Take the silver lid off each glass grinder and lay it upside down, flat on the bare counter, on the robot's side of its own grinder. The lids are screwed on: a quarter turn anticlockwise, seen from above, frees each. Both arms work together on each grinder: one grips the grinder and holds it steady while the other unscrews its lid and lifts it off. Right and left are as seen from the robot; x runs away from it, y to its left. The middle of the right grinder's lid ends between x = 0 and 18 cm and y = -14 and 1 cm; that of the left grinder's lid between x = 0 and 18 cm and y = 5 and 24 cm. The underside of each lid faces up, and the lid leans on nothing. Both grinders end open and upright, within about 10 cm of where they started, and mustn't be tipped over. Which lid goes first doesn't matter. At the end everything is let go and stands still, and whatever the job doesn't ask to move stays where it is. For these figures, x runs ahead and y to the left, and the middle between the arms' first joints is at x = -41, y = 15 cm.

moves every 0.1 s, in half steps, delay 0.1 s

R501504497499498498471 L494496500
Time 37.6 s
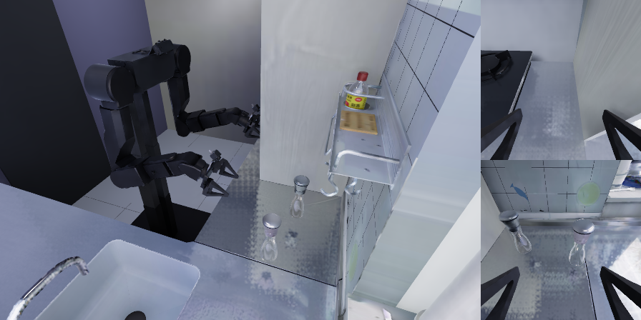C535 R491652425589536471468502405099e378665453 L529656531586539469467498406099e423665581

R501512497502496499471 L484500502503504501500
R506524487502494499483 L467488503502508499500
R508536476499494498500 L450484508502510499500
R513550465499490496500 L431480504504516499500
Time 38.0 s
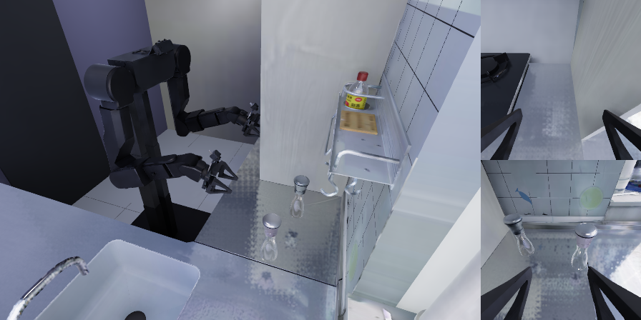C535 R493652424591532474471503404069e377664451 L526654530586538466464498407099e421664582

R518556462500488494500 L424476496506520500500
R518564451498488494500 L424474472511528502488
R520568450500488494500 L425476451512536504488
R520570450499488496500 L429482422515544505493
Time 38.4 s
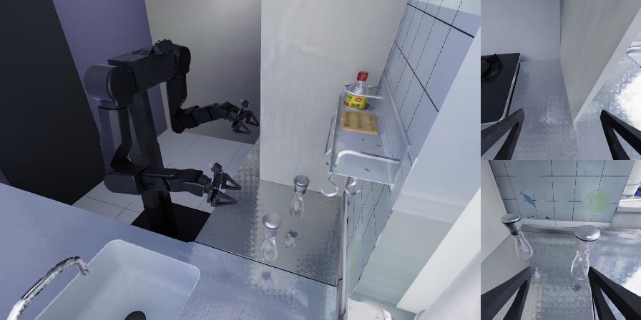C535 R497659418596522482481503402070e376662443 L513650527580541455451501413090e416663588

R519570448499488496500 L432490408519548510500
R519568448501486496500 L442490393519552510500
R518570451501486496500 L458476392517550505500
R519572453501488496500 L469478390517548506500
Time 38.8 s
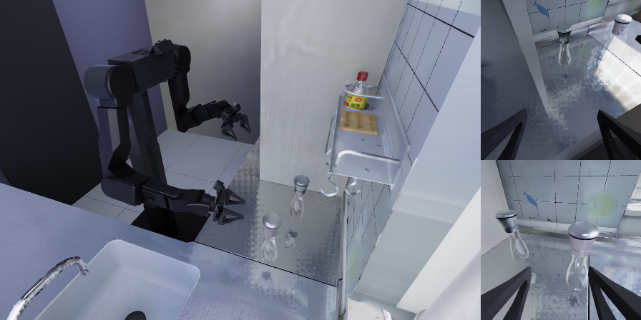C535 R501668410599513492492502400070e379659433 L500649509558553438425505434086e426662588

R520574455499488498500 L474486388519548510500
R517574453499488498500 L492488384519544510500
R516572451497488499500 L499488379519544510500
R511566455498490501500 L501490380519544510500e638454424
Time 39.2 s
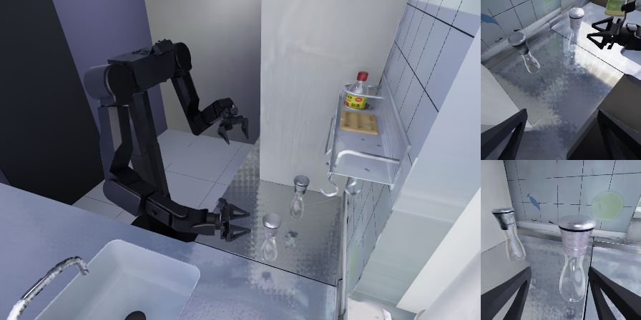C535 R506676403600503503503501400070e387654423 L495644487532563429407505463086e448660577

R508560463499492503500 L506492387521540510500e639436430
R502548476499496504500 L508498410522534507500
R498538484500498506500 L509504426517526506500
R495524493 L502508446513518508500e568450471
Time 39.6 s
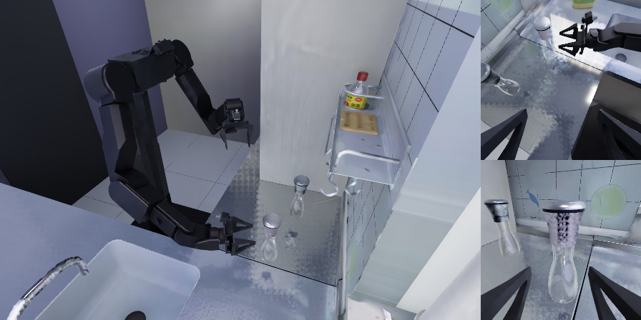C535 R509683397600500508508500400070e396650417 L495639466509571430401503489086e471650563

R495516493 L502510465510512505500e564450494
R496508495 L511512494511506496500
R495508498 L510518509509500501500
R495508498 L503518508507500502500
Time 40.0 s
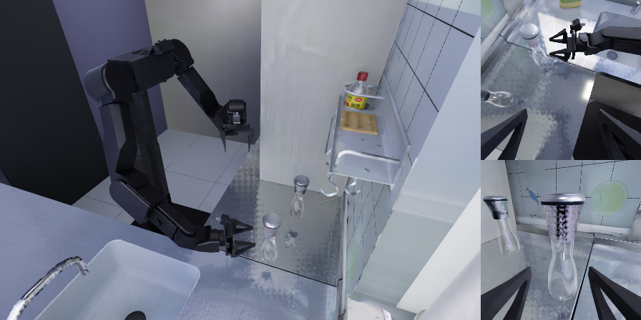C535 R509685397600501508508501400070e397649416 L494638459502573432400501498086e480643559

R497506497 L503514508
R497506499 L505514507
L503514508
L504510505
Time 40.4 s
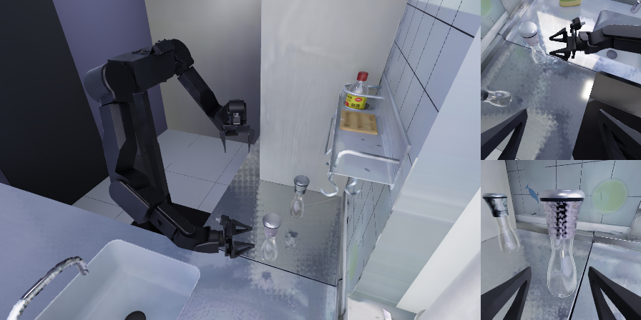C535 R509686396600502508508500400070e397649416 L494639459501574432400500498086e480643559

L503506503
hold
hold
hold
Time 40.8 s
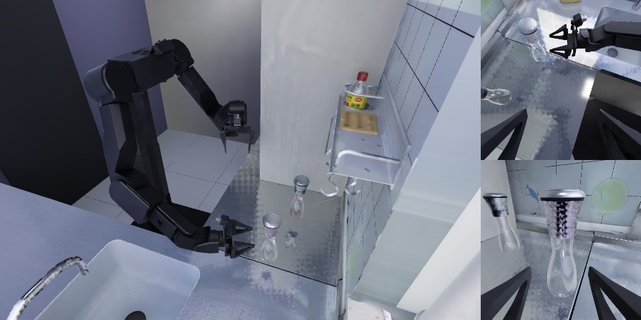C535 R509686397600503508508500400070e397649416 L494640460501574433400500498086e481643559

hold
R508500499 L502502495501502497500
R517500500 L504506488501504496500
R543500501 L507508478501504496500e532470499
R563500505 L508510474502504495500e535464498
R571502508 L511512477505506492500
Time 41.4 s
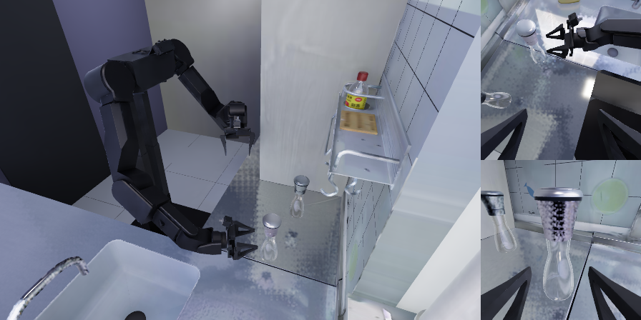C535 R513686395600503508509498400070e402647415 L494642457501575434400502501086e483641559

R566506517 L509514473502506493500
R544514516 L505518468504506492500e521476482
R529516511 L506514464504506492500e525470476
R518512508503500501488 L507510461503510490500
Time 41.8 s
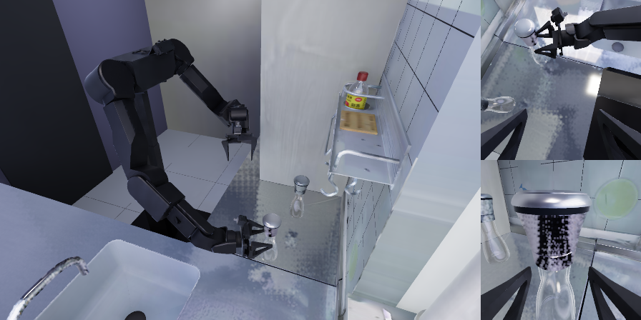C535 R524685395600502509509499400070e415642414 L497645453502577436400506505086e488635557

R515508512503500501488 L509514461502508493500
R511504513503500501460 L505518456504508492500
R507502514502500499468 L504514454504510492500
R506502511502500499480 L507512455503510490500
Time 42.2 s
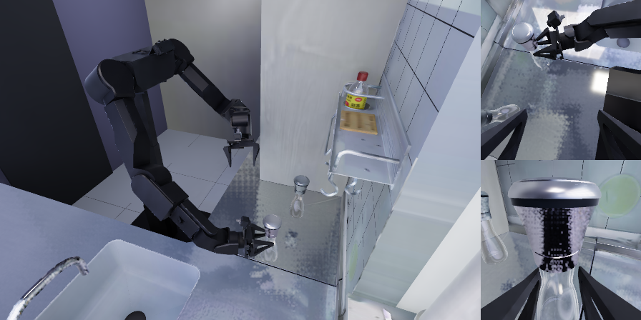C535 R525686395600503508508499400041e418641414 L499647446502578437401512511086e491631552

R504500511502500499487 L510514456503508490500
R504498511502500499487 L506518457504508492500
R503494514501498497487 L503516456504508492500
R497490522496494495490 L503514456501508491500
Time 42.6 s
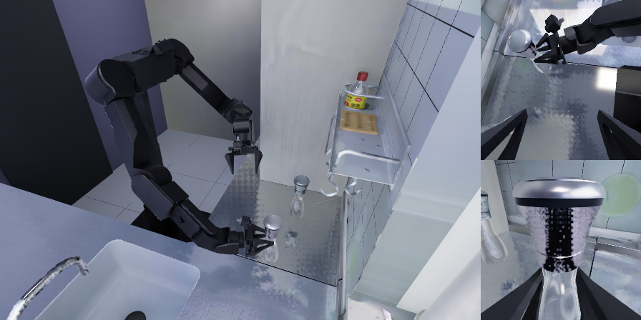C535 R525686395600504508508499400038e417641414 L501651439503579439403517517086e493626545

R490484531493490492490 L506514457501508491500
R478478546483482489490 L505516460504508492500
R472476557477476485490 L505514460504508492500
R463474556474474482490 L503510461504508492500e506466459
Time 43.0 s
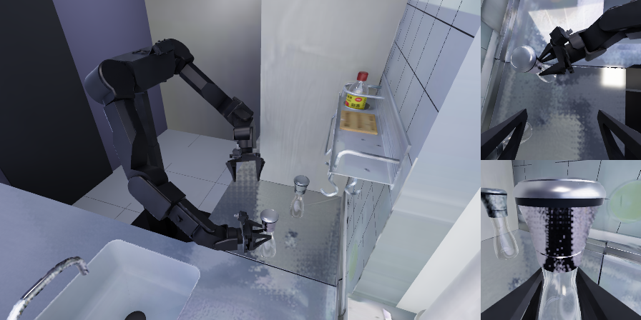C535 R523686403599501517517492402038e413644415 L503654432504579439405523523086e494622538

R461474557472472482490 L503512463504508492500e505466460
R467476555475474484490 L505510468504508492500
R475474549479478484490 L502512470502506495500
R484478533485486488490 L499512473502506495500
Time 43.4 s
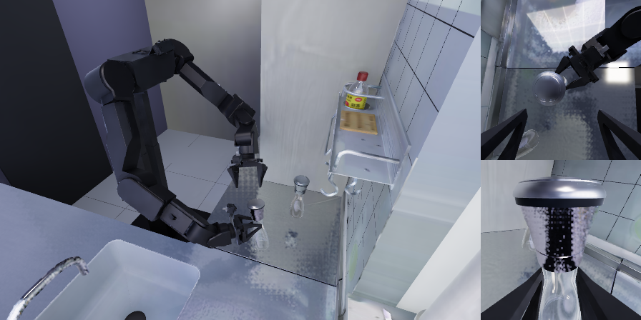C535 R514685413594497533532474409038e406645414 L504656426505580440408526528086e495617532

R491478522492490490490 L499508473502506495500
R497480510495494493490 L497502480
R501482502 L495498487
R502482499 L493498492
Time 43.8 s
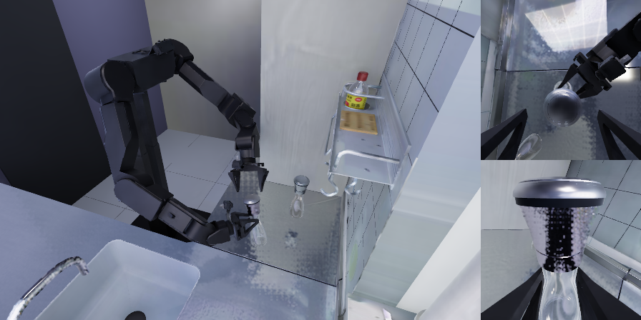C535 R512685417592497539536468412038e404645413 L505657423505581441409528530086e495614528

R503482501 L491498493
R503482501 L491498493
R503482501 L491498493
R502486499 L494498494
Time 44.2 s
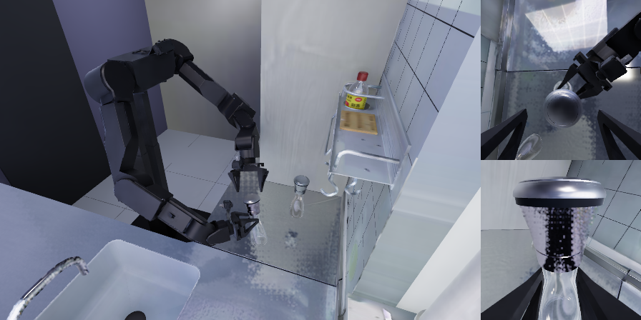C535 R512684417592496539536468413038e403645413 L505657423505581441409528530086e495614528

R502492499 L497500497
R502496499
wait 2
R499496498 L502510499499504498500
R499496496 L503518497501508497500
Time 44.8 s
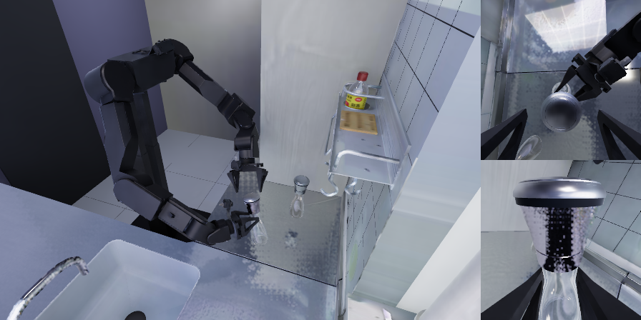C535 R513683417592495540536467413038e403645413 L504657422505580441409529531086e494614527

R496498495 L509530497505510496500
R496500495 L516532492504512494500
R497500497 L517528494505512496500
L517526500505508496500
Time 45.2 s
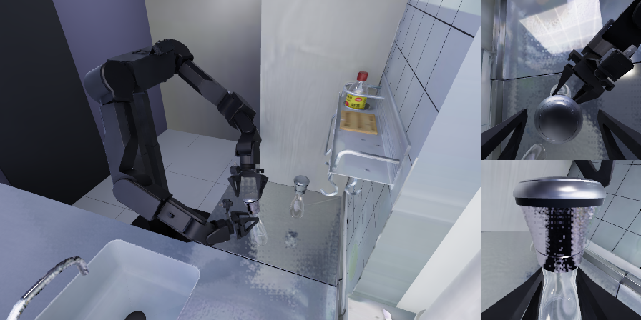C535 R512682417592495540536466413038e403645413 L504663420501581441414530540086e494611524

L513512502503502497460
L508502504502500499460
L502496499500500500472e506486498
L499496498500500500483e504488499
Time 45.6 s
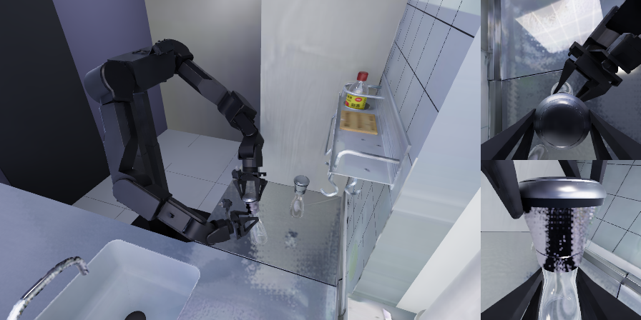C535 R512682417592495540536467413038e403645413 L506665420501582443415531542062e494609522

L499498503499488503483
L495498504495476508483
L489498500488464515490
R501504502 L491500503486460516490
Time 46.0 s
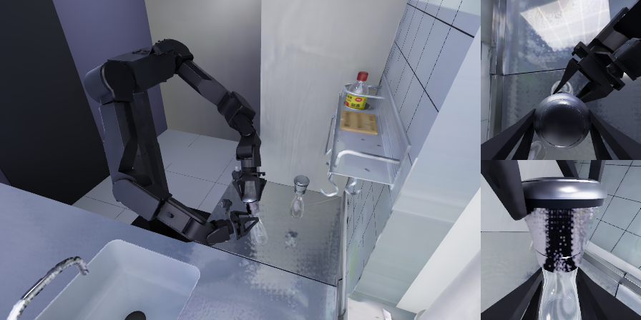C535 R512682416592495539536466413038e403645412 L506665420507582442410530532062e493612522

R501504502 L490500502485456518490
L490498502485454518490
L492498501485454518490
L491496499485454518490
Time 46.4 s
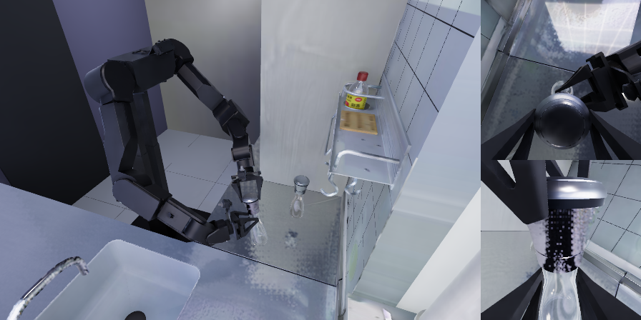C535 R512682417592496540536466413038e403645412 L507665420518578440403522499062e488623526

L493496498487454517490
L494496500486456516490e473528495
L496498501488464513490e481518494
L496498501491472512490
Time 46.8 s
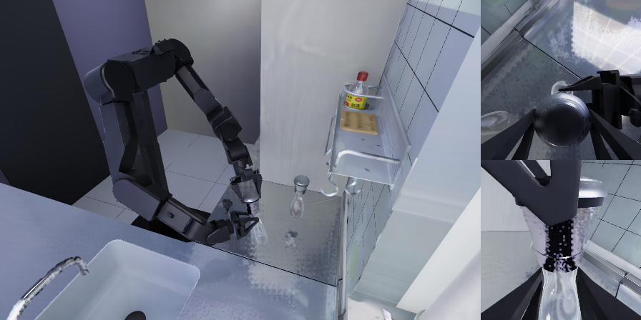C535 R512682417592495540536466413038e403645412 L507665420530576442407511465062e482630525

L496498501495484508525
L496498501497494503525
L501486508501514497520
L500474513506532494500e544466529
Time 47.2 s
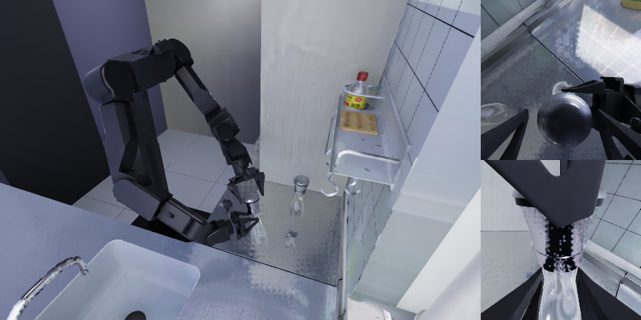C535 R512682416592496540536467413038e403645412 L507665420533575443409508459084e482630525

L509472514508542487500e558448530
L526472512511548477500
L508486504511554483500
L508502504513554483500
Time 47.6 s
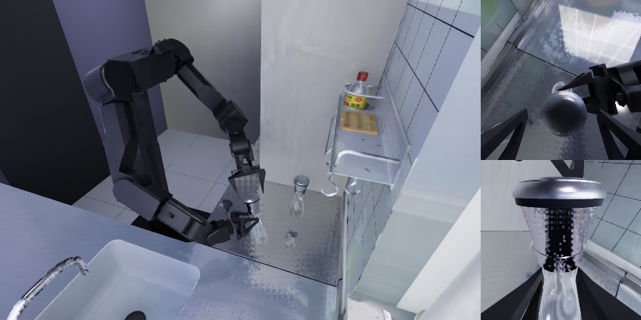C535 R512682416592496540536467413038e403645412 L506660421519576438402518491085e490622528

L520514508515550482500
L535526513517546481500
L530536512515538484500
L521540511514532486500
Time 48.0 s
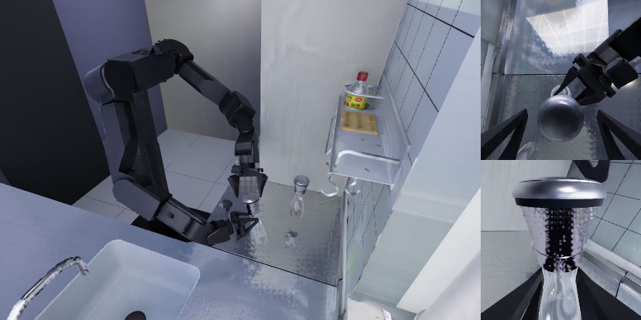C535 R512683416592496540536467413038e403645412 L506662420504579439409529531085e495610525

L501522504508518493460
L504506501505504496460
L504496501500500500472
L503498501500500500483
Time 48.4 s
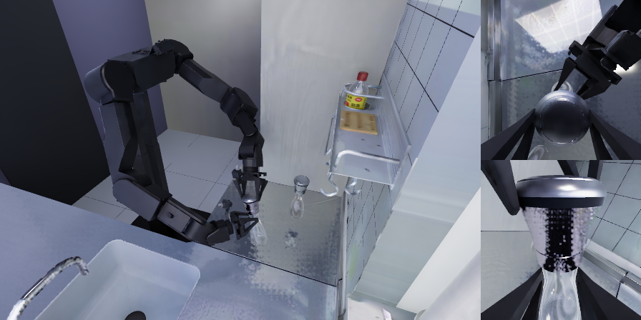C535 R512683417592496540536467413038e403645413 L506666421501582442415531543063e495605521

L498500501497486503483
L496500501495474508483
L489500498490464514490
R499502504 L490502502487458517490
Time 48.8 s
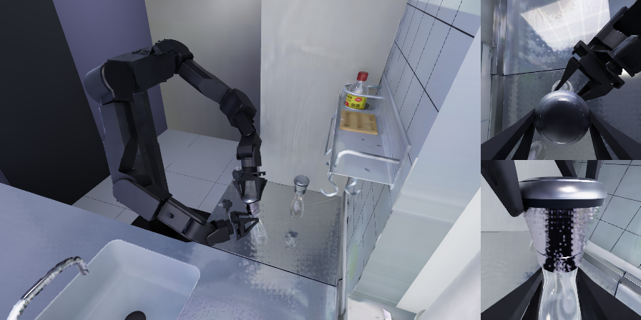C535 R512682416592495539535466413038e403645412 L507665420507581442411531533062e495608522

L487500500487456517490
L487498498485454518490
L489498498485454518490
L489498498486454520490
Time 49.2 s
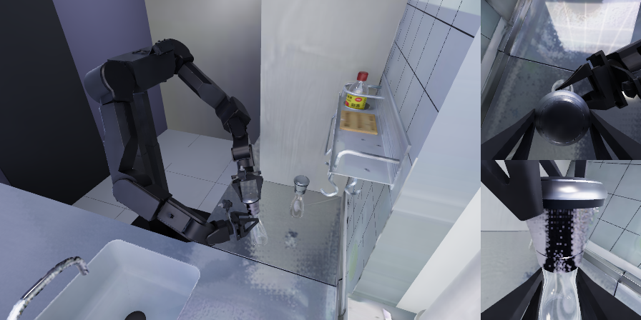C535 R512682416592496539535466413038e403645412 L507665420519578440403523499062e491619526

L493496498487454517490
L492494496486456516490
L497496499488464513490e481520494
L501498502490468512490e487512494
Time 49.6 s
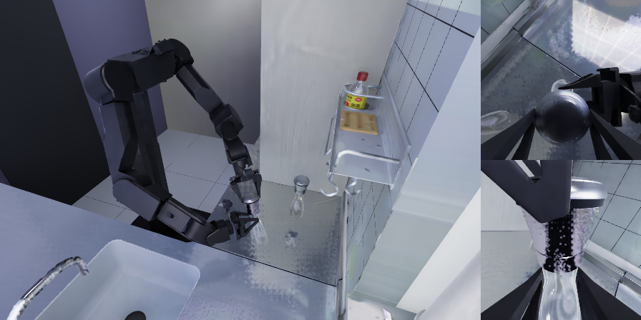C535 R512682416592496539536466413038e403645412 L507665420530576443407511466062e485627526

L501500502494484506490
L498502501
L497494503
L496486508
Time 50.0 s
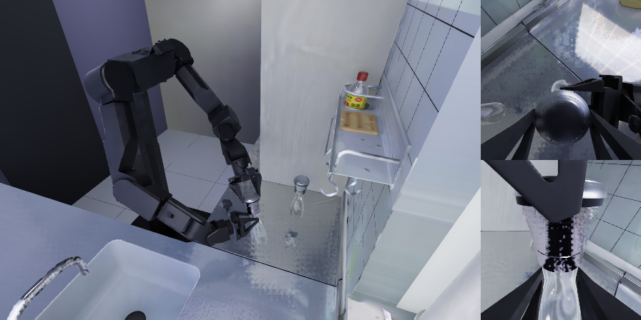C535 R512682416592495539535466413038e403645412 L507665420533576444410507457062e484628525

L491464512
L486446514
L486442514
L491448512
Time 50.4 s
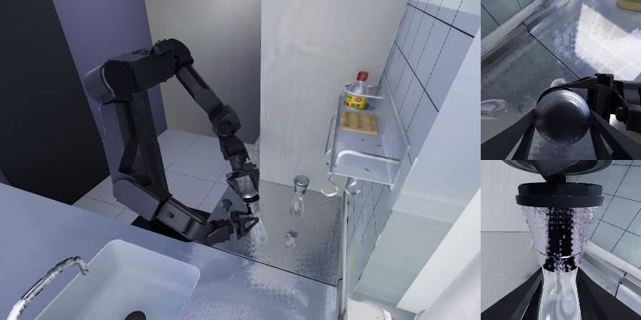C535 R512682416592495540536466413038e403645412 L505660422532576444410506457062e485628526

L501466508e519482510
L506478504e517482506
L506488504
L499496503
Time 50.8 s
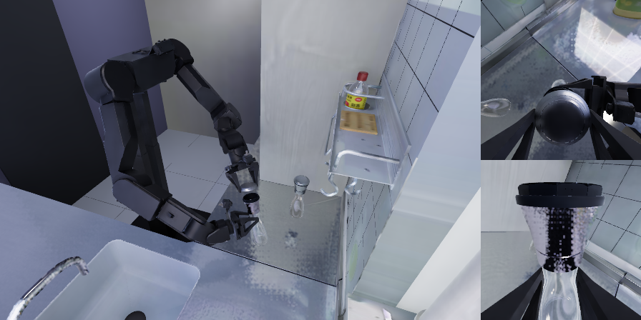C535 R512682416592495540536466413038e403645412 L505654423533575443410505456062e487626527

hold
L499498503
L501498504
hold
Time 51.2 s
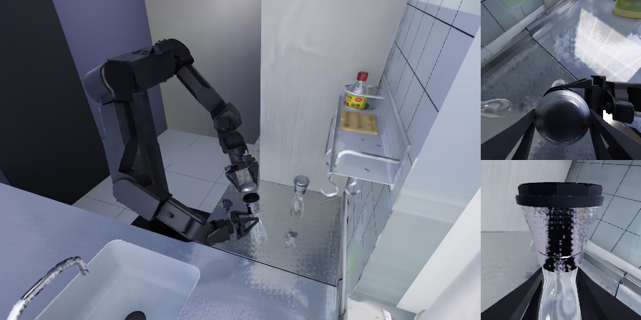C535 R512682416592495540536466413038e403645412 L504654423533575443410506456062e487626528

hold
hold
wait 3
R504502492505504502490 L498498501493502498490
R508502487508506504490 L496498501488504496490
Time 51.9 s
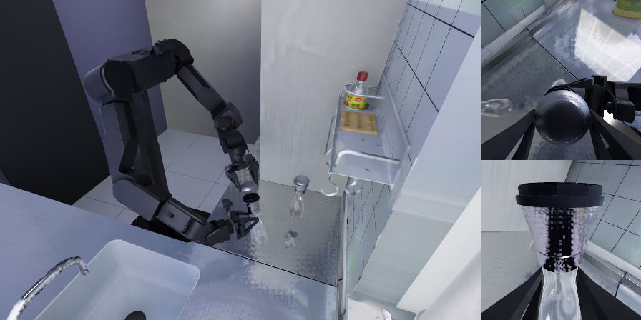C535 R512682416592495539536467413038e403645412 L505654423533574442410506456062e487626529

R520504467513514506490 L495506508484506497490
R535498451518522508490 L491512510480506499490
R552492438525528510490 L486522514478506499490
R561488433531532510490 L486522514478508499490
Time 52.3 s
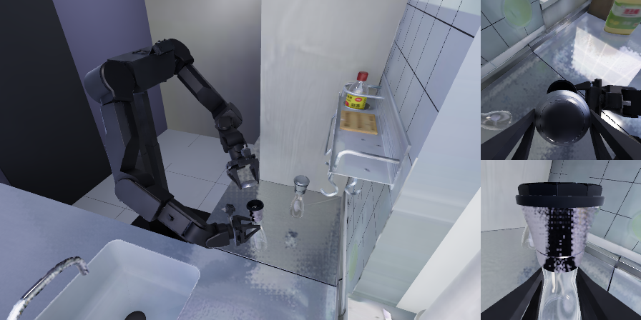C535 R515685409596499529528478406038e405645413 L505652423534564431409505460062e488628533

R553494436528528511490 L490514514475508496490e492528543
R542498446522524509490 L495512515473506497490
R528504464515516505490 L491520516473508495490
R520508480510510503490 L484526514471510498490
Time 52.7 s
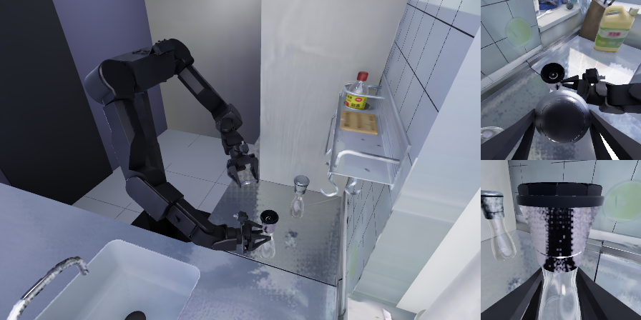C535 R523685398599503512512496401038e413643415 L505650424532546417406503465062e487633541

R514508493507506502490 L485530518473508497490
R511506496 L492528518473508497490
R506506500 L495530517471508496490
R506504500 L501534519471506496490
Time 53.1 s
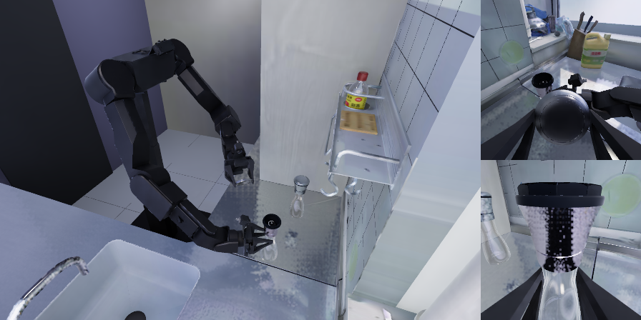C535 R525686396600503508508500400038e416642415 L500650425525523406403501475062e484638548

R505504502498498501540 L506548523475504496490
R505504502498498501540 L506550523476504494490
R506504504499498503540 L505550519475506494490
R502510506499500504527 L502552518475506496490
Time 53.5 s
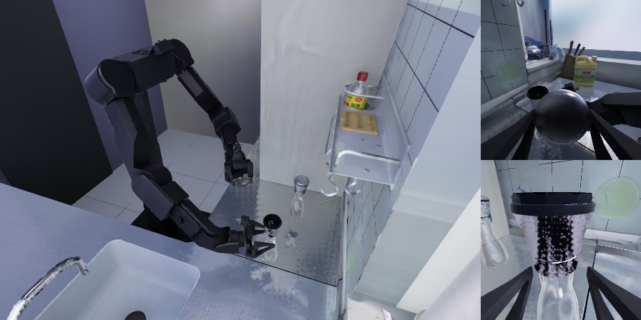C535 R526685396600501508508500400073e418641415 L499651427518496402402501482062e482641551

R491510505499500503514 L504558518480504497490
R485506505500498500505 L498556513479506495490
R467502502 L493554509479508495490
R451498494503500501500 L488552502480508497490
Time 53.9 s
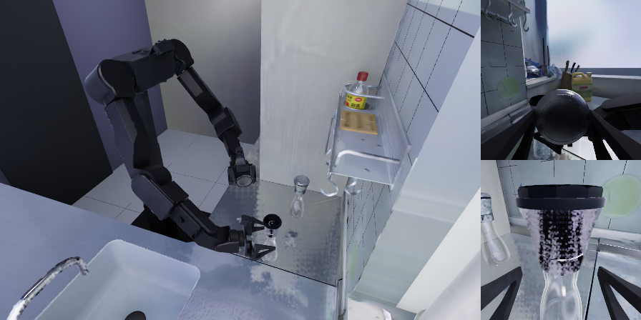C535 R525686397600503509509500400093e416643415 L501655432512473404401504486062e481641549

R434484501511498502500 L492548503482506496490
R427472499517494505500 L494550502483506495490
R433450516525488506500 L498544501485506495490
R443442529533486509500 L504536499487504494490
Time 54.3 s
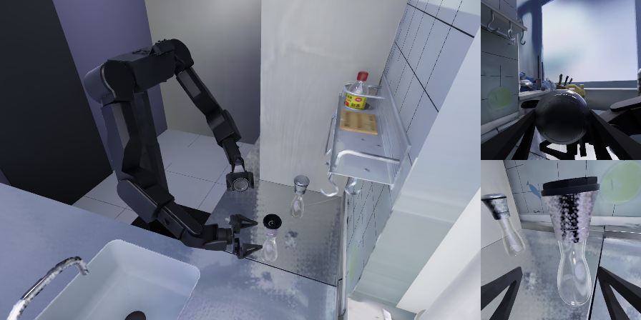C535 R513687401599509514512514402093e402649417 L498660434505455411400505492062e479641542

R449432542539484509500 L504530499489502493490
R450434550545482513500 L502534499492502496490
R453440558553478517500 L499528498
R458444571560474519500 L502522493506500498490
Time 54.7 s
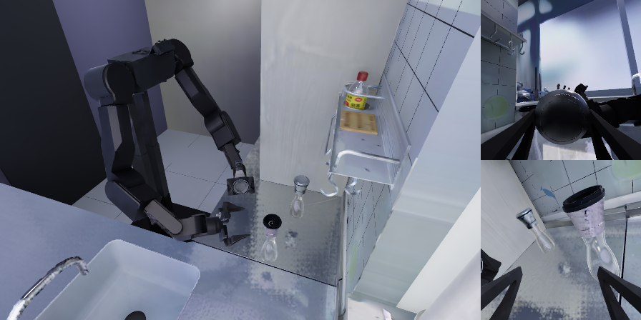C535 R502676409594514530520548414093e389653421 L498663434501445417400508494062e478638532

R463456575568472524500 L499510498
R463460575573468526500 L499510498
R471470572564470524500 L496506495
R479478565556474520500 L494506496
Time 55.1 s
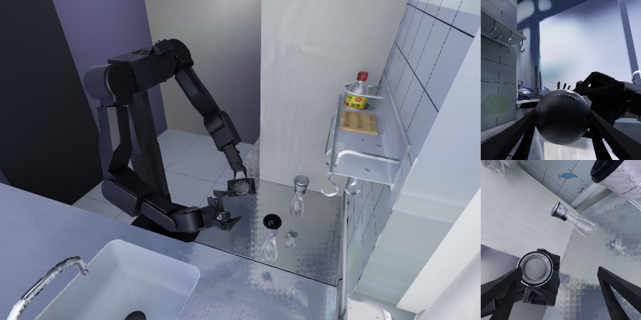C535 R495668421584509553519587454093e384655424 L498665434500446416401509494062e478638530

R485486546540482515500 L494506496
R492492531522488509500 L497502497
R495492515511494502500 L497504499
R496496508
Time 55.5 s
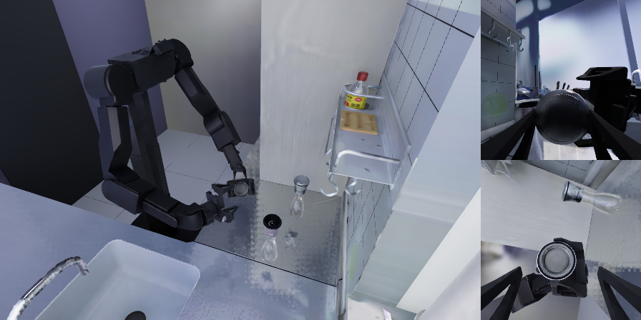C535 R493666428577503564514597480093e384656426 L498665434500446416401509494062e477638529

R498498505
R498498505
R498498505
R498498505
R498498505
R497500503
hold
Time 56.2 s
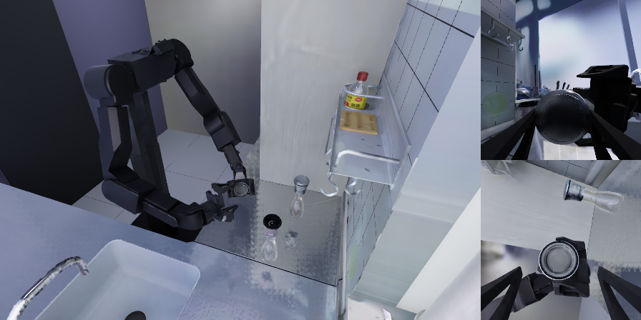C535 R493666429576502564514597481093e384656426 L498665434500446416401509495062e477638529

hold
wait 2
R510498509
R518498519
R531498531
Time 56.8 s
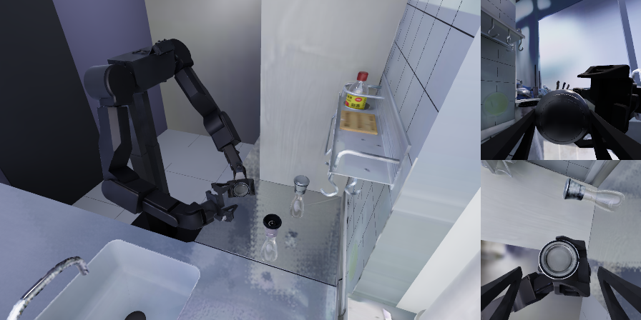C535 R493666430576501565514597482093e384656427 L498665434500446416401509495062e477638529

R536498536
R541494532
R541494525
R528498513498500501487
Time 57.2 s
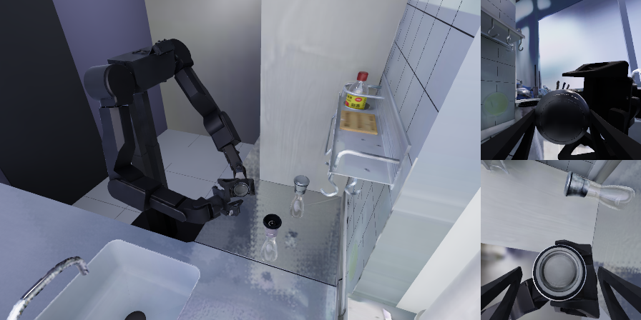C535 R499666437576501565514597482093e388658430 L498665434500446416401509495062e477637529

R517502505498500501488
R504506494496502501460
R501506491496502501466
R501502491498500501479
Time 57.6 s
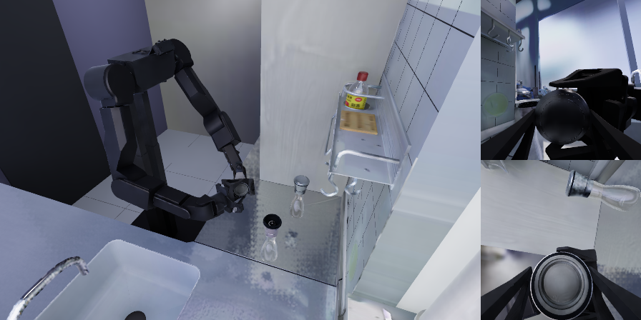C535 R501666439576501565514597482065e390658431 L498665434500446416401509495062e477637529

R501502491498500501484
R501502491498502501484 L501502502501500502525
R501502491498502501484 L503500501501500502525
R503500486 L503498503500498500520
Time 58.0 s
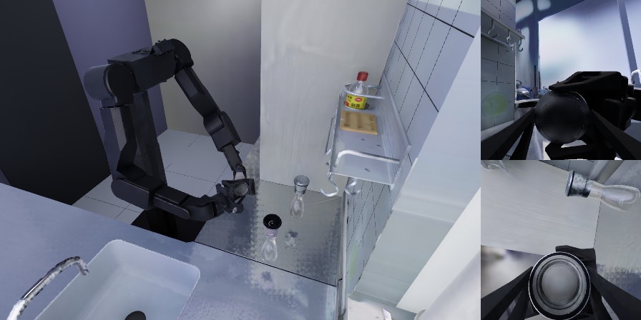C535 R501666439576501565514597482063e390658431 L498665434500446416400509495075e477637529

R504498482 L502498506
R502506470487500500490 L499496509
R502514459478502499490 L502500516
R502540446456504501490 L503508526
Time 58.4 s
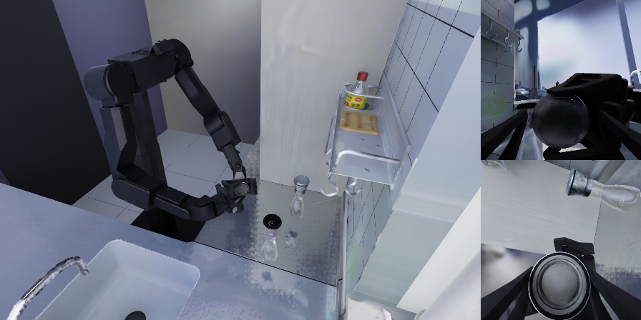C535 R501666438575502566516597479063e390658430 L497664433499446416401509495085e477638530

R496560442439504501490 L498510530
R494580443423502500490 L495508534503498503500
R492592448411502501490 L493502534506498504500
R490594450411502501490 L495490540509498507500
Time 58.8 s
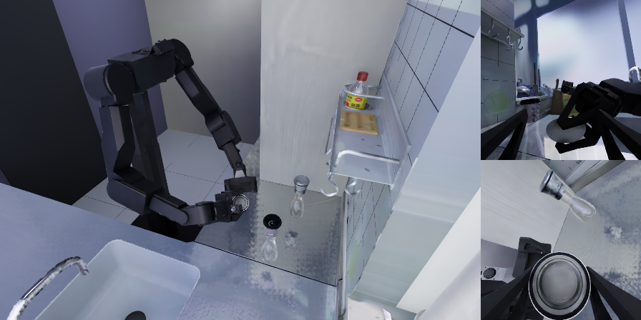C535 R500679429577531555516575435063e390654423 L497666438499450414401510495085e479640537

R488590455410500499490 L495482540512494509500
R488582462419500500490 L495466538513492508500
R485580469428500501490 L489460534519492510500
R489566481447498500490 L486446531523492511500
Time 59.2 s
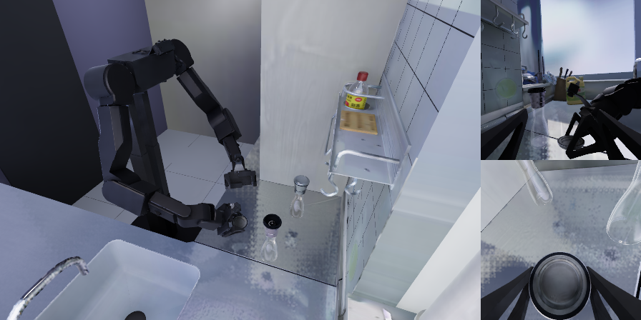C535 R500698420578557524514522403063e388653420 L498666444506464407401506491085e479643554

R491554488468498499490 L488438530526492512500
R493546488481500501490 L485430529530490512500
R491544493495502504490 L486428526533488514500
R495530491 L480422526533490514500
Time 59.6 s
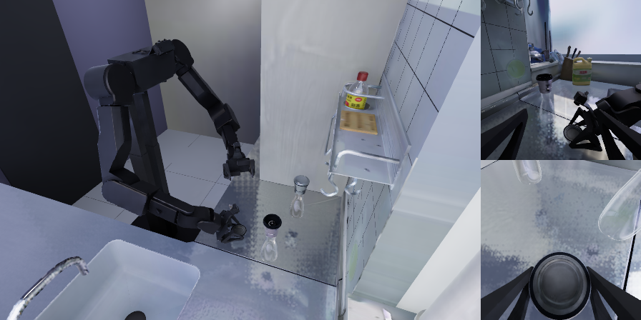C535 R499707418579559513515500401063e388653421 L499660449518493402402502482085e480644569

R495522493 L482424526533490514500
R499512496 L484424525533490514500
R501506497 L489424523534488511500
R503504497498500501526 L494420519531490508500
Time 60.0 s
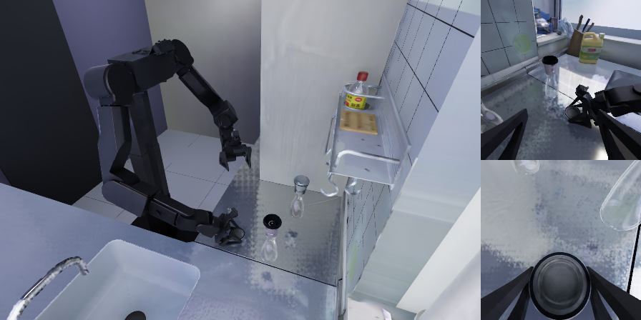C535 R497710418579560512515501401063e388653421 L496653454526527407404497472085e481641575

R503504497498500501526 L497418516525492506500
R502494495498500501521 L495432510521494505500e523480477
R501486497 L494442506518494504500e519484472
R502470499 L494450502514496503500
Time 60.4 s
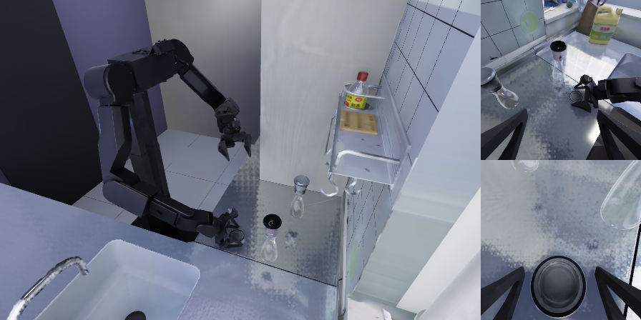C535 R497711418578561512515500401087e388653421 L497645458530548418406499465085e485637574

R501456502501502496500 L496452499509498501500
R517440511500504487500 L501466502506498500500
R523444523501506485500 L497474497502500499500
R545450541502506482484 L497480497
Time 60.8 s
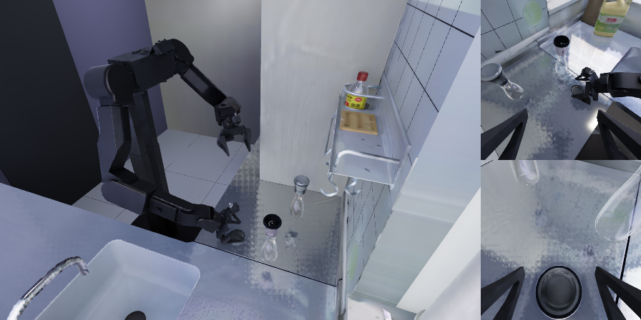C535 R500703418580559509513498401087e388654422 L496640460531558425408500461085e488635569

R563454556504508477484 L497484497
R571460561502508476491 L497484499
R576458557501510474500 L499486498
R580456556501510474500 L499486498
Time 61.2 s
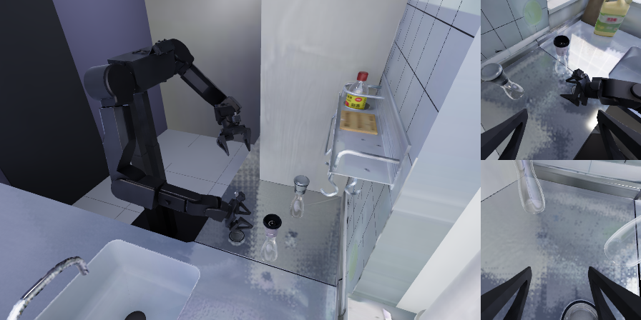C535 R510696428588547504506498400069e392658430 L496640460531558425408500461085e489634569

R576464557503508478500 L499490498
R572474557501508480500 L499492498
R570476553501510480500 L499496498
R571476555503510480500
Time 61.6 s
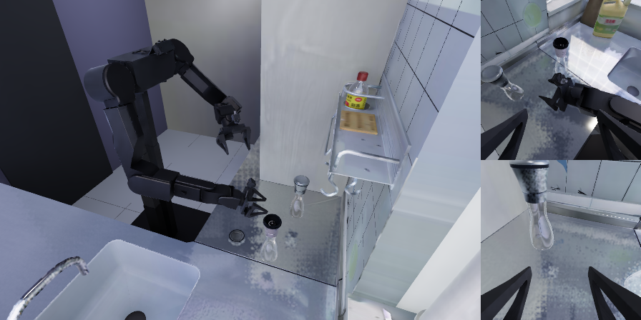C535 R526688438595530497498498400069e404660440 L496638459531557424408500462085e489634569

R572476557501510480500
R560482548501508485500
R549488542502506489500
R532498523500504494500
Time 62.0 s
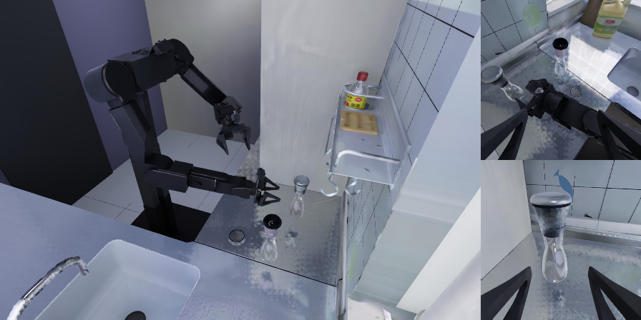C535 R539681449598516491491500400069e415659449 L496638459531557424408500462085e489634568

R519504512499502498500
R507504502
R502504499e505496490
Re503496490
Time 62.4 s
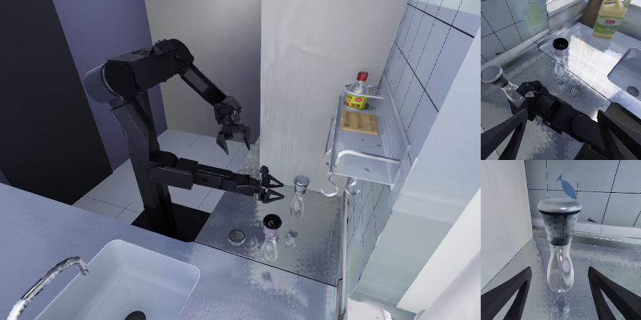C535 R542681451599513489489500401069e420658452 L496638459531557424408500462085e489634568

hold
R500502489
R500502489
R498502490
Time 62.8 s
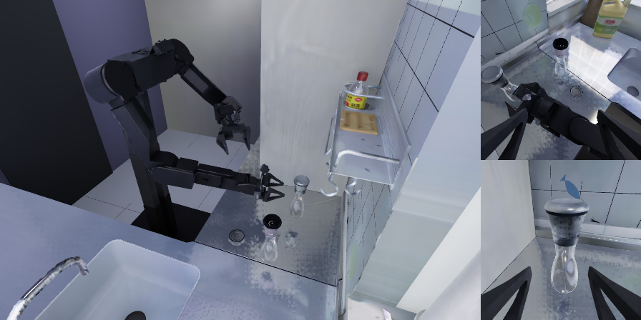C535 R543681453599513491490500400070e420658452 L496638459531557424408500462085e489634568

R499500492
R497502492
R498500494
hold
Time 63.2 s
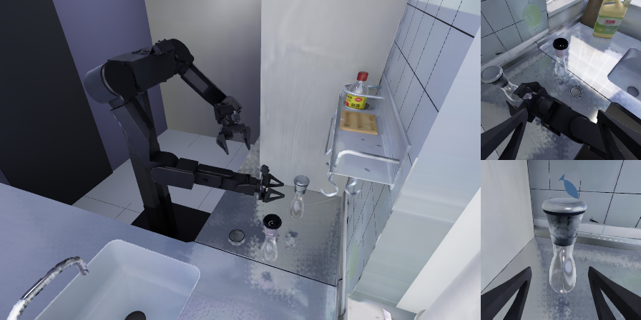C535 R543681452599514490490500400070e420658451 L496638459531557424408500462085e489634568

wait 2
R510500498 L508504499503498501500
R518504496 L515508499505494502500
R544508492 L525512497508492504500
R564512494 L528520496508490505500
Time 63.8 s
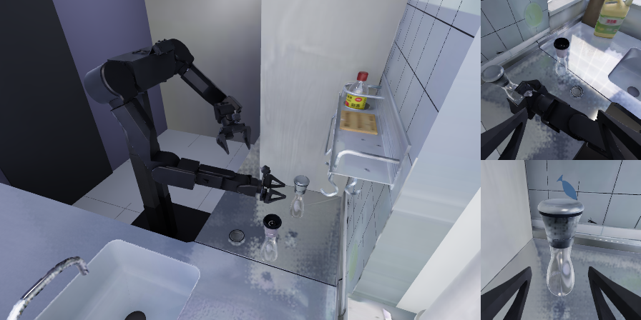C535 R545681450599512490490499401070e423656450 L496638459532558425408500461085e489634567

R568518494 L535526498511488507500
R562518507 L535528498513488506500
R543526512504498505500 L539528496513486506500
R528530511503500508500 L542528498513486506500
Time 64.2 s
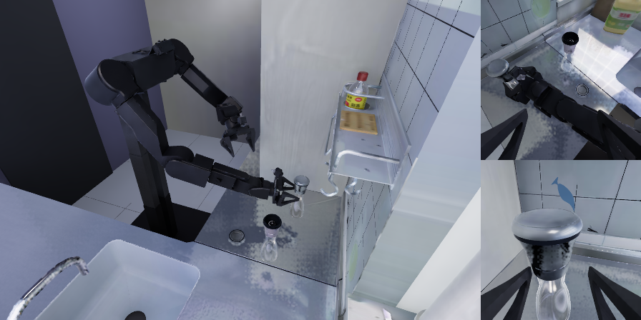C535 R557681447599510489489499401070e437647448 L502640458535564431411499454085e490633564

R514526510502500506489 L542532498513486506500
R508516516503498503489 L544532499513484508500
R504510516503498503460 L544532499515484507500
R500508513501500504467 L545530496513484506500
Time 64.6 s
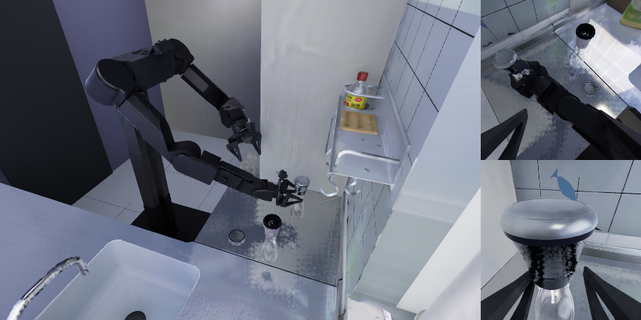C535 R561683447599512489489499401051e444642448 L508644457538570440415499447085e492631560

R502504512501500502480e508492497 L546530498513484506500
R500504513501498502482e508492497 L544536499515484507500
R500500517494494500483 L545532501515484507500
R496492506499502498484 L544532499515484507500
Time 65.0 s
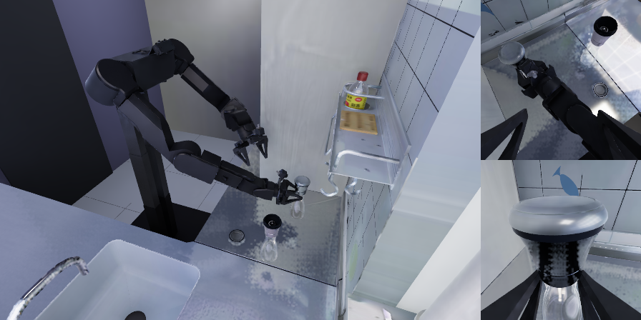C535 R561684448599513489489501401041e445641448 L514648456540575448420500440085e493629556

R479488506497508492490 L543532501515484507500
R463478509496512482490 L541534502515484507500
R442474515492516471490 L539530501513486506500
R429470515487520464490 L537530502513488506500
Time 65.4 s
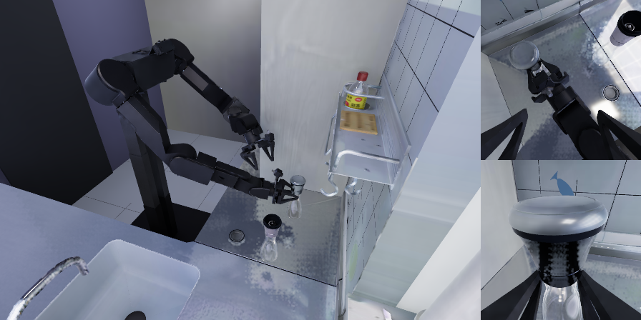C535 R555683448598507482482497402041e438647451 L522652455541581459427503432085e494626550

R430474523490520465490 L533530503513488506500
R440474522491518469490 L533528503513488506500
R462478524497512480490e480514516 L527526503511490507500
R479480525499506485490e491506505 L525524504508490505500e511478483
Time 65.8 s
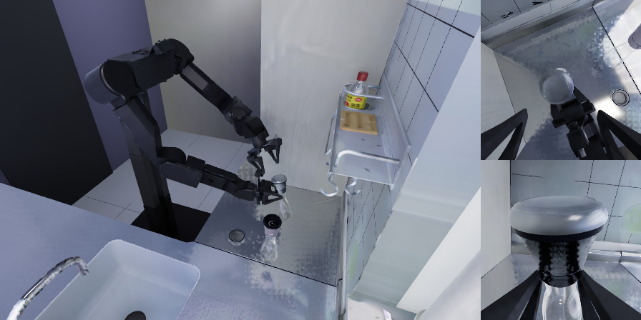C535 R541682448594486468467492406041e427655456 L528655455541585467431505428085e495624545

R497478520498498490490 L515522505506494504500e510482492
R500484513 L512514509506498500500
R502484510 L503516509
R504482511 L503518509
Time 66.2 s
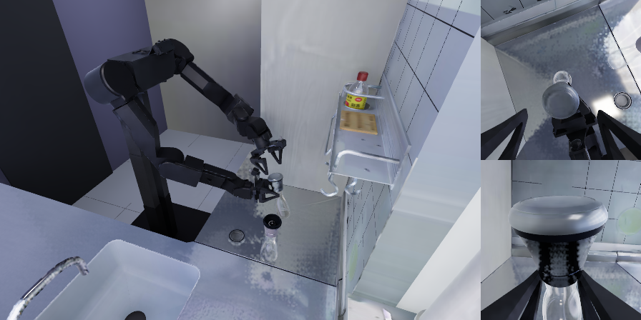C535 R539682450593483467465493407041e426656457 L530655454540586469434504425085e496621543

R504482511 L503518509
R503486508 L503518509
R503492501 L503514508
R500496500 L500508506
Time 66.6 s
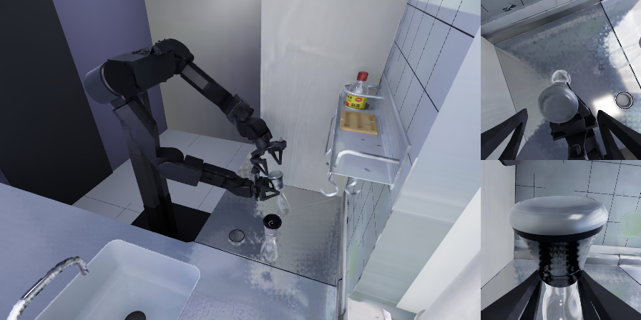C535 R539680452593481468466493406041e426656457 L530657455540587470434505425085e496621543

L499506503
L498504501
L498504501
hold
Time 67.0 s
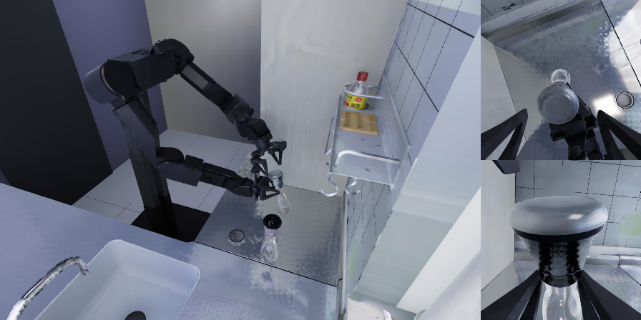C535 R539679452593481468466494406041e426656457 L530657455540587471434505425085e496621543

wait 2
L502510499502504499500
L506518500504508499500
L512530504506510498500
L517536506505512496500
L519534510506512498500
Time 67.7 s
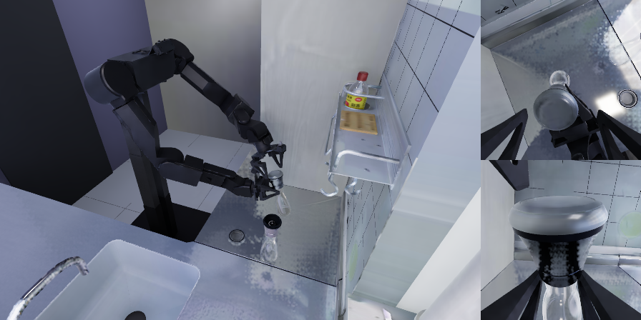C535 R539679452593481467466494406041e426656457 L531660453539586469429507430085e496621543

L518532515506508500500
Re506494487 L513518512504502499460
Re508494487 L506506511502500499460
R505496502 L502500506500500500473
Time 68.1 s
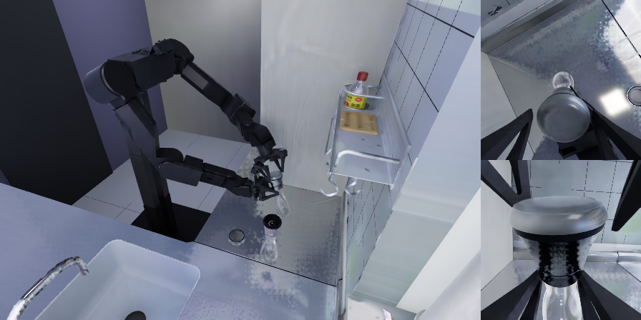C535 R538680451592482466465495406041e427656456 L533664454538587469425510435067e496621544

R506492500 L504500505500500500483
R506490500 L501500504496486501484
R505492496 L501500504493472505484
R503494497 L496504501490464508490
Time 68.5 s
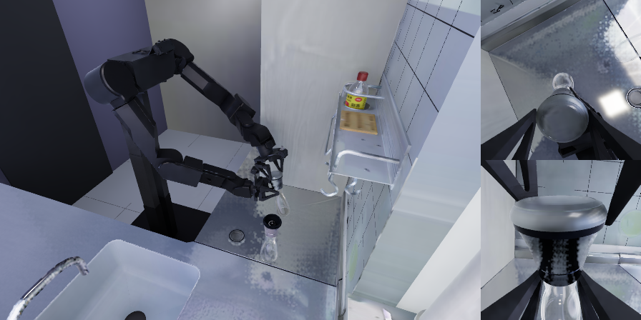C535 R539680452593482468466493406040e427656455 L533664454540587470429508430062e496621543

L494510502488460509490
L497514503486454509490
L497514503485450512490
Re507494489 L495514504486450514490
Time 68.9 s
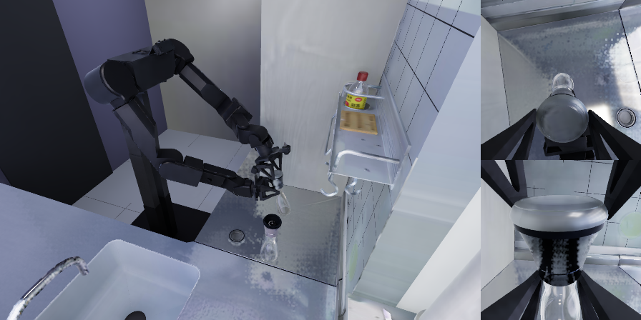C535 R539680452593481468466493406040e427655455 L534663455544586475453498412062e492624538

Re509494488 L497514503486452514490
L496512501485454512490
L496512499487454511490
L495512504489460510490
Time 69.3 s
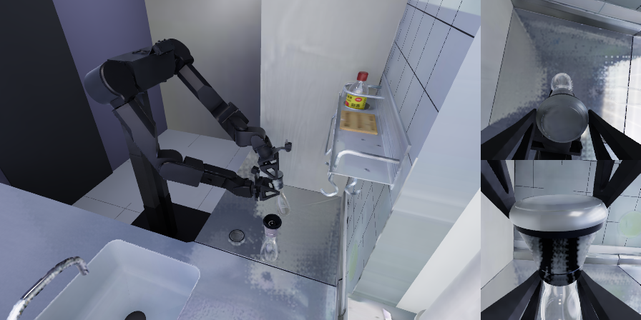C535 R539680451593481467466494406040e428655454 L534663455546587481485486402062e488627531

L496514506489466510490
L496512508494480506526
L496512506498492505526
L493500511504514501520
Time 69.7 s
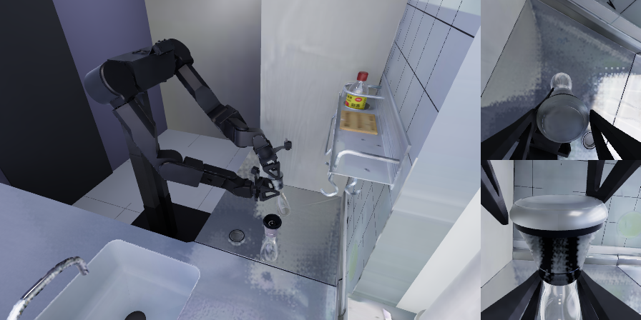C535 R539679451593481467466493406039e428655453 L534663455546587484503480402075e485628527

Re507494491 L491486516509530497500
Re509494488 L502476518514544486500e545478560
R501498504 L508474510514552484500e545472558
R500500494 L508470499514558484500
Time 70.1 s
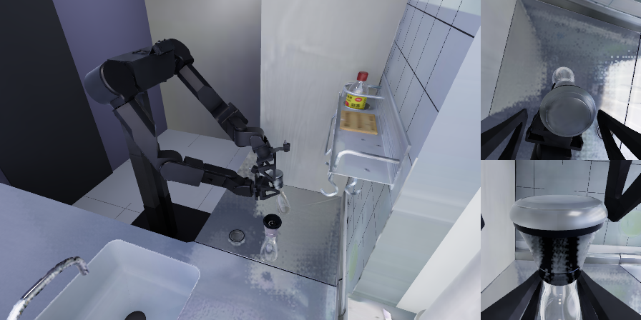C535 R539679452593481468466495406039e429654453 L532665457542589481481488403086e489627533

R499502496 L509470497513560483500
R499502496 L506490500514558486500
R499502496 L510502503514554486500
L509512501513546489500
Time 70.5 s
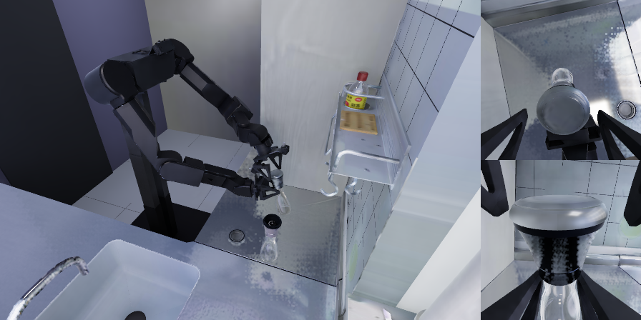C535 R539679452593481468466494406039e429654452 L532664456540588473441501419086e495623542

L508514497511538490500
L506504500506520494460
L511496507503502497460
Re508494493 L510490505501498497472
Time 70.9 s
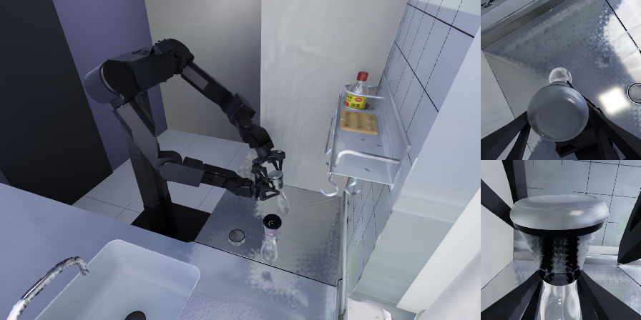C535 R539679451593481467465493406039e429654452 L532667456537588469425509434067e497621545

Re508494493 L504490499499500498484
R501498504 L505488496496488499484
L504486492492476501484
L501490491487466505490
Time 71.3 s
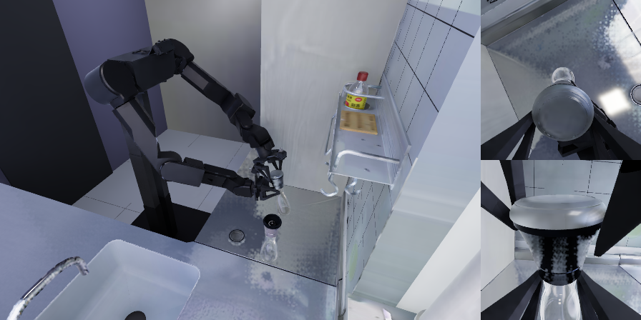C535 R539679452593481468466494406039e430653451 L532667457539588472429509430061e497621545

R497504499 L503492490486460507490
R494512500 L504496492484454508490
R496510499 L505496492484452508490
R496510499 L504496494484450508490
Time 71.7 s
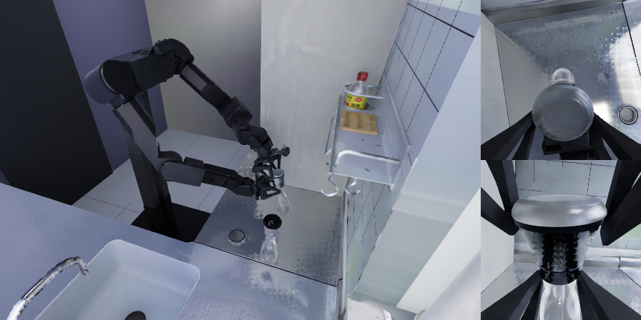C535 R540678451592480468466494406039e430653451 L533665456542587475452498412061e493624539

R496510501 L506498498484450508490
R496508499 L506498498484452508490
R497508499 L507500502486454507490
R499504498e507494491 L506500504489460506490
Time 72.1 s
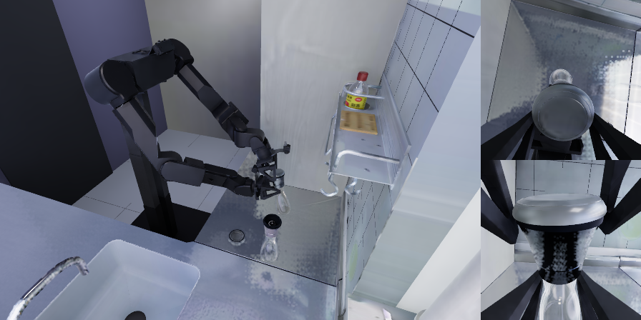C535 R540678452593480468466494406039e430653451 L532665455544588481485486402061e488627531

R499504496e507494491 L506502506491466505490
L508500505494480502490
R503494497 L508500505498492501490
R503494501 L505492509
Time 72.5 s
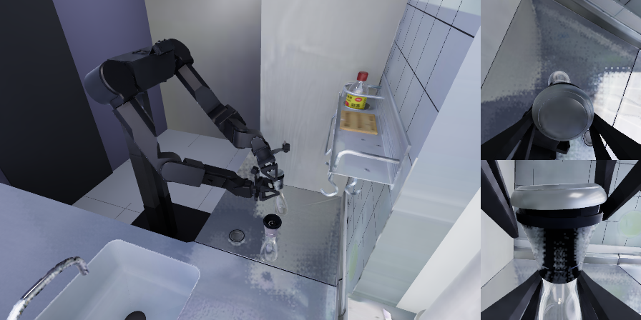C535 R539680451593482468466493406039e430652450 L532665454544589484503481402061e485628526

R503496501 L504486511
R503494501 L500462513
R504496499 L497442516
R503498497 L500436513497500492490
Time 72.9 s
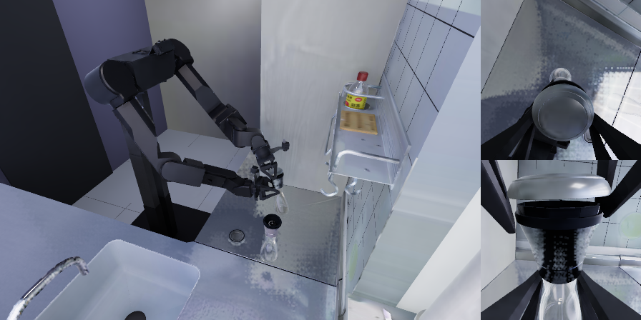C535 R539680452593481468467493406039e430652450 L530663456542590486506482402061e486627527

R503496497 L501438504497502491490
L499460498498504494490
L503478497498504494490
L504488501
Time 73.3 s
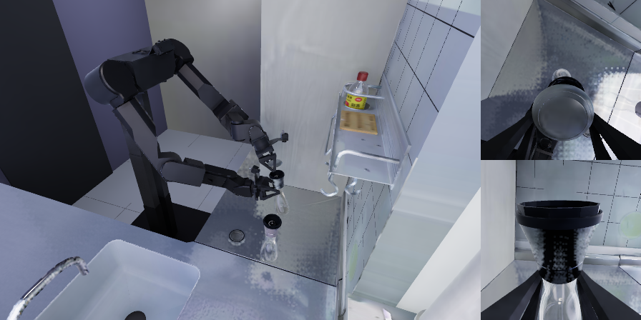C535 R539679452593481468466494406039e431652450 L530656458544589485505481402061e490623529

L503492501
L503492501
L503494501
L503494501
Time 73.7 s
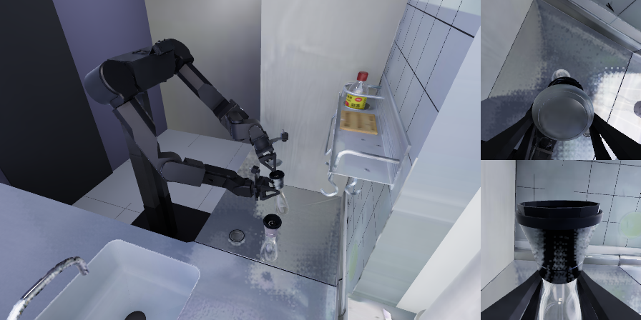C535 R539679452593481468466494406039e431652450 L530655457544588485505481402061e490622529

hold
hold
hold
hold
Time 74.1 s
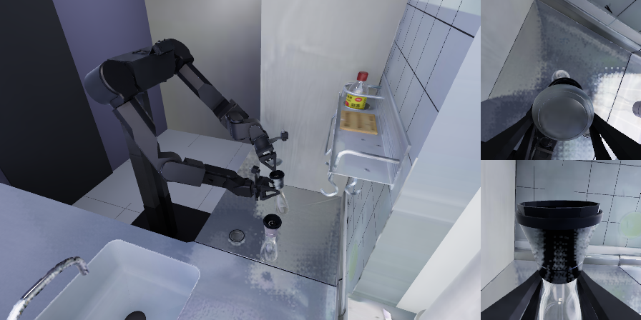C535 R539679452593481468466494406039e431652449 L530655458545588484504480402061e490623529

R508500499503498503490 L499498503495502493490
R516502498505494507490 L498494505491504486490
R538502495507484512490 L488500509486508484490
R553504489509476520490 L483510512486508484490
R561506480506476523490 L481510513483508483490
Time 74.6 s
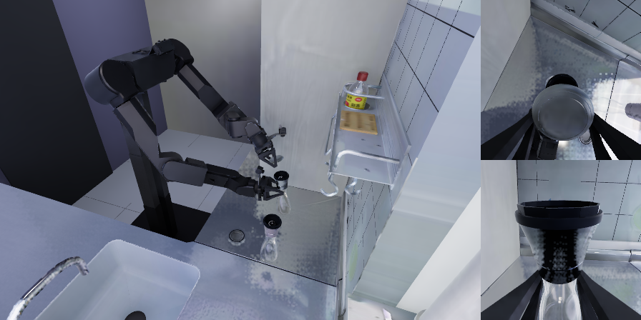C535 R545681452596491474474497404039e433650447 L531652458555581477498474403061e488628533

R559506481506476523490 L483502512482510479490e446576539
R543514489504482518490 L479504514479510478490e437580542
R524516491502490510490 L478514515477510478490
R507528495501496508490 L478516516477512477490
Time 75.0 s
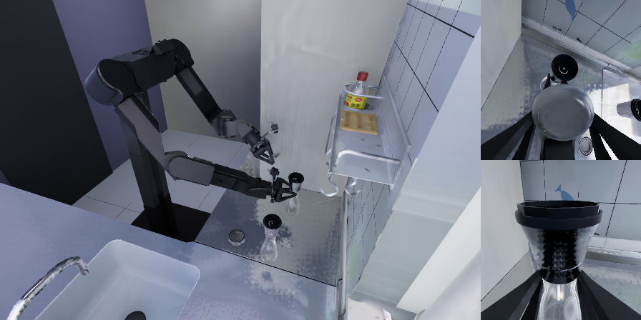C535 R556681449599503488488500401039e441642442 L530650460568564464485465408061e479641541

R497530499 L481516518477510477490
R496522508 L480520520478510476490
R502512516 L482524519478510474490
R500510517503498501540 L483528523478510474490
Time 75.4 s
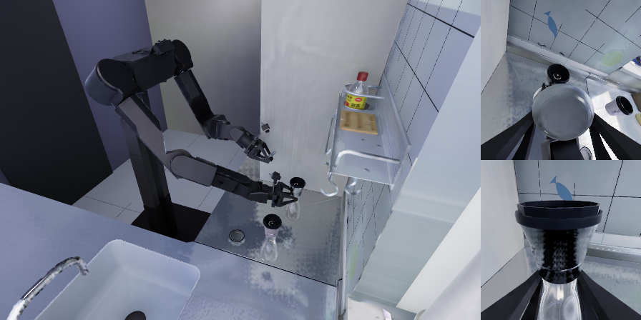C535 R556684447599505488488499401039e443640442 L527651462576540449467456417061e467652552

R498508513501498502540 L484534525478510476490
R498510511501498504540 L485538523480510473490
R493516511501498504526 L489542521482508473490
R487516511501498504513 L490558521485508478490
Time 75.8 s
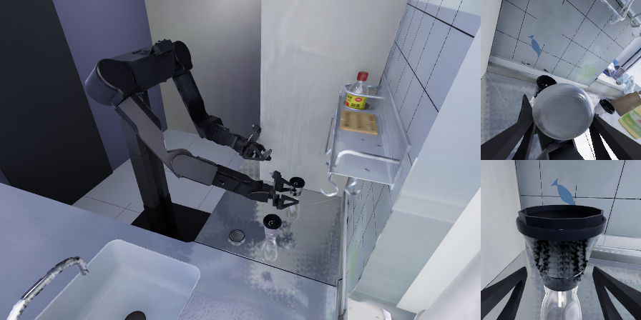C535 R557683447599504489489500401085e444640442 L524650464577509437448452430061e458658563

R481514511501498502505 L491568522485508478490
R467506510503498501500 L494570524486508479490
R452508509504496505500 L495574521489508481490
R437496502516488515500 L495572517491506480490
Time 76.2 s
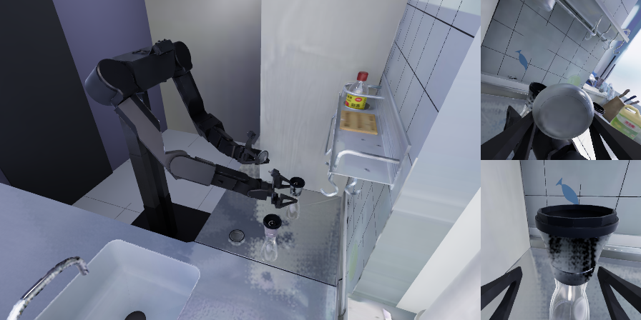C535 R554683450599506490490502401093e440642440 L522654467571481432432455442061e456659570

R434480499529478528500 L497572514491506482490
R438446505549466535500e416502405 L492568507494508483490
R446428509561460544500 L500558506496506482490
R449418512562456548500 L504546505494504483490
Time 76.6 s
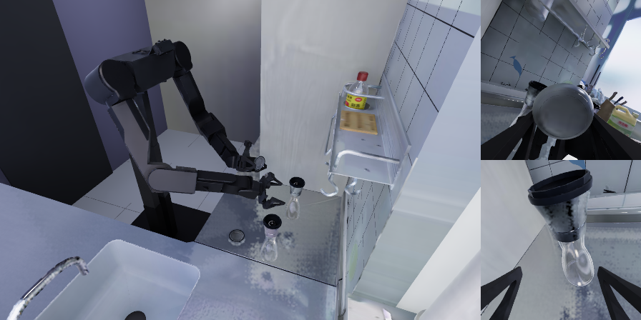C535 R541684452592535514503530405093e425646428 L519663470563463431423460451061e457658570

R452424515566456553500 L505544502495504485490
R452436522558460547500 L503536497500502494490
R449454523549466542500 L503524490
R438474529544470539500 L496506489
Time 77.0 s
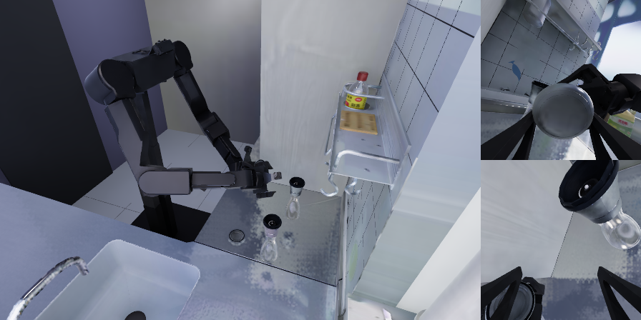C535 R530671459563548561510573433093e423641418 L520669472558455432418466453061e461656568

R440480528540474539500 L495502487
R449486525532480531500 L496502489
R459488521525484523500e495510508 L496502489
R469492515517488517500e496508508 L499502492
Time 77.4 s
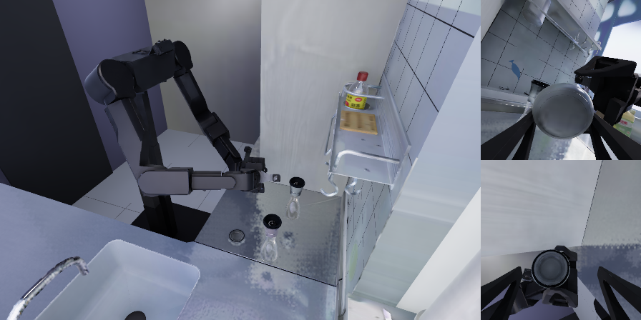C535 R519667465538541583499590456093e423641418 L519669471558455432418466454061e461656568

R483494511512494510500
R488500513506494504500
R493504509
R493506505
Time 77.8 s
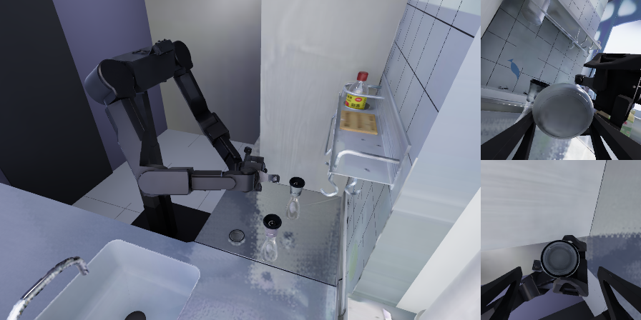C535 R517665466532538587495592462093e423641418 L520670471558455432418466454061e462656567

R495506504
R495508504
R495506504
R495506504
R496506501
hold
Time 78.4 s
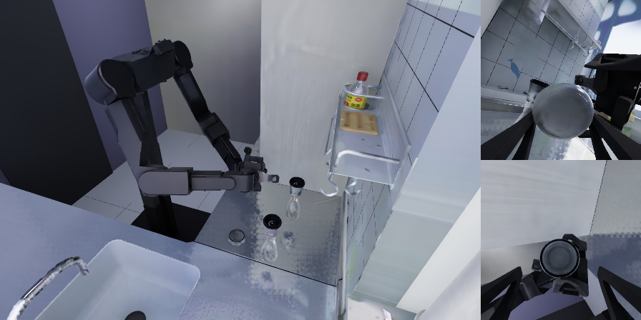C535 R516665467532538587495592462093e423642418 L520670471558455432418466454061e462656567

hold
hold
R504504511
R509508524
R514514538
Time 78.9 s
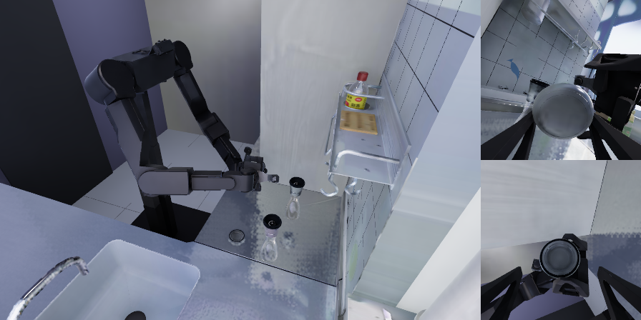C535 R516665468532537587496593462093e423642419 L520670471558455432418466454061e462656567

R516520543
R514524539
R515522535
R510516522499502503487
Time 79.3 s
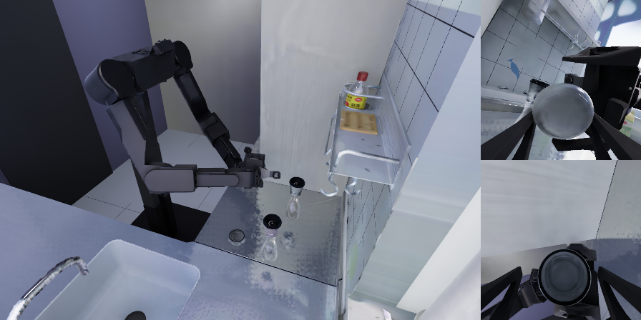C535 R519668476532536588496593463093e426643424 L520670471558455432418466454061e462656567

R505512509499502503487
R502504495498500501460
R500502487496500501467
R500500489498500501479
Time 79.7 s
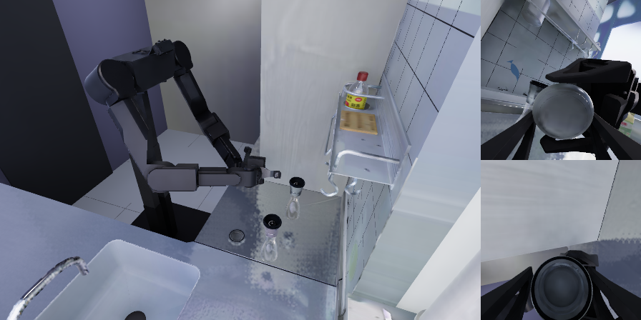C535 R520670479532536588495593464064e427644426 L520669471557454432418466454061e462656567

R501498491497500499484
R500498494497500499484 L498500501501500502526
R500498494498500501484 L498502501501502502526
R505496490 L494500506498500501521
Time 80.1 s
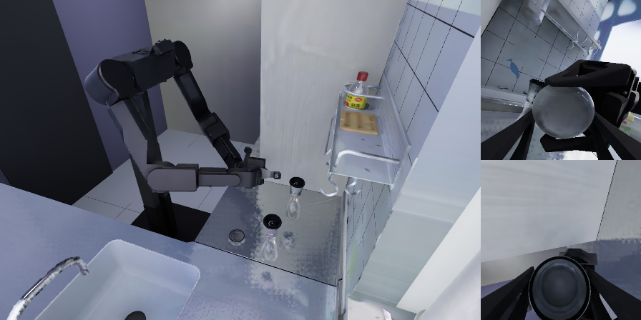C535 R520670479532536588495593463062e427644425 L520670470557456431418466454074e462656567

R508494487 L494504513
R509502478492502495490 L482506521
R514506469485502488490 L472504529
R508532459467502478490 L455506540
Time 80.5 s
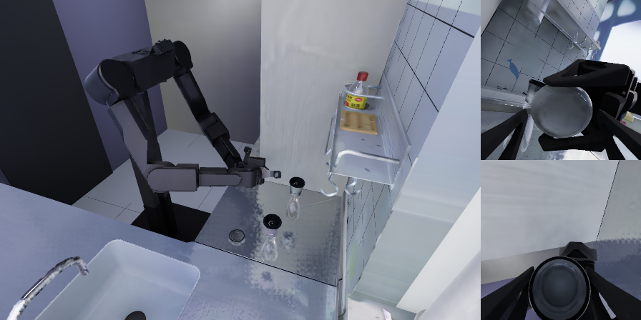C535 R520669478532537587498592462062e427644425 L518669471557455432418466454085e461656568

R501554451452504473490 L447506547
R483576453438504465490 L446494539
R476584462428502454490 L450486527
R460594478428498454490 L464484517
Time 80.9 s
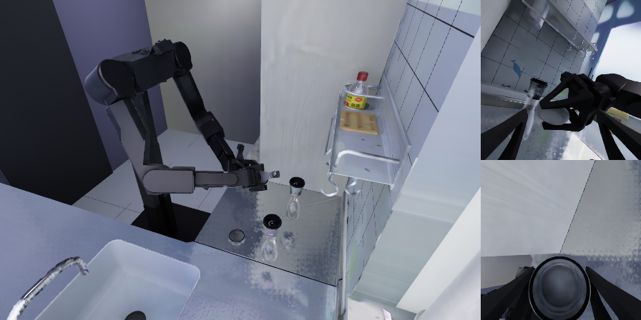C535 R523680469548557566516569429062e424643421 L510669478558455432419465453085e454658576

R462594482428498454490 L473488514
R468582482438500459490 L485498512
R469576486447500466490 L489502510
R476568487462500478490 L493504509
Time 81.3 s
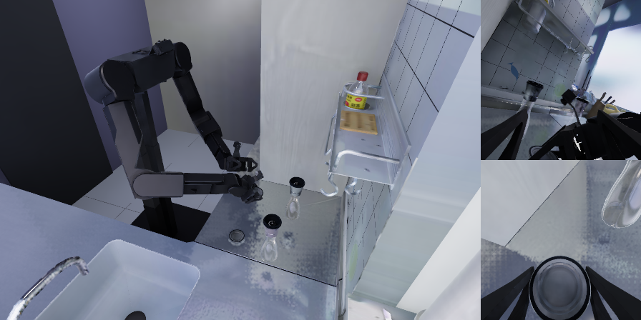C535 R518698464570563534530518406062e416646419 L507667478558454433418465454085e452659578

R480562492476500487490 L493506509
R490552484483502495490 L493506509
R490546491494502502490 L493506509
R494530502 L495504508
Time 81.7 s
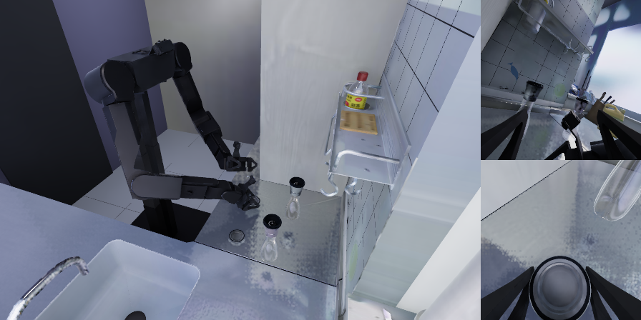C535 R516707462576560524530500405062e414648421 L507667479558454432418465454085e452659579

R496520501 L497502503
R497514499
R497510499
R497508499499500503526
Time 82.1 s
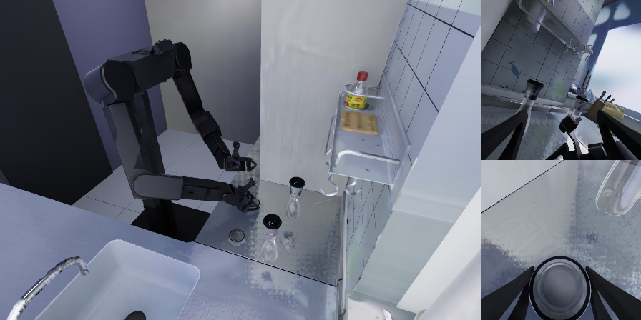C535 R515709462576560524530500404062e414648422 L506668479558455432418465454085e451659579

R498506501498500501526
R498498501498500501522
R496492499
R490474497
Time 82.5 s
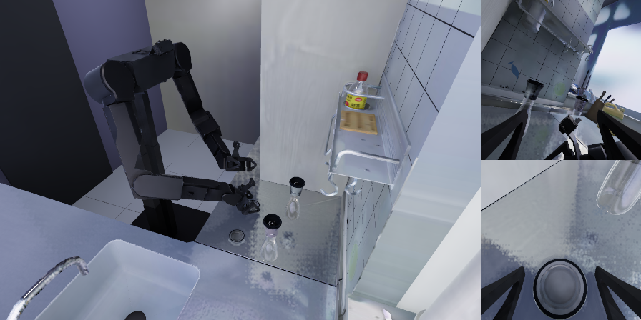C535 R515710462576561523530500405087e414648422 L506668479558455432418465454085e451659579

R483456494501504497500
R468438482502514493500e439510484
R455430470501524491500
R440424469502532489500
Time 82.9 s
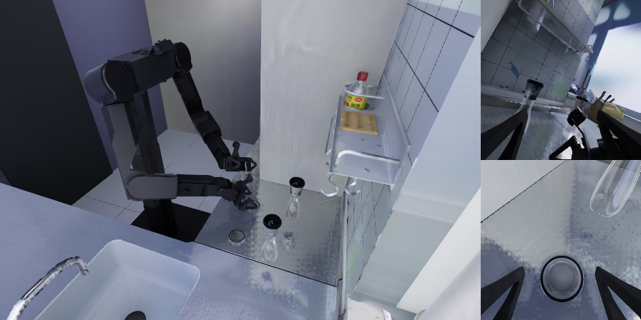C535 R511703461577561518523499403087e408650421 L506668479558455432418465454085e451659579

R433418473502536487500
R430414470503540484500
R428418471503540484500
R437428474503534486500
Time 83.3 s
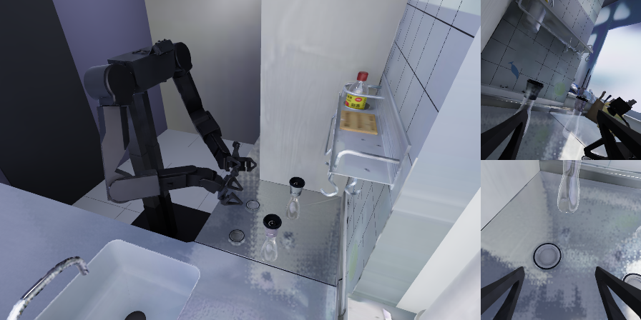C535 R498690453583555494494498400087e391654423 L506668479558455432418465454085e451659579

R448440479502528489500
R468456482501520491500
R479470490502512493500
R491482493501508496500
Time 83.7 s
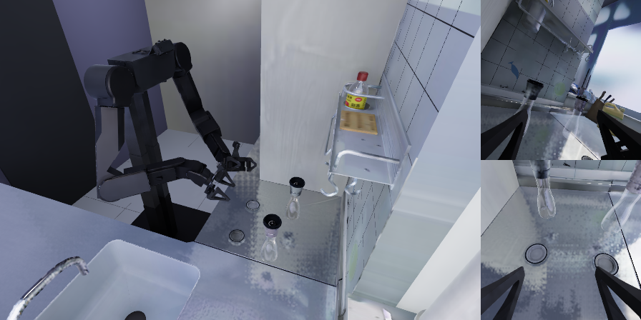C535 R489682449584550479476499403087e382656426 L506668479558455432418465454085e451659579

R497490497
R500492500
R499492496
R499492496
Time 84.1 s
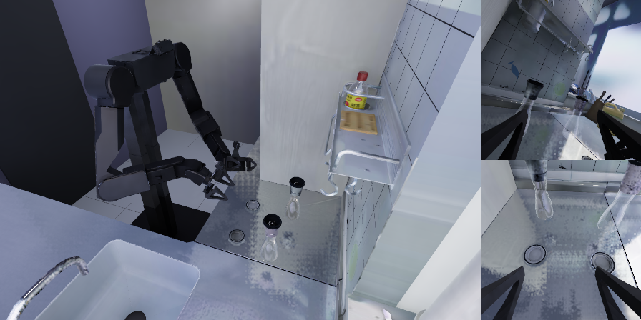C535 R488681449584549478475500403087e381656426 L506668479558455432418465454085e451659579

R499494496
R499496498
hold
hold
hold
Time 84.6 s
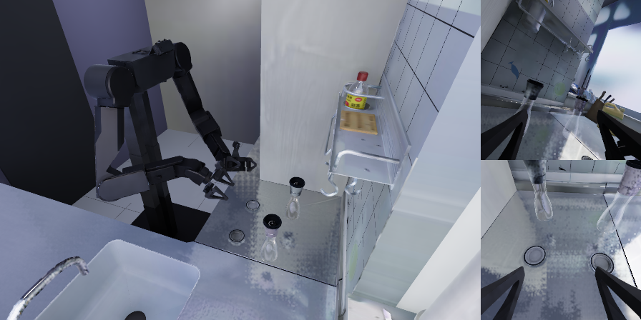C535 R488680448584549477474500403087e381656426 L506668479558455432418465454085e451659579

hold
hold
hold
hold
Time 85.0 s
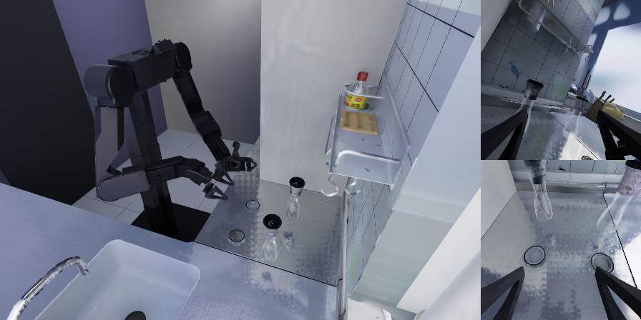C535 R488680448584549477474500403087e381656426 L506668479558455432418465454085e451659579

hold
hold
hold
hold
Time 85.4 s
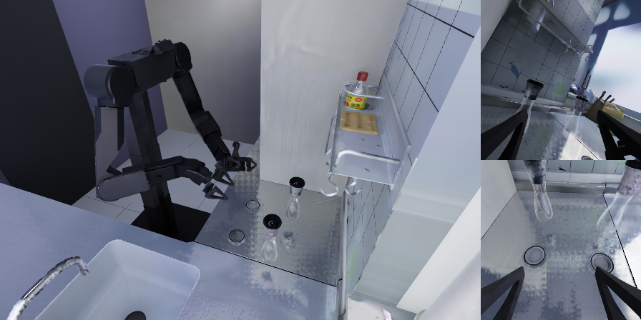C535 R488680448584549477474500403087e381656426 L506668479558455432418465454085e451659579

hold
hold
hold
hold
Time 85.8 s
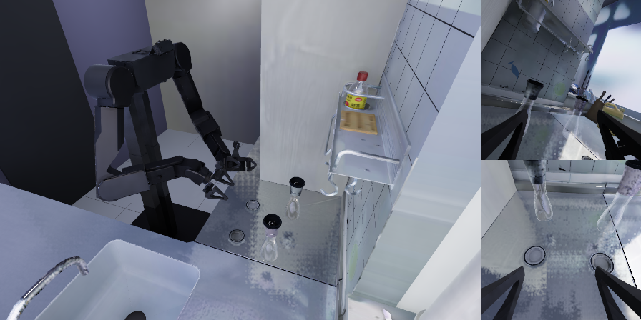C535 R488680448584549477474500403087e381656426 L506668479558455432418465454085e451659579

done
